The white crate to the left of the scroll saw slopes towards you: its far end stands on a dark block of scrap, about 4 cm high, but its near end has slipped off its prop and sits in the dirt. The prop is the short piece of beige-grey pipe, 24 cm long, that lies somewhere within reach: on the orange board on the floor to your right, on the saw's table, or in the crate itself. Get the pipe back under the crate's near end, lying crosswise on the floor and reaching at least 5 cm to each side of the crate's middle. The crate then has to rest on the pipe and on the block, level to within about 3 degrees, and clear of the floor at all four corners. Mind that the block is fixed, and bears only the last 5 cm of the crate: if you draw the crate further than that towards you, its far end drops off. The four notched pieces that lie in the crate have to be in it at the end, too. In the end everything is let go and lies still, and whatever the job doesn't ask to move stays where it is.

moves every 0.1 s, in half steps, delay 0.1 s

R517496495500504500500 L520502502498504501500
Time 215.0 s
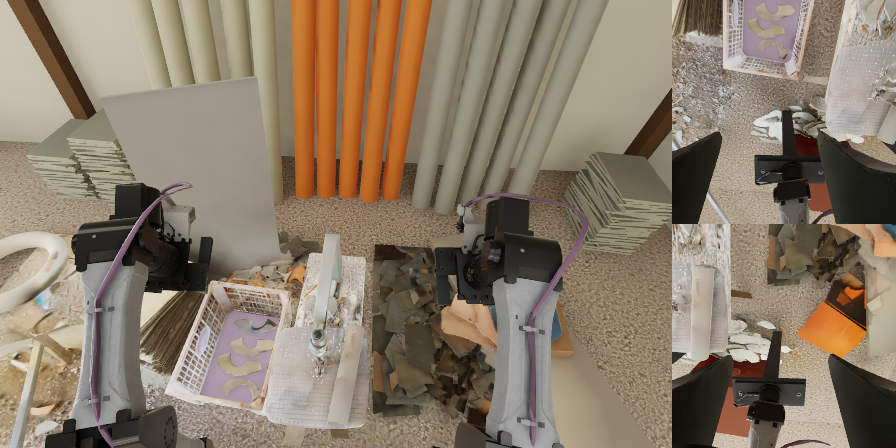C546 R564652343499588547600500501087 L427651349499588548600502500087

R535494491500510500500 L539504505496508499500
R556488485500516500500 L579510511492516500500
R567482485502518499500 L605512515489520499500
R574476487504518501500 L633512517490522501500
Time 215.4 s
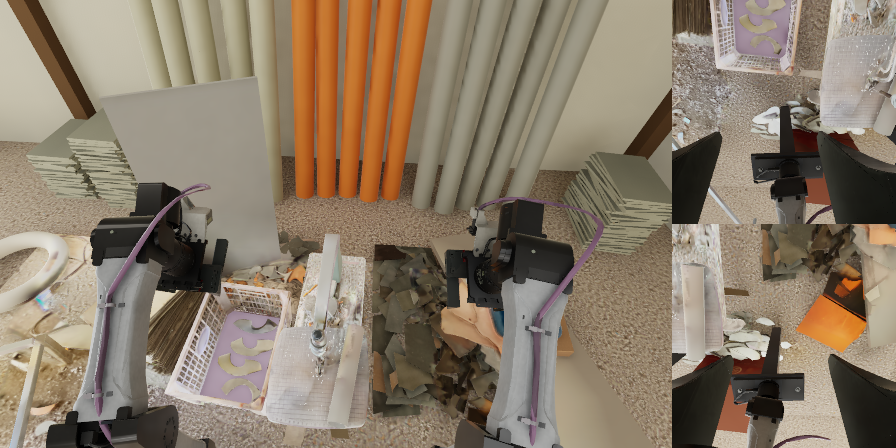C546 R571652340503589545600500493087 L437654349503590543600501491087

R574472487506518500500 L644506520494522502500
R560474492508514500500 L655504519499520504481
R547476496508510500500 L654506517504516505481
R525480499506502500500 L653512513506512506489
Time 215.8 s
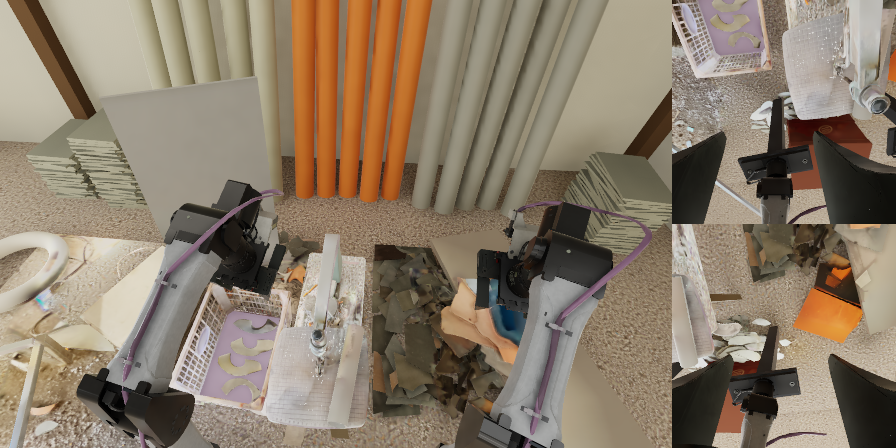C546 R583650337509589544598500480087 L463658351509593535596502470074

R511484503 L650514512511510507500
R502486506506496500500 L651518514514508506500
R500486506506498500500 L653520513518506505500
R500486506506500500500 L649532508519502507500
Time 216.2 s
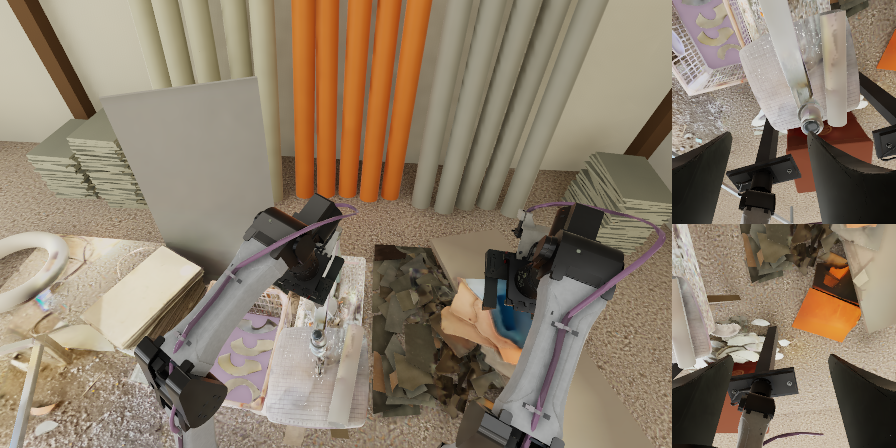C546 R585650337509589544598501480087 L490663351509593535590507458069

R500486506 L646540505521500508500
R501490504 L633562496518492511500
R501494502 L619578492514484512500
L578604488505468517500
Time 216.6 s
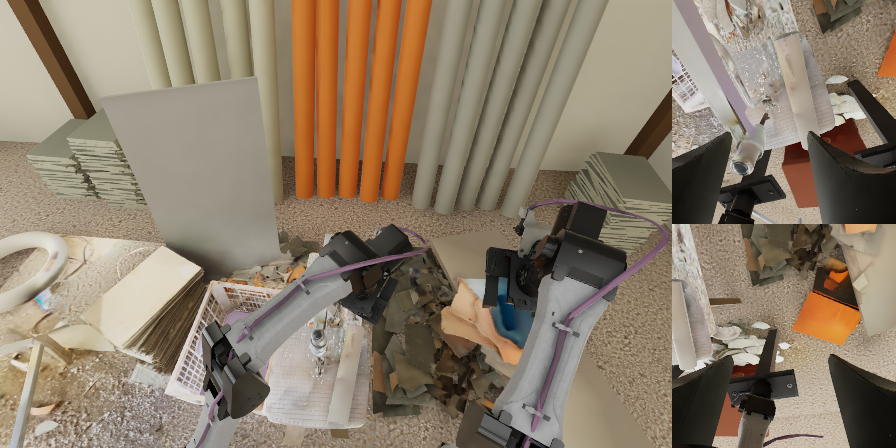C546 R585648337509588546598501480087 L515674348504592539587516453069

L546624486498456521500
L508616487493450523500
L488606489492450521500
L488574495496460514500
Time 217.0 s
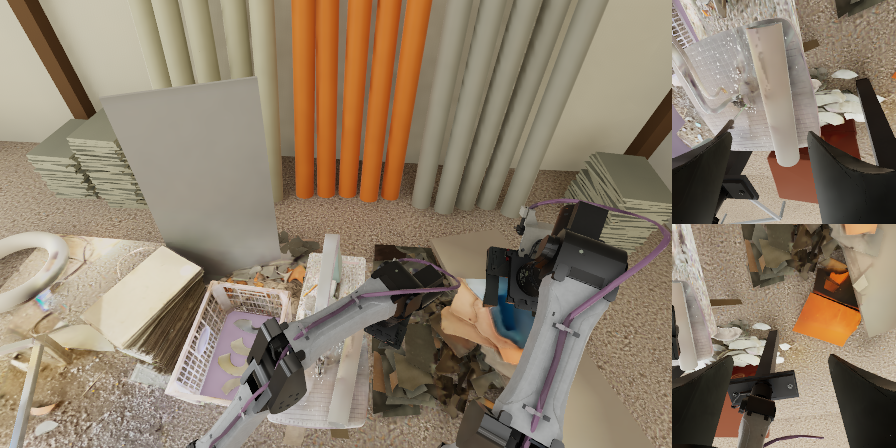C546 R585648337509588547598501480087 L522696344484593532590527466069

L486552496499468509500
L489532499500480506500
L494520500502488506500
L495512504501492504500
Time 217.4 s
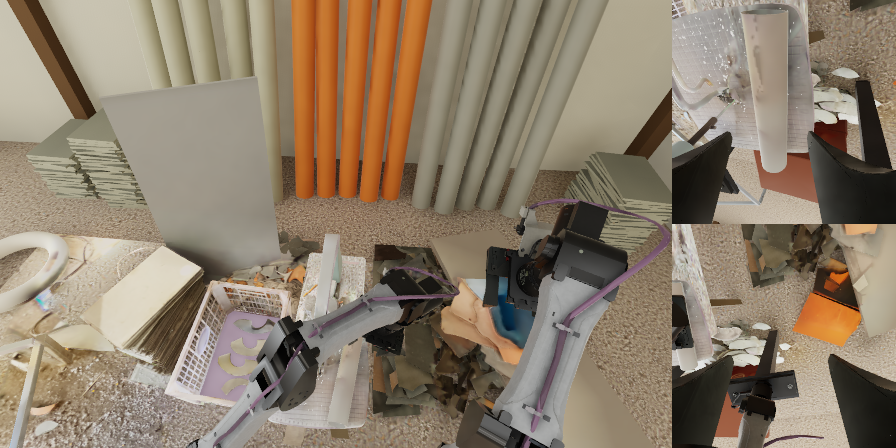C546 R585648337509588547598501480087 L521703342476593527593530477069

L495510504501494504500
L497508503
L497508505
L497506505
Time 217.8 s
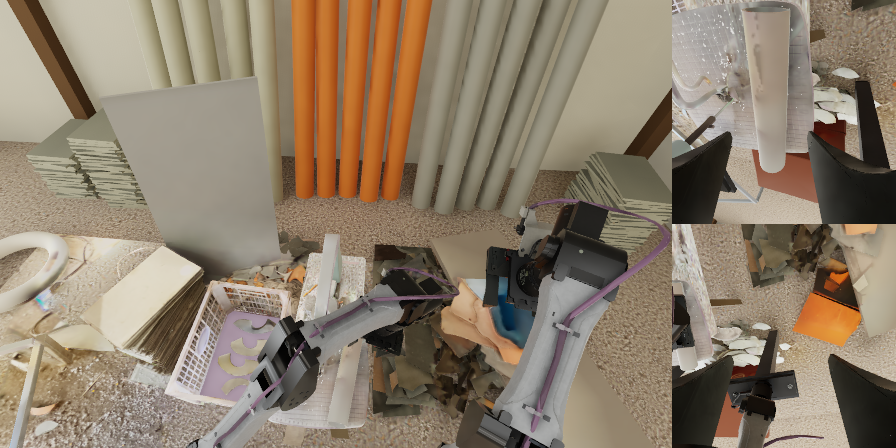C546 R585648337509588547598501480087 L520704342475593526593531479069

L497502505
L497496505
L499496504
L499496504
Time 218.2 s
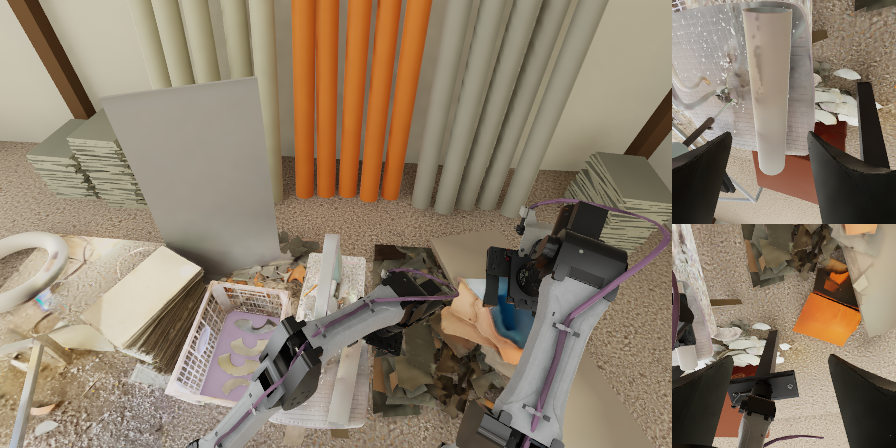C546 R585648337509588547598501480087 L520705342474593526593532480069

L501496502
L501496502
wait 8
L496514508
L492530513
L478556517499502498500
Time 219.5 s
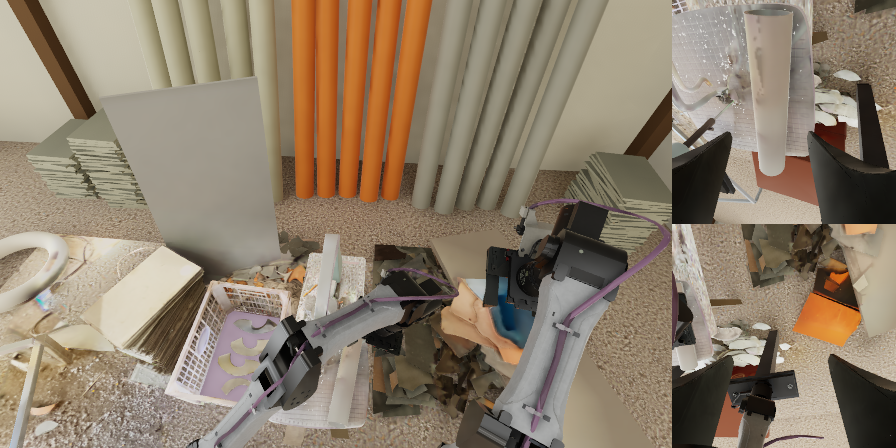C546 R585648337509588547598501480087 L520705343474593527593531481069

L466572517
L461568514496504501500
L462556514495504497500
L472538511496504495500
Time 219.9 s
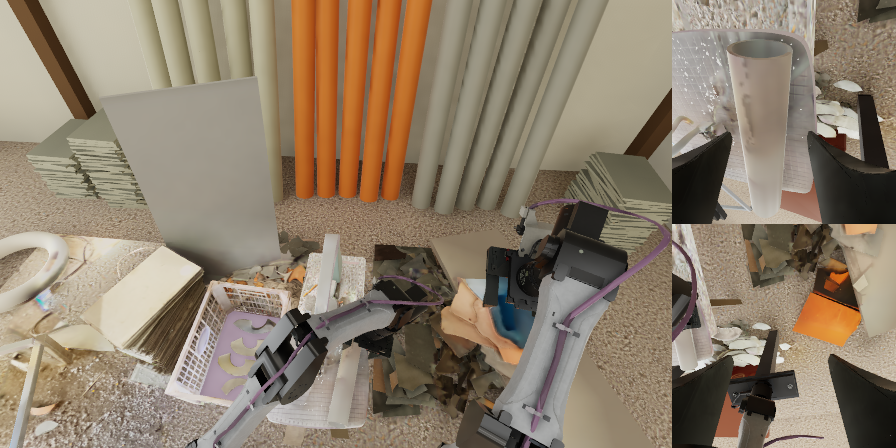C546 R585648337509588547598501480087 L517721348474593526593531482069

L476524505496506495500
L488504495496506495500
L489502491496506499500
L490502488
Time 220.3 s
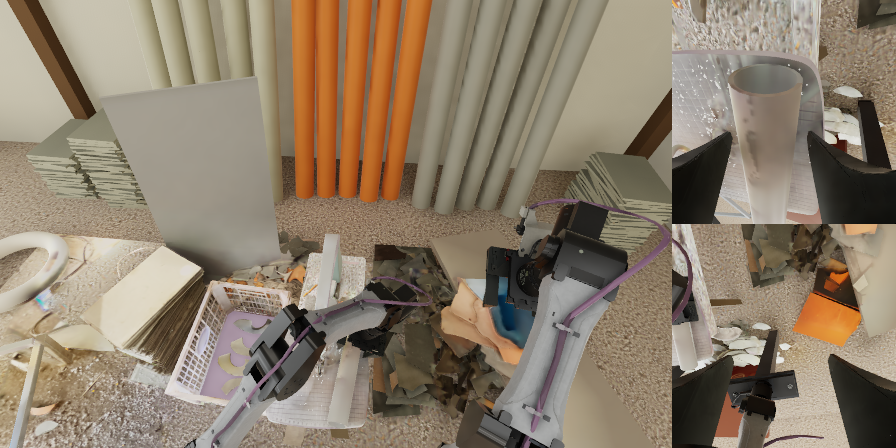C546 R585648337509588547598501480087 L515725350476593527594529481069

L490502488
L490502488
L490502488
L490502488
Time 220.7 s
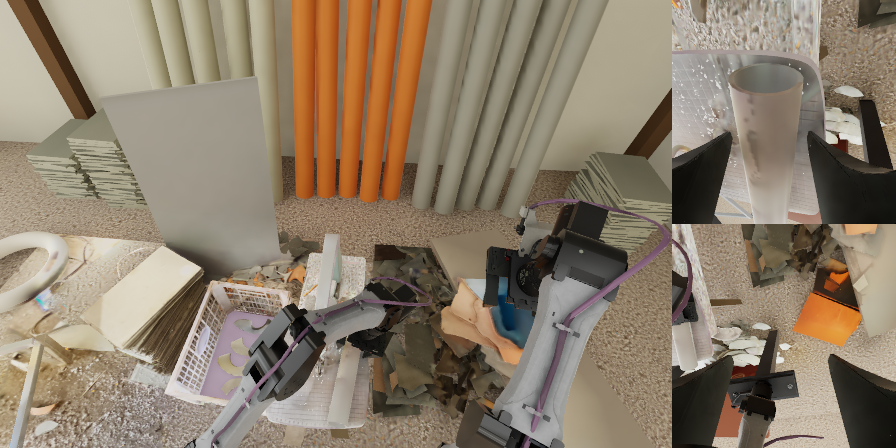C546 R585648337509588547598501480087 L514725350476593527593530480069

L495502491
L498502494497500499460
L501502496497500499460
L502498499499500498460
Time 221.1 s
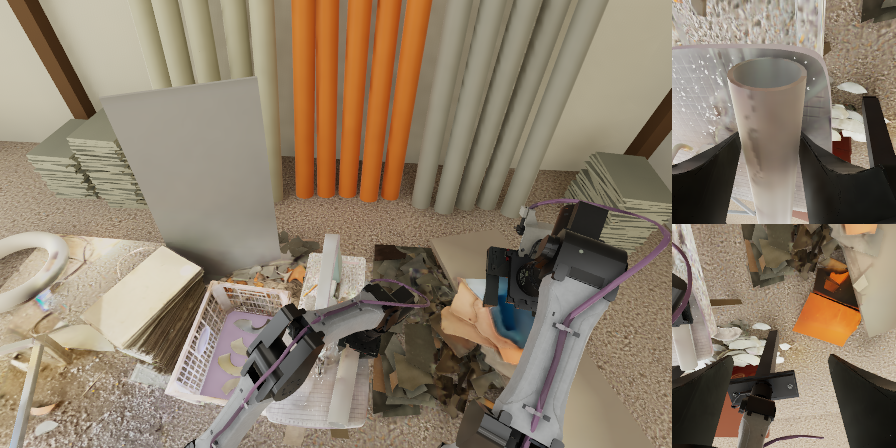C546 R585648337509588547598501480087 L513725349476594526593530479048

L504498499499500498460
L504498499499500498460
L502498499499500498460
hold
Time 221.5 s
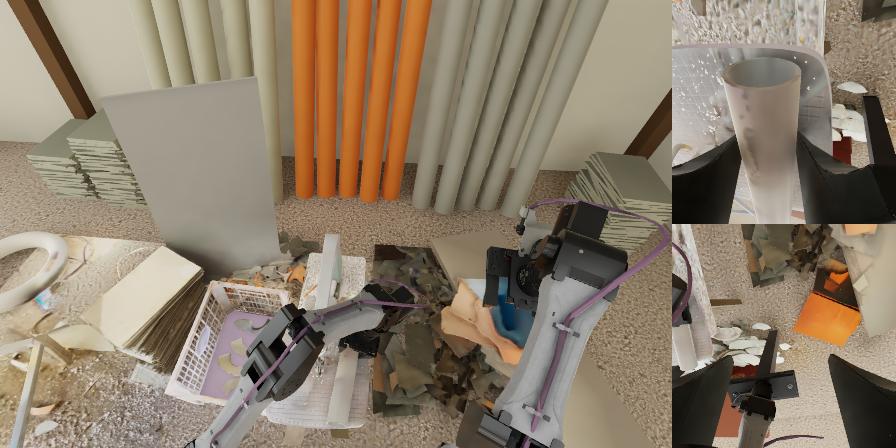C546 R585648337509588547598501480087 L513726349476594525593529479046

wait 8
L506478494
L511458488
L524414484503500491490
L544374486510498478490
L560334490516496457490
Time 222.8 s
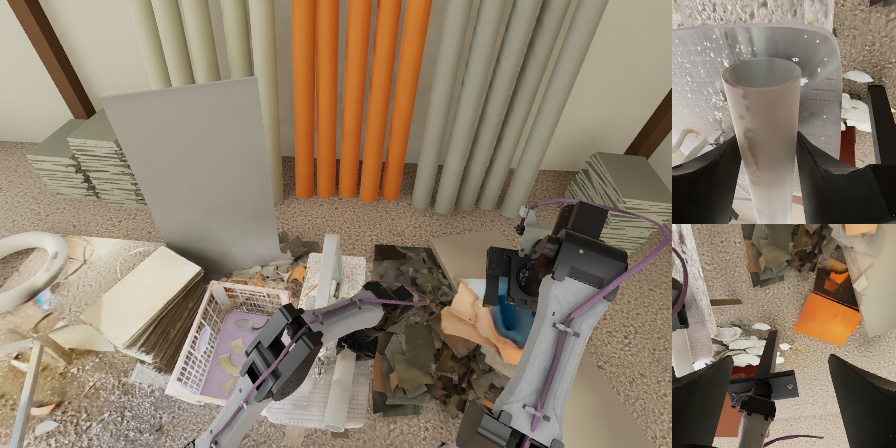C546 R585648337509588547598501480087 L511721346474594521593530478046

L569314487518496444490
L555308481515494441490
L539312477509492441490
L509322476502490441490
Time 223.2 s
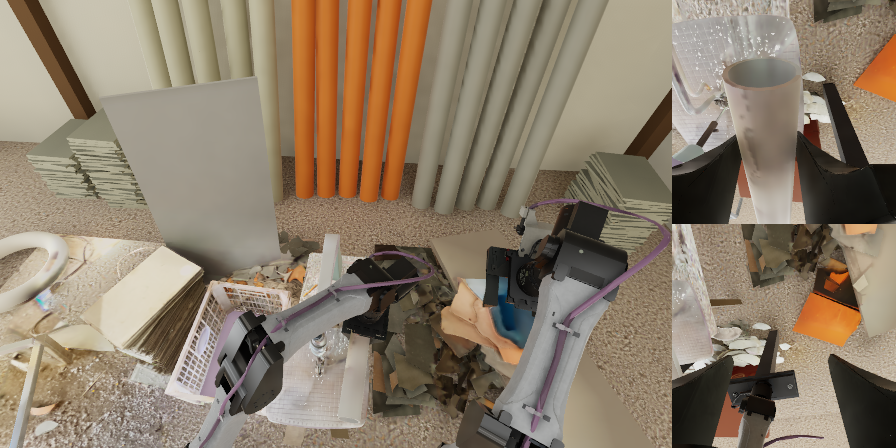C546 R585648337509588547598501480087 L519690343503596528598503482046

L488326476498488440490
L441346487494480447490
L410362493491476452490
L379408494482472464490
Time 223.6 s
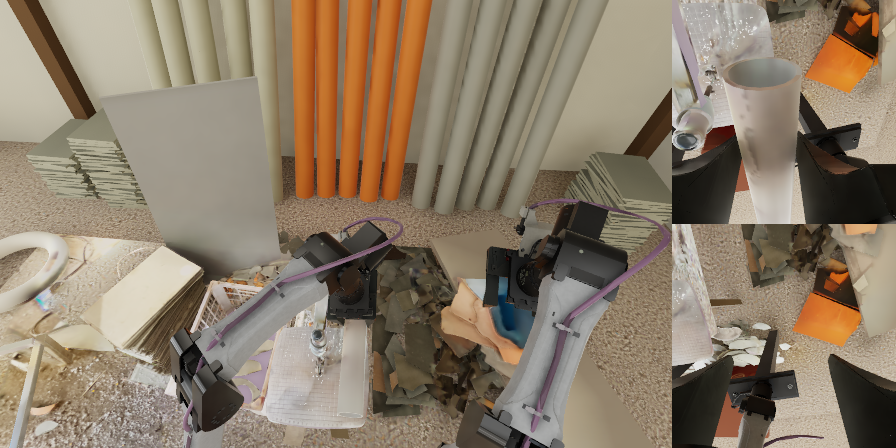C546 R585648337509588547598501480087 L512668341524593528597478489046

L363450490475470474490
L358508490466470485490
L364540494462472491490
L372570494458474494490
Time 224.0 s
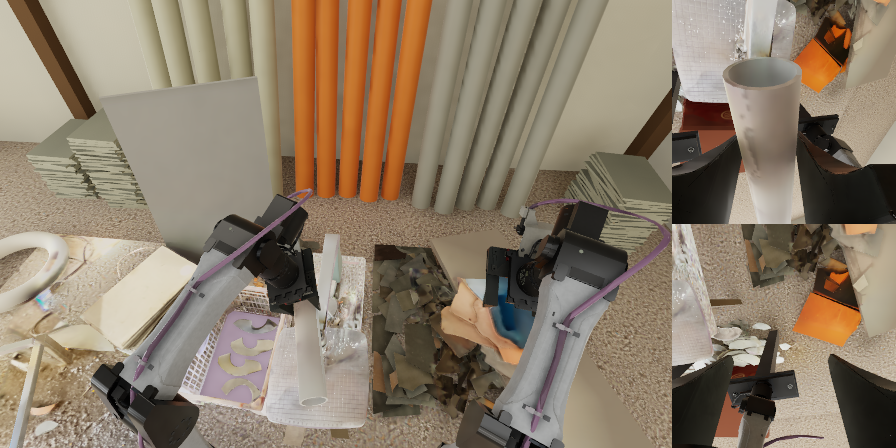C546 R585648337509588547598501480087 L482660341530593521592466518046

L381586493458476494490
L392602490458478492490
L399610492458478492490
L407618491461478489490
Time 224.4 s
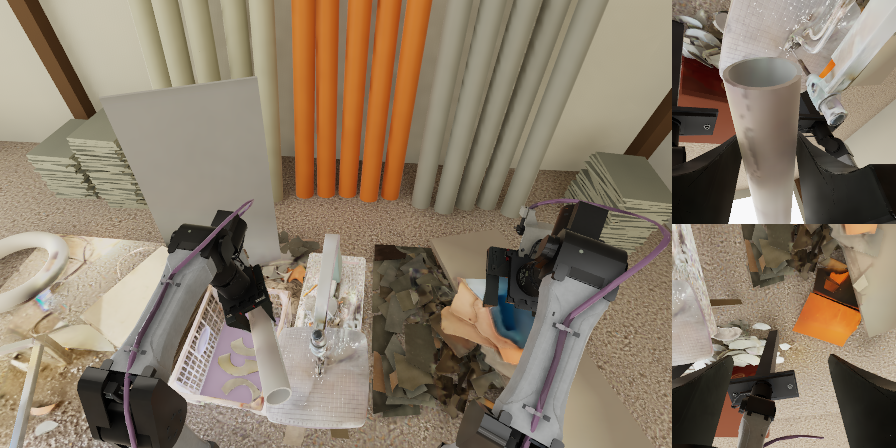C546 R585648337509588547598501480087 L463675340529596506587471540046

L412626492461478489490
L415638489460478487490
L417642484462476485490
L420642479466474485490
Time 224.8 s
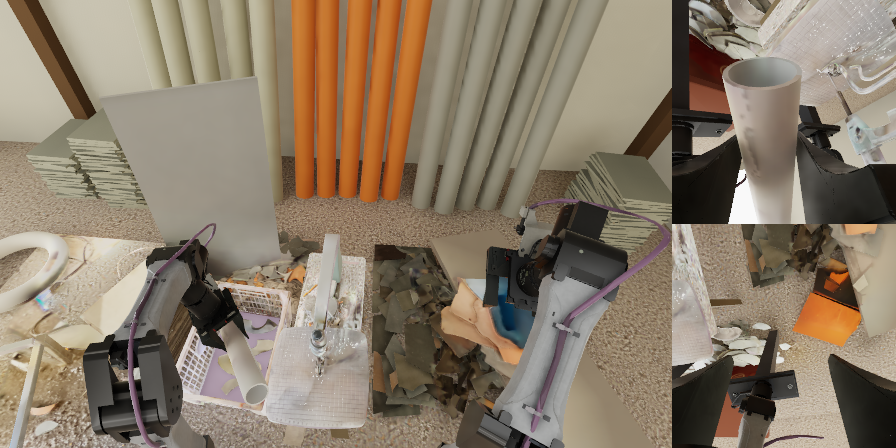C546 R585648337509588547598501480087 L446695339533594494577476559046

L423642474470474484490
L426642471474472485490
L429644466478470484490
L434646462483468484490
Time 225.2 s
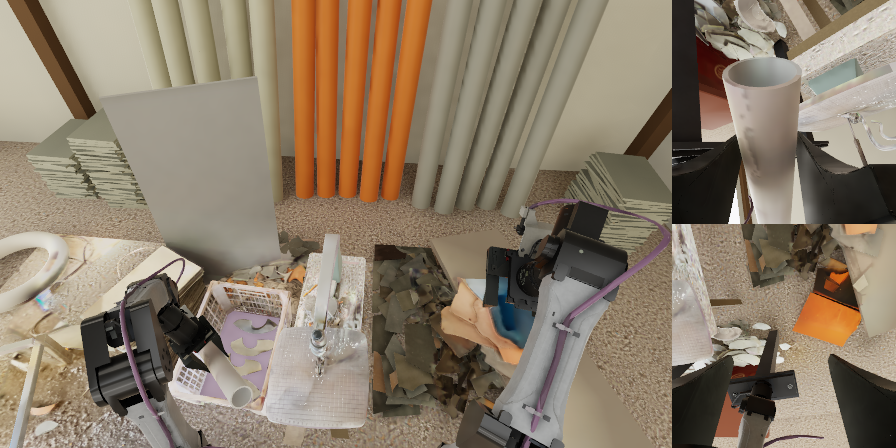C546 R585648337509588547598501480087 L430720337540591491564479574046

L439646458485468486490
L446646454490468488490
L450646453493466492490
L455648451496464493490
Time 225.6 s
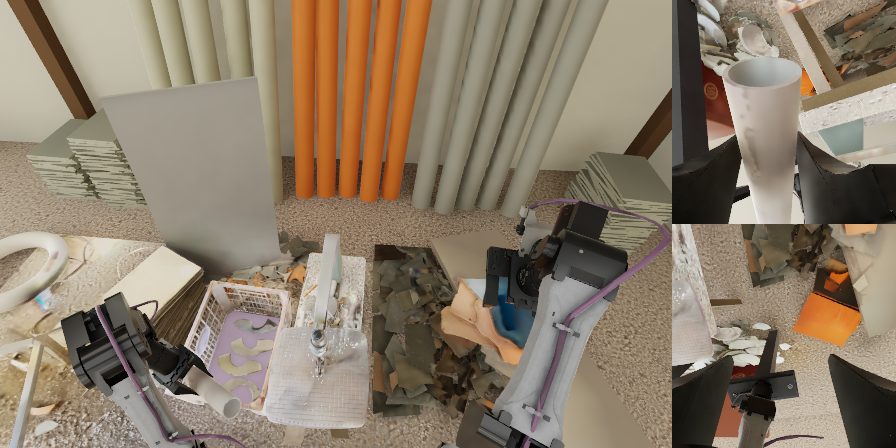C546 R585648337509588547598501480087 L417745332543590499547479586046

L462650451498464494490
L469654453501462497490
L475654453504462501490
L481656460508462504490
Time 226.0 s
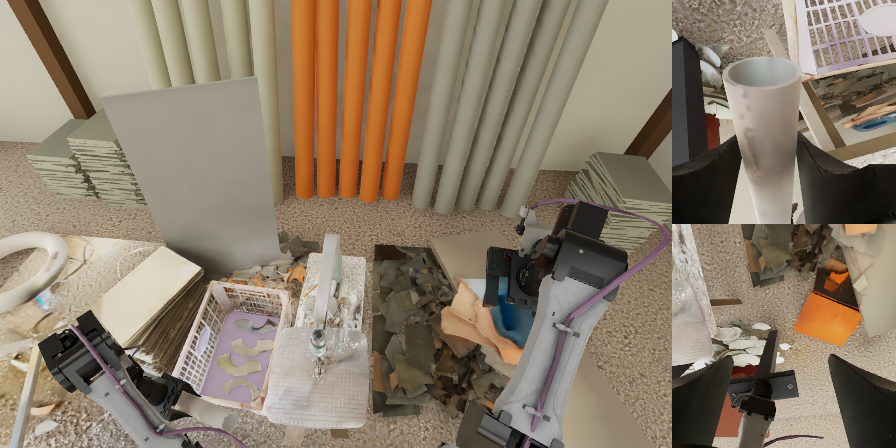C546 R585648337509588547598501480087 L403774327535592516527474593046

L487656464509462503490
L494660475513464508490
L492662488518464511490
L487660510527470519490
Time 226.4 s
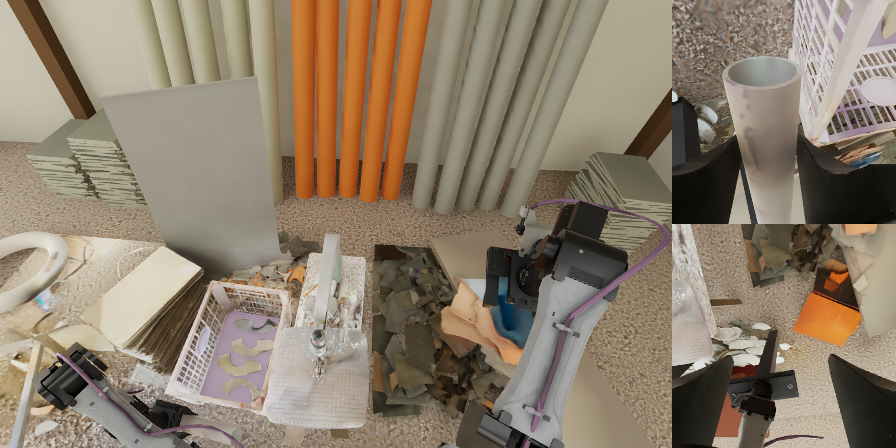C546 R585648337509588547598501480087 L397797323520593530515467593046

L486656523531472524490
L501636529530478522490
L513620529528482516490
L522590523521486508490
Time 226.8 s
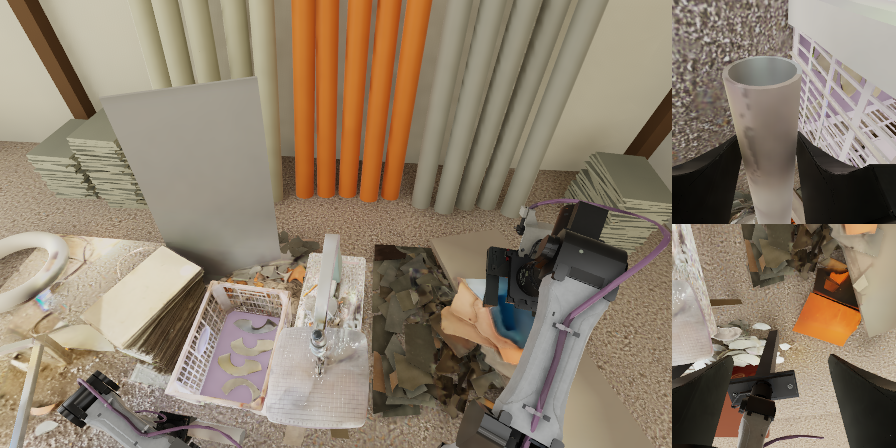C546 R585648337509588547598501480087 L389823329491586551514451586046

L522568518516490503490
L524540511510494497490
L526526509505498494490
L528518504501500491490
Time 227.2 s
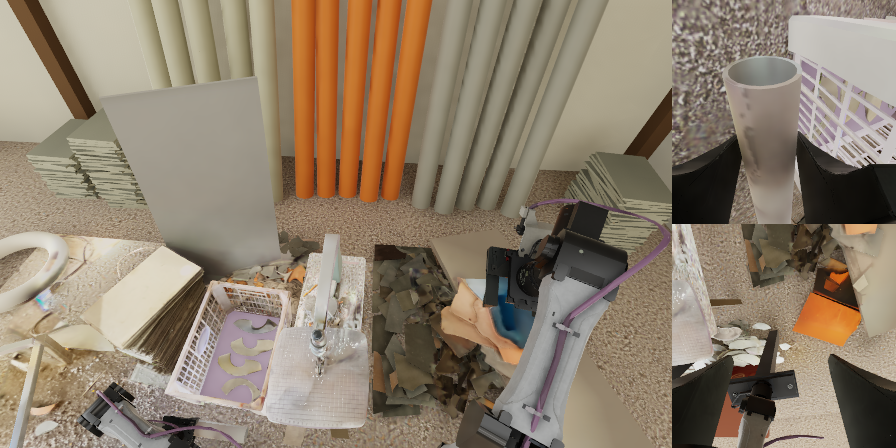C546 R585648337509588547598501480087 L388830331484582555513446583046

L528518502501500491490
L529518499500500492490
L529518499500500492490
L529516497500500492490
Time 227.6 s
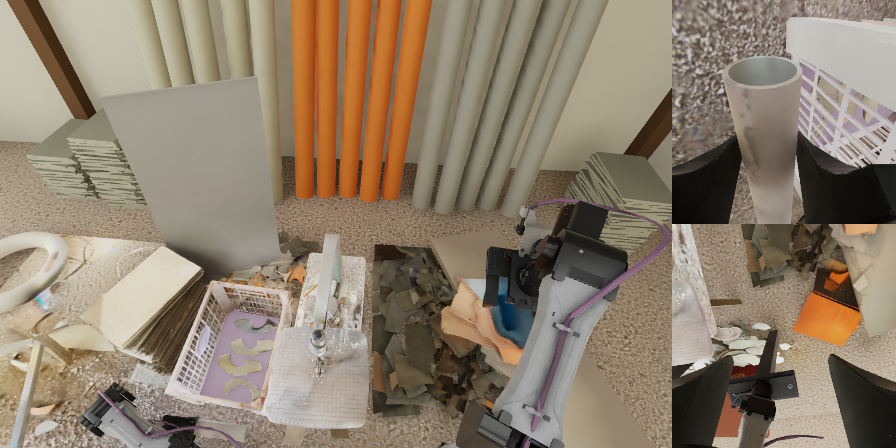C546 R585648337509588547598501480087 L389830331485582556512446583046

L520510496
L508504500
hold
hold
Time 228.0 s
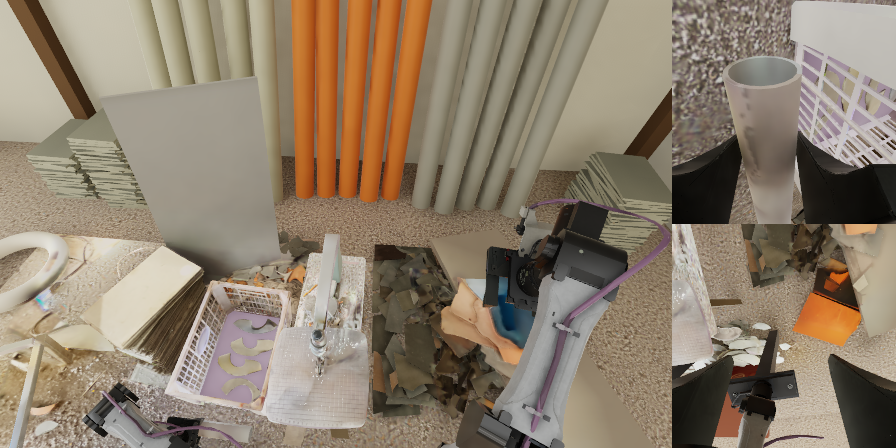C546 R585648337509588547598501480087 L391832331487582556511445583046

hold
hold
L505508515503500501490
L509516529503496501490
L515522554504494501490
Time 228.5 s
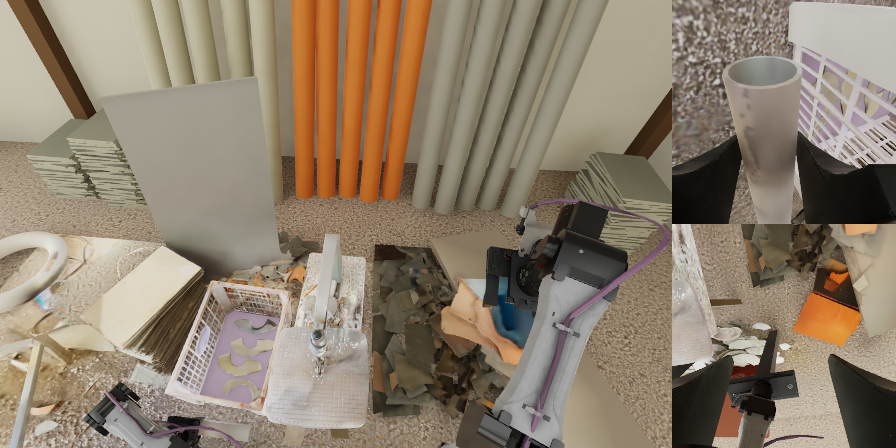C546 R585648337509588547598501480087 L392832332487581557511445582046

L515526567504488499490
L504518574502486499490
L494510575500482500490
L486498584503484501490
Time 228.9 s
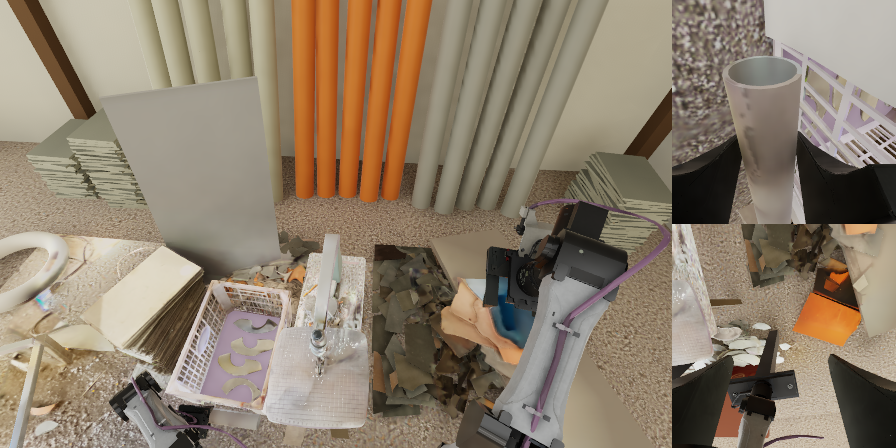C546 R585648337509588547598501480087 L396837342488581557511444582046

L482488602507488502490
L474480613511488503490
L470474618511488503490
L467470623514488504490
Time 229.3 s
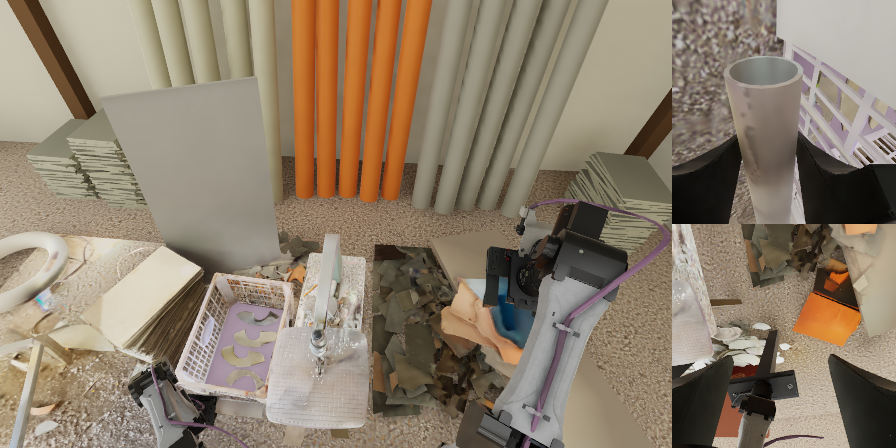C546 R585648337509588547598501480087 L399839353488584554508447584046

L463466629514486506490
L460460626517488507490
L457458618519488507490
L459470576514492506490
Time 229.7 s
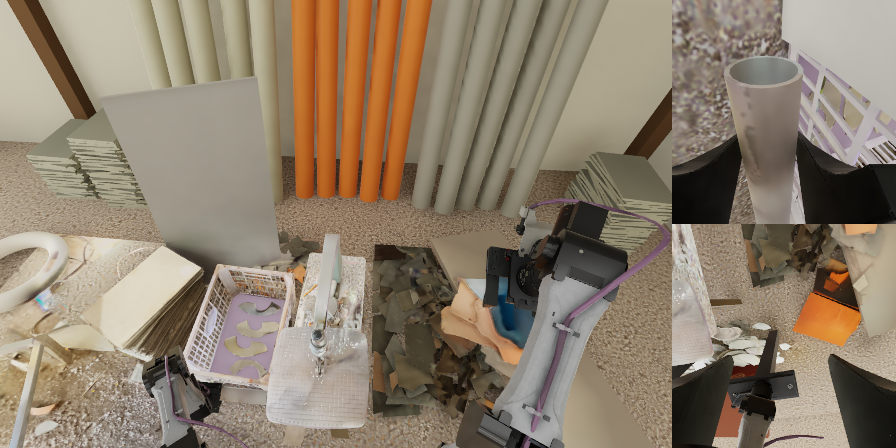C546 R585648337509588547598501480087 L400840362488584552507448585046

L461482542513494507490
L466502504507500508490
L472522477500506508490
L476532470494508508490
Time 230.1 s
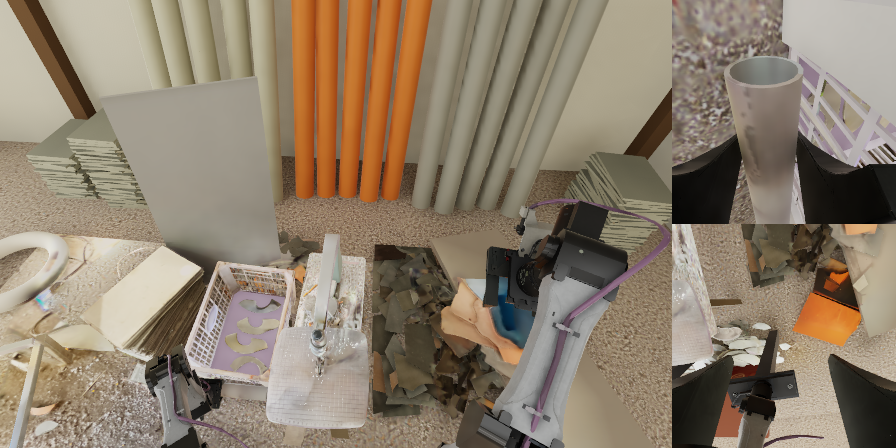C546 R585648337509588547598501480087 L399841364487584553508447585046

L482542464486506509490
L487542473482504508490
L484538484480502510490
L477522495487500512490
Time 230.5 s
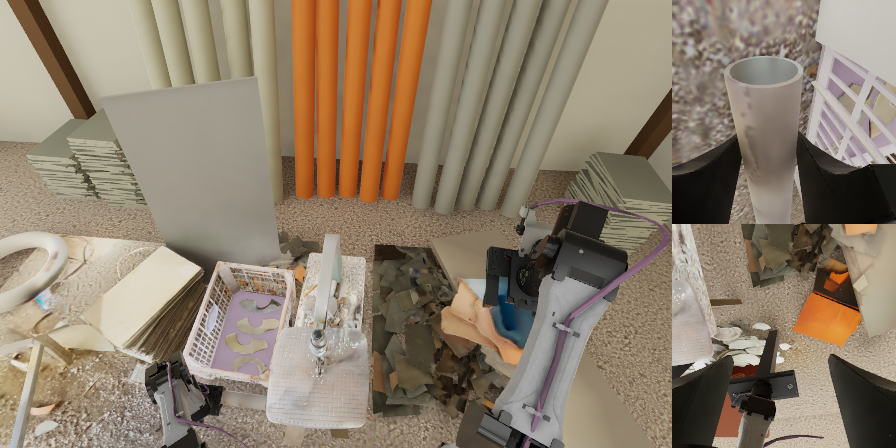C546 R585648337509588547598501480087 L400847359491587548510453588046

L473508500494500514490
L479504500495500512490
L483504499497500509490
L485504498497500509490
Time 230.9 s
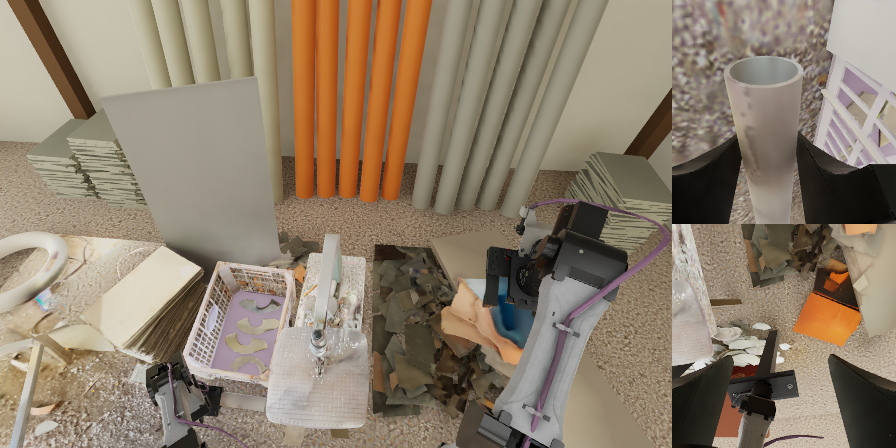C546 R585648337509588547598501480087 L399849359489589545511456589046

L485504498497500509490
L489504497498500507490
L493502498
L497500499
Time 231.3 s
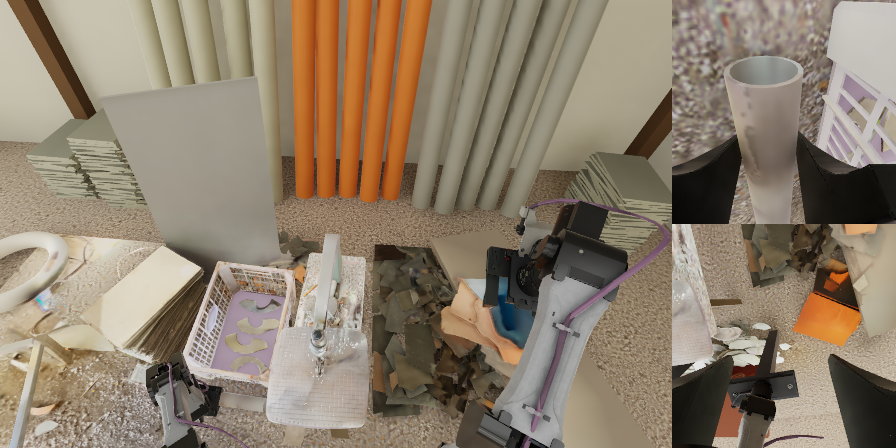C546 R585648337509588547598501480087 L397849359486589544512457590046

hold
hold
L500500500500500500532
L500500500500500500532
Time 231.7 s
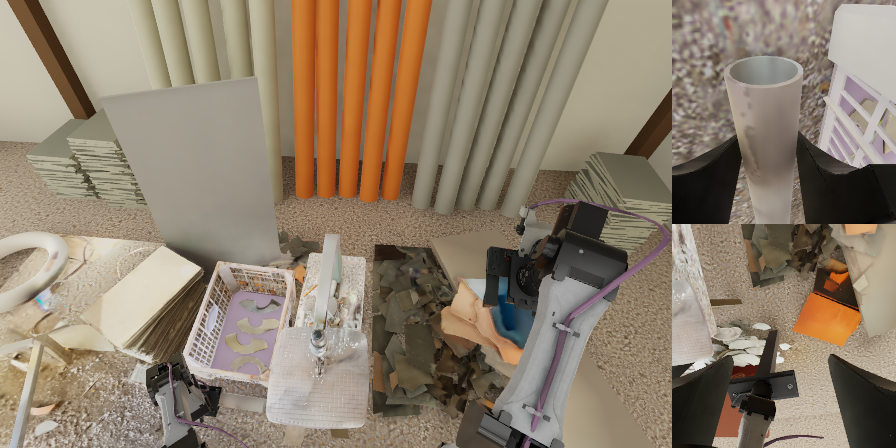C546 R585648337509588547598501480087 L397850359486589544513458590047

L500500500500500500527
hold
hold
hold
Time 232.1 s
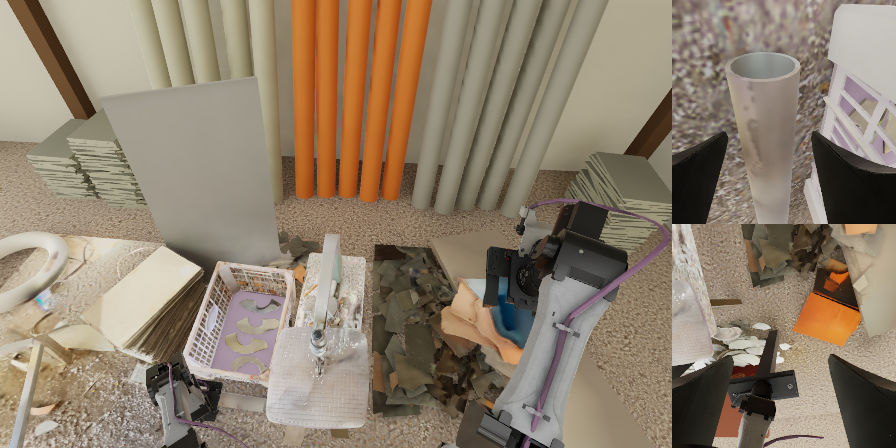C546 R585648337509588547598501480087 L397850359486589544513458590076

hold
L501482496
L499464490
L499444484
L485426500
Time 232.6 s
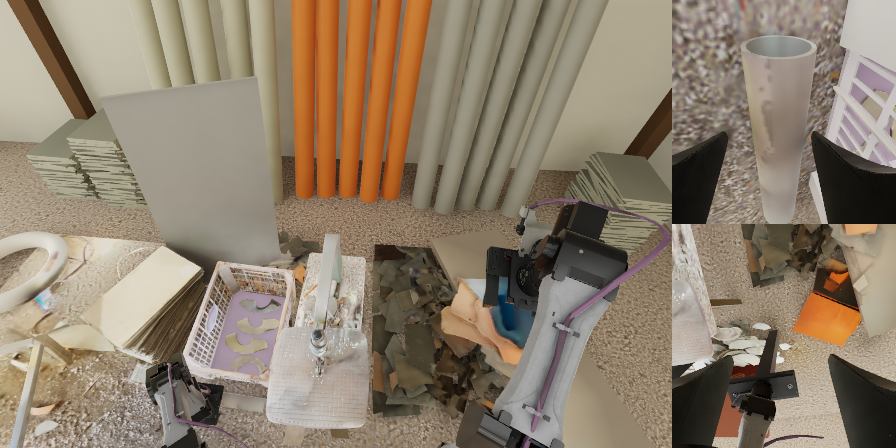C546 R585648337509588547598501480087 L400849354487590542512460591076

L482406510503504497500
L488400502501506491500
L504384480497508482500
L520374462492512475500
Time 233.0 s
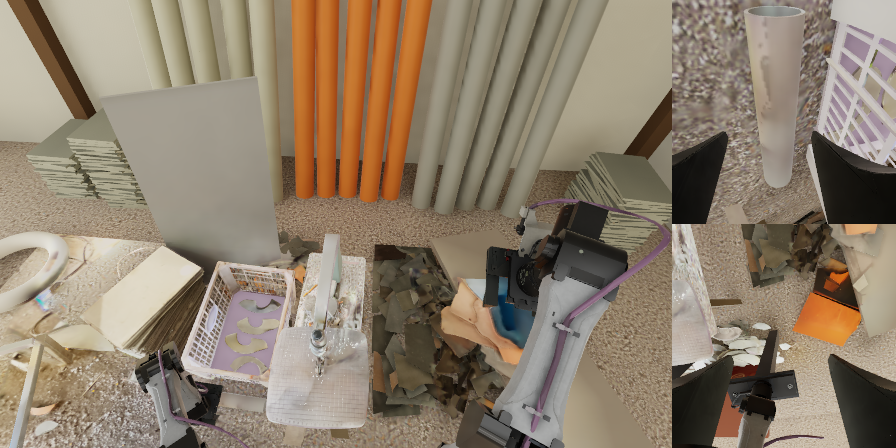C546 R585648337509588547598501480087 L402837351491591539513462592076

L526358469488512476490
L522348485490510482490
L514340510493508492494
L510338524494504500500
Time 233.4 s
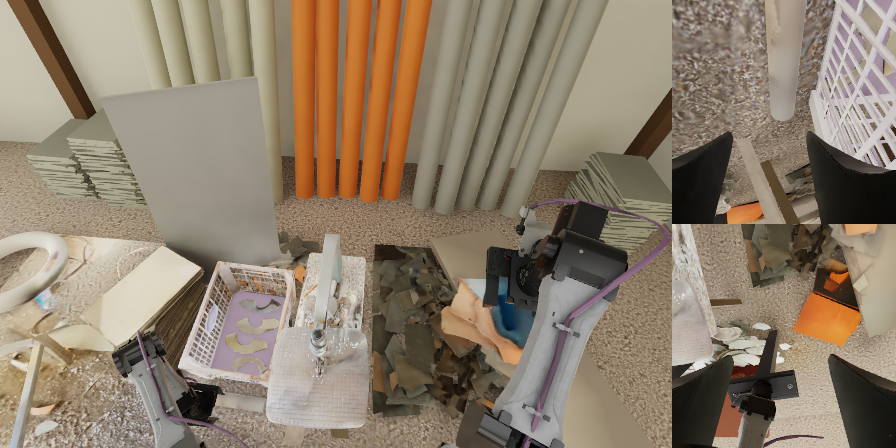C546 R585648337509588547598501480087 L408816343505596529513471595067

L512364557490502503500
L513392582489500505500
L507436582492496507500
L493464580497492509500
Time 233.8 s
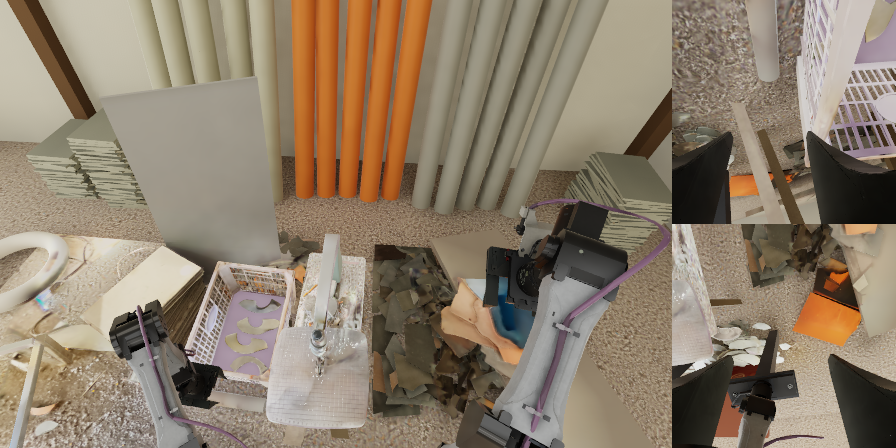C546 R585648337509588547598501480087 L413796349509597521518478596067

L483480553500490508500
L481482533502490506500
L484484516501492504500
L486484515501494504500
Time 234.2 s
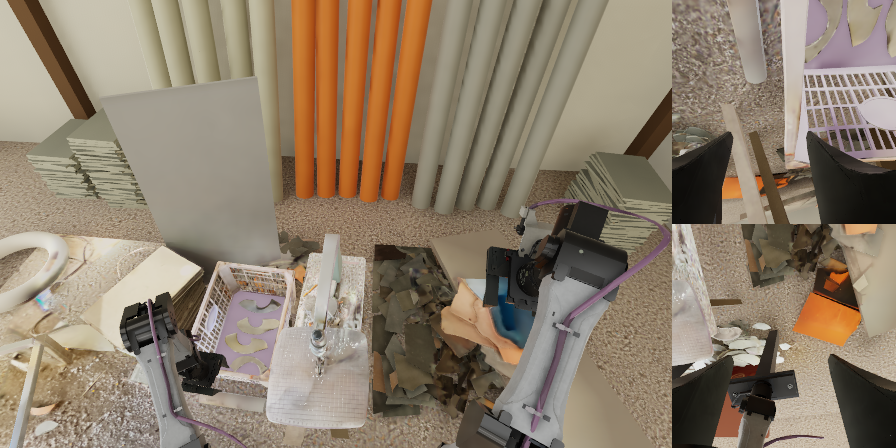C546 R585648337509588547598501480087 L413795356507598519517480597067

L486484515501494504500
L486484515503494503500
L486484517503496503500
L488484516
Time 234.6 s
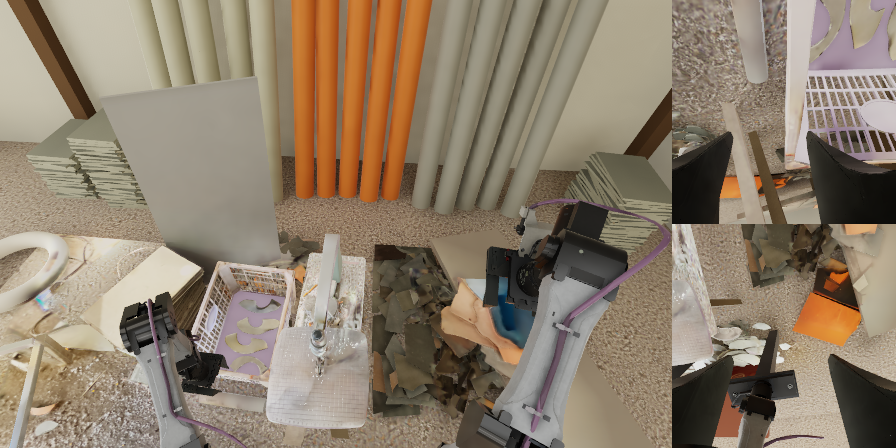C546 R585648337509588547598501480087 L412794356506598519515481597067

L491488511
L495494506
hold
hold
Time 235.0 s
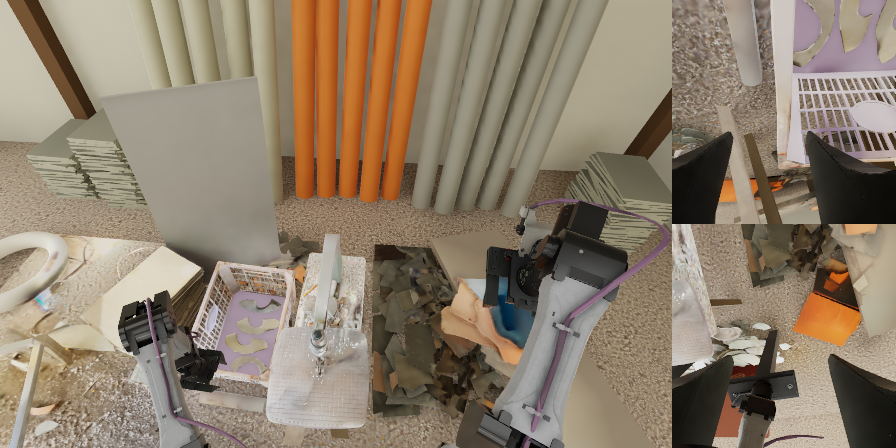C546 R585648337509588547598501480087 L411793358504598520515479597067

hold
L502518506
L502538512
L505568517497498499500
L518602505491496497500
L529606487486498496500
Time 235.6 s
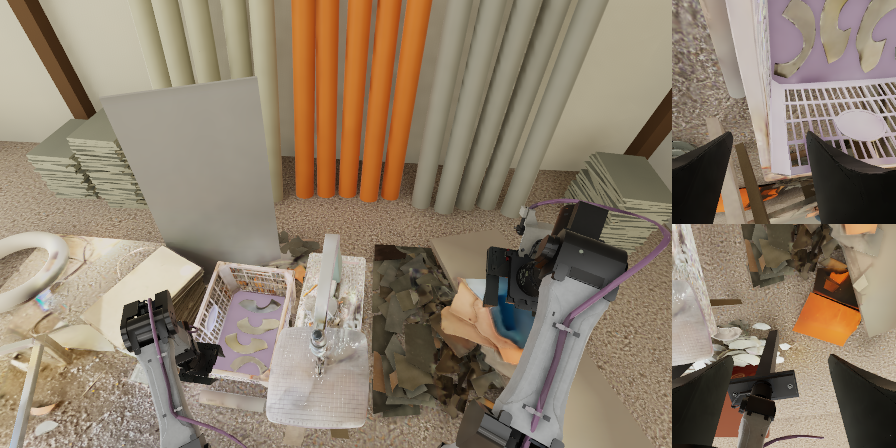C546 R585648337509588547598501480087 L408796365502597524514476596067

L528590481488498495500
L521558479491498497500
L516540476492498496500
L518532471491500497500
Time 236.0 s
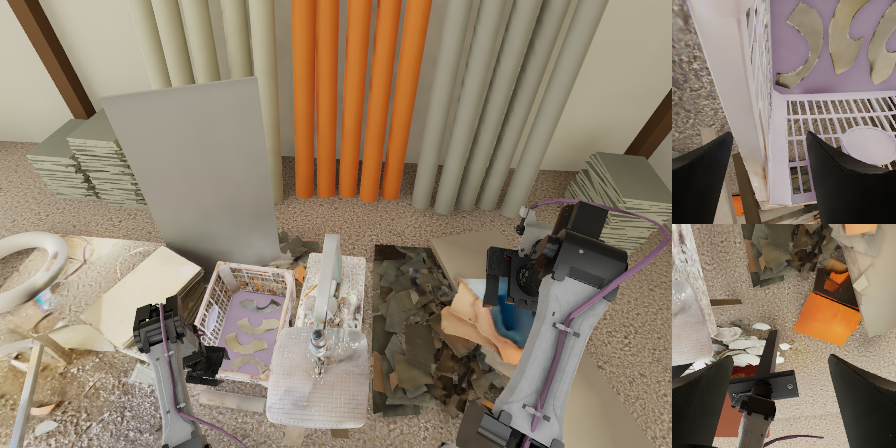C546 R585648337509588547598501480087 L410805367502597522513478597067

L520532469491500497500
L521534466491500497500
L521532466491502497500
L518528469492502496460
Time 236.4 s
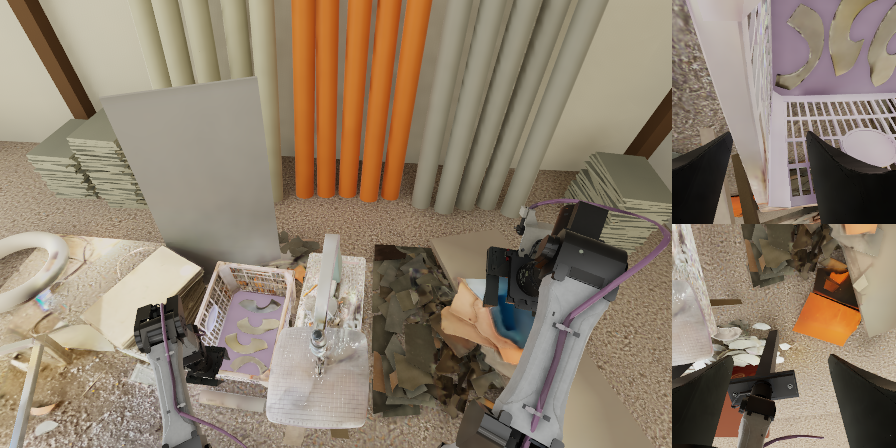C546 R585648337509588547598501480087 L410806366502598521512479597067

L509516482497502497460
L505504494499500498460
L502500499500500500472
L500500500500500500482
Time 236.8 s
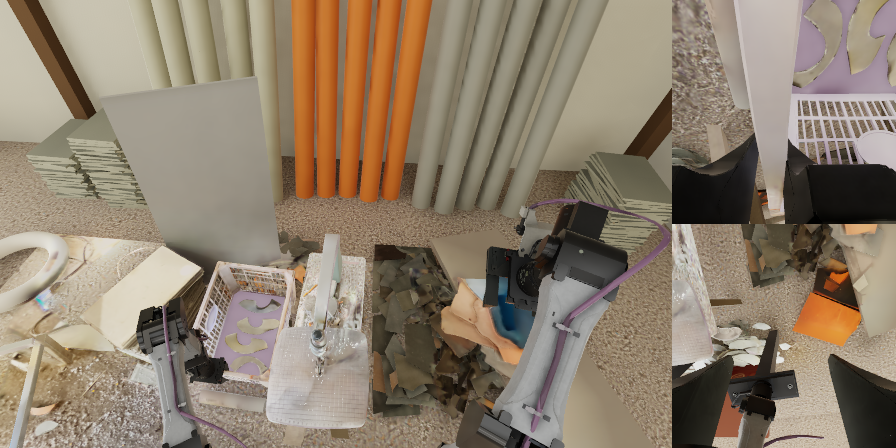C546 R585648337509588547598501480087 L412809363504598519512481597013

L499500498500500500495
L501500497500498500495
L501500497500498500495
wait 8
L502486506494500500495
L503474516488500502495
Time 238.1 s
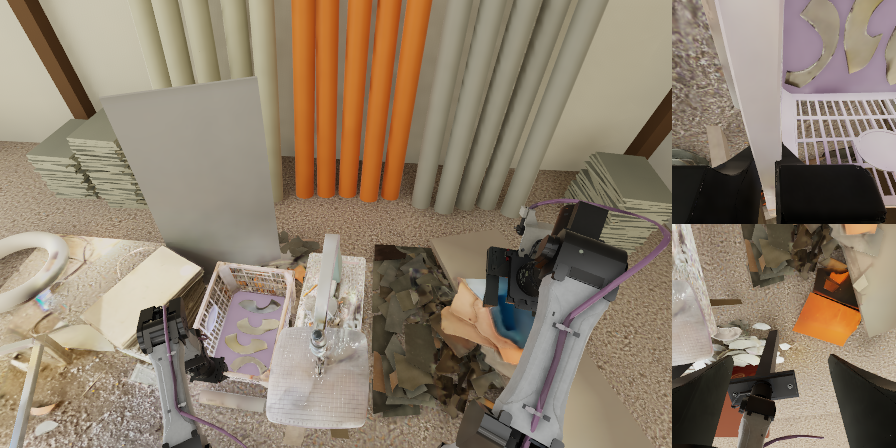C546 R585648337509588547598501480087 L412809363504598519513481597007

L503448537480502504495
L502426554475502506494
L499404563474504510493
L499400557474504510493
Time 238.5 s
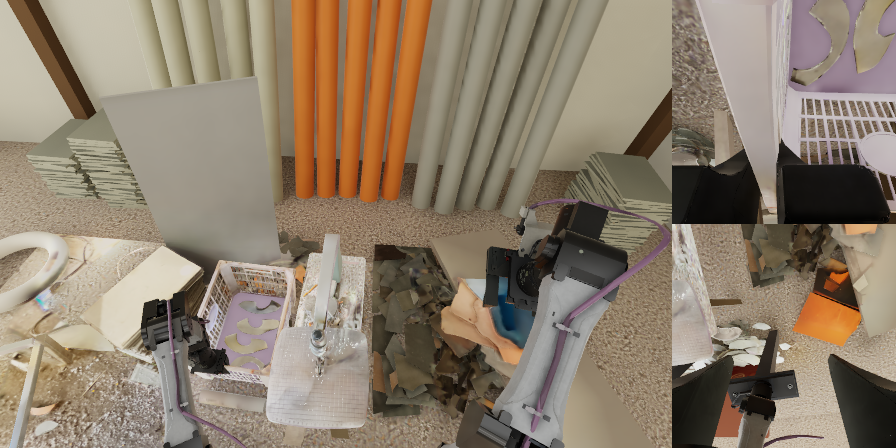C546 R585648337509588547598501480087 L413803366505600504513496599008

L491422511484504509493
L484440467490504509494
L479458425494506508494
L476466405495508506494
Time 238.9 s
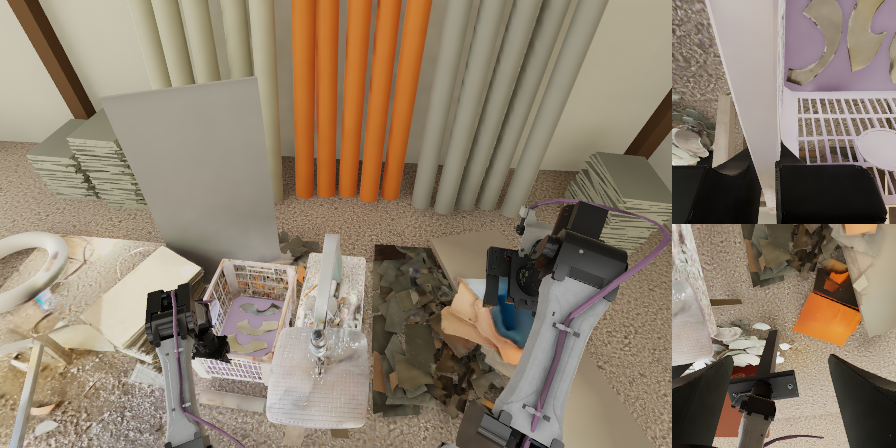C546 R585648337509588547598501480087 L415794369503600496512504599007

L468470397497508505494
L462470399497508505494
L464474417499506504494
L468480437504506505494
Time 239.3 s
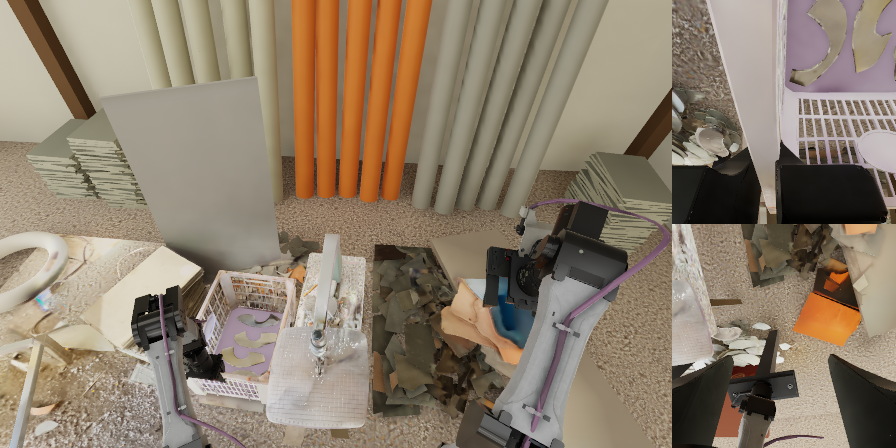C546 R585648337509588547598501480087 L413794353503600495513505599007

L473490460506504505494
L476494472508504504494
L477498480509504503494
L481506479509504501494
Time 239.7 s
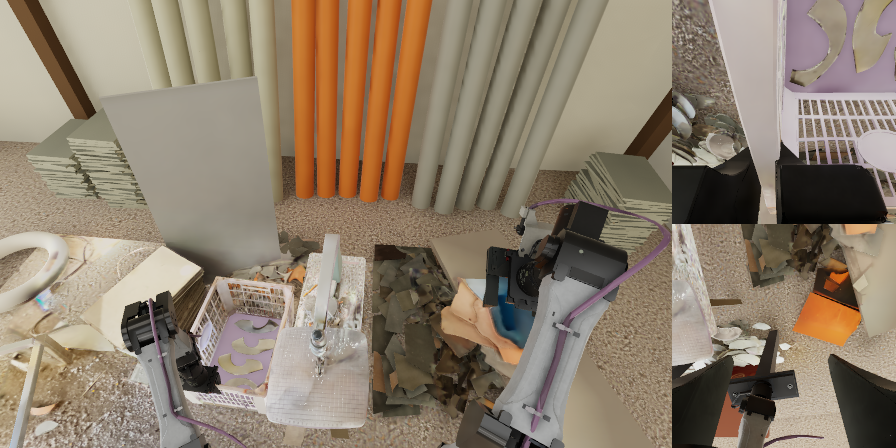C546 R585648337509588547598501480087 L412796346503600499514501599007

L482504476
L482504476
L481502479
L481502479
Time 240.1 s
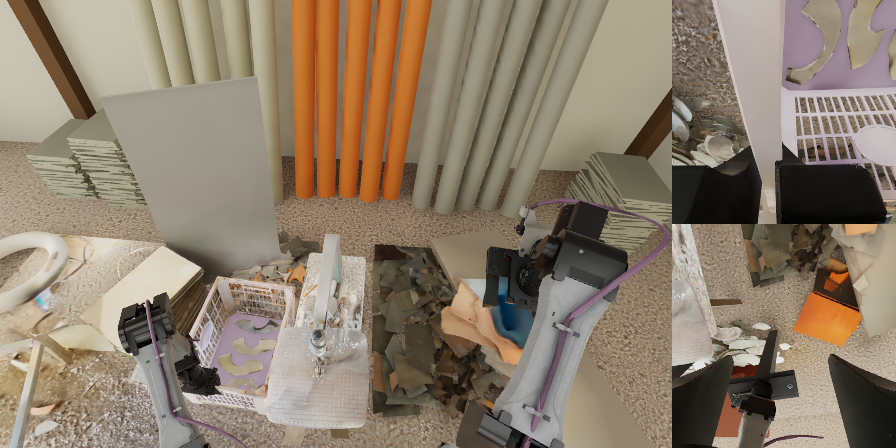C546 R585648337509588547598501480087 L412796346504600502515497599007

L481502481
L481502481
L481502481
L481502481
L491502490497500505540
L500500500497500505540
L504476501497500503538
L507452502498500501512
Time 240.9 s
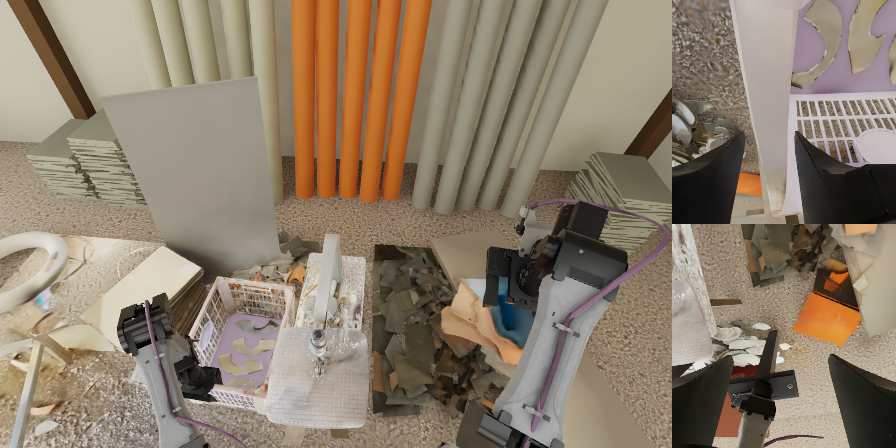C546 R585648337509588547598501480087 L410796345502600502515498599047

L503410497500500500506
L494372506505500503500
L484378517510500505500
L484402516510500505500
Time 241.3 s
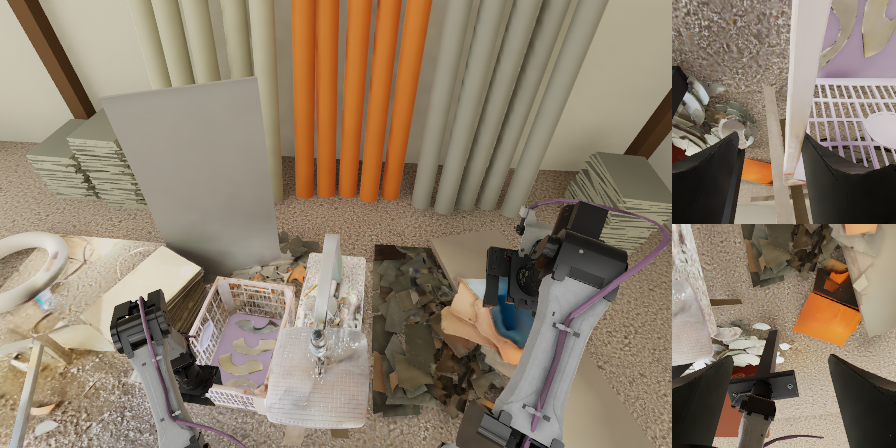C546 R585648337509588547598501480087 L412782343503600499515500599056

L492444502505500503500
L496470495
L496482501
L495482504
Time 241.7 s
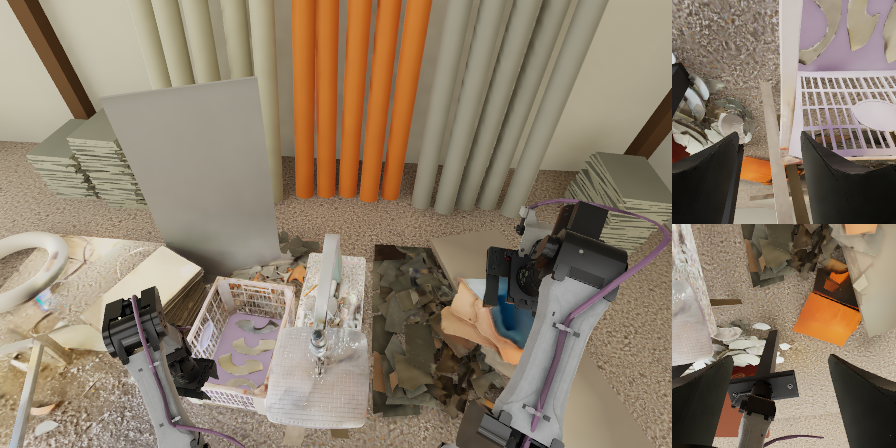C546 R585648337509588547598501480087 L411777342502600500515500599056

L495482506
L495482506
L494482508
L494488506
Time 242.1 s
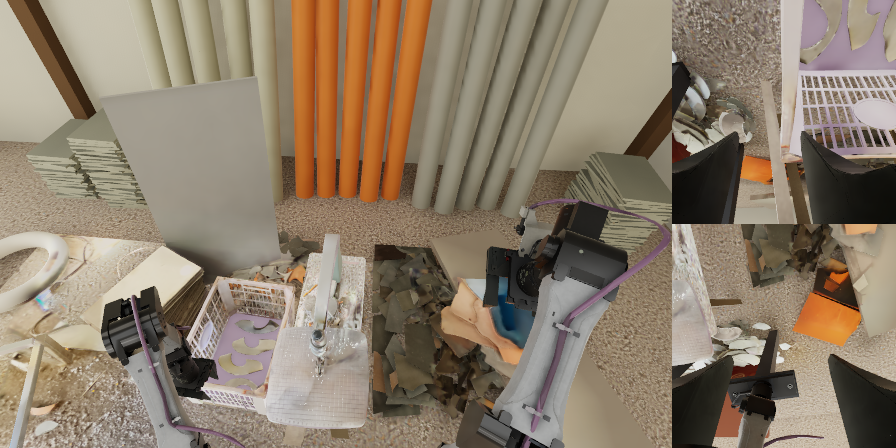C546 R585648337509588547598501480087 L411776342502600500515500599056

L499494503
hold
hold
hold
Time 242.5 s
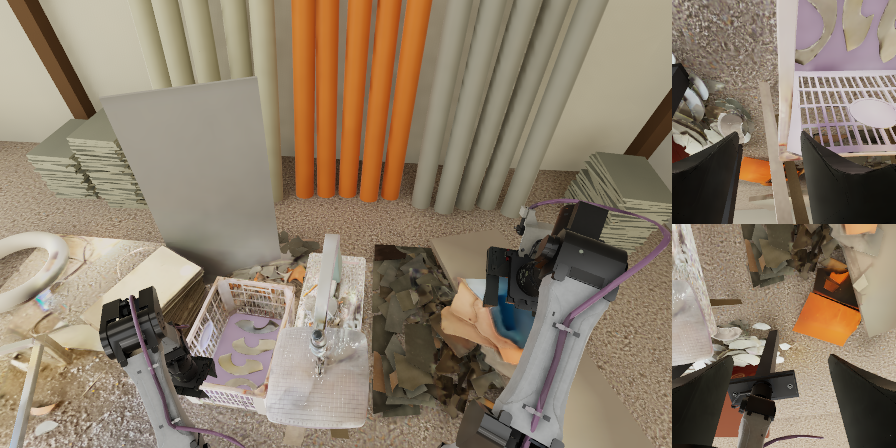C546 R585648337509588547598501480087 L411775343501600501515499599056

hold
hold
hold
hold
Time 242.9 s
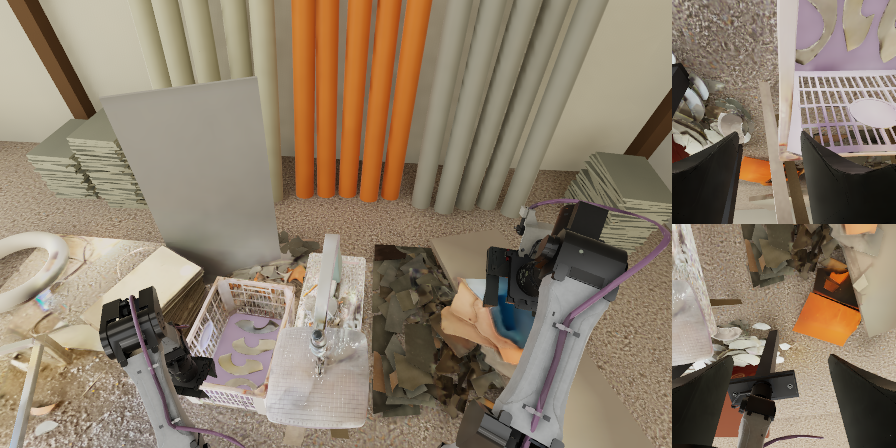C546 R585648337509588547598501480087 L411775343501600501515499599056

hold
hold
hold
hold
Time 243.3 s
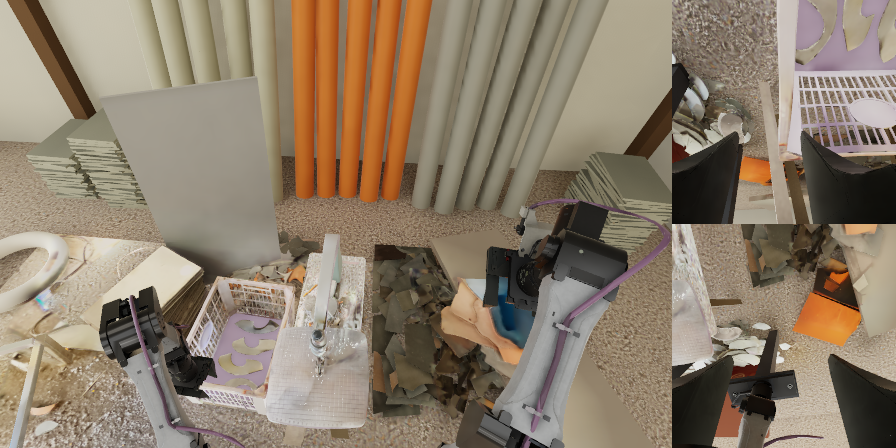C546 R585648337509588547598501480087 L411775343501600501515499599056

hold
hold
hold
hold
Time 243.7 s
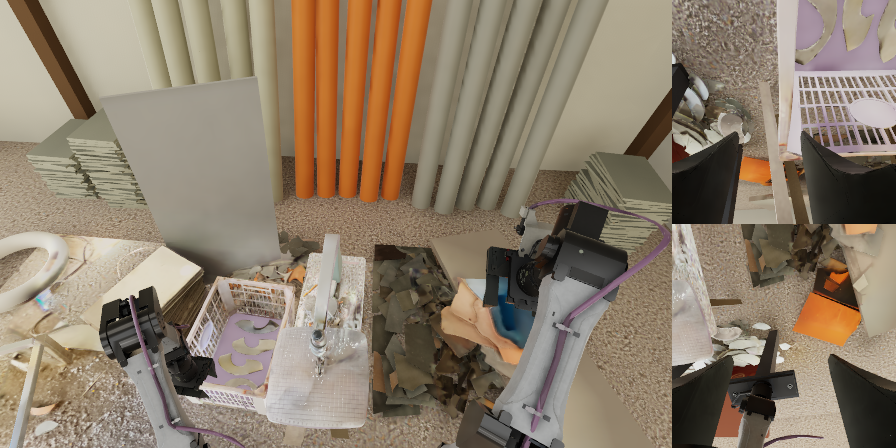C546 R585648337509588547598501480087 L411775343501600501515499599056

done
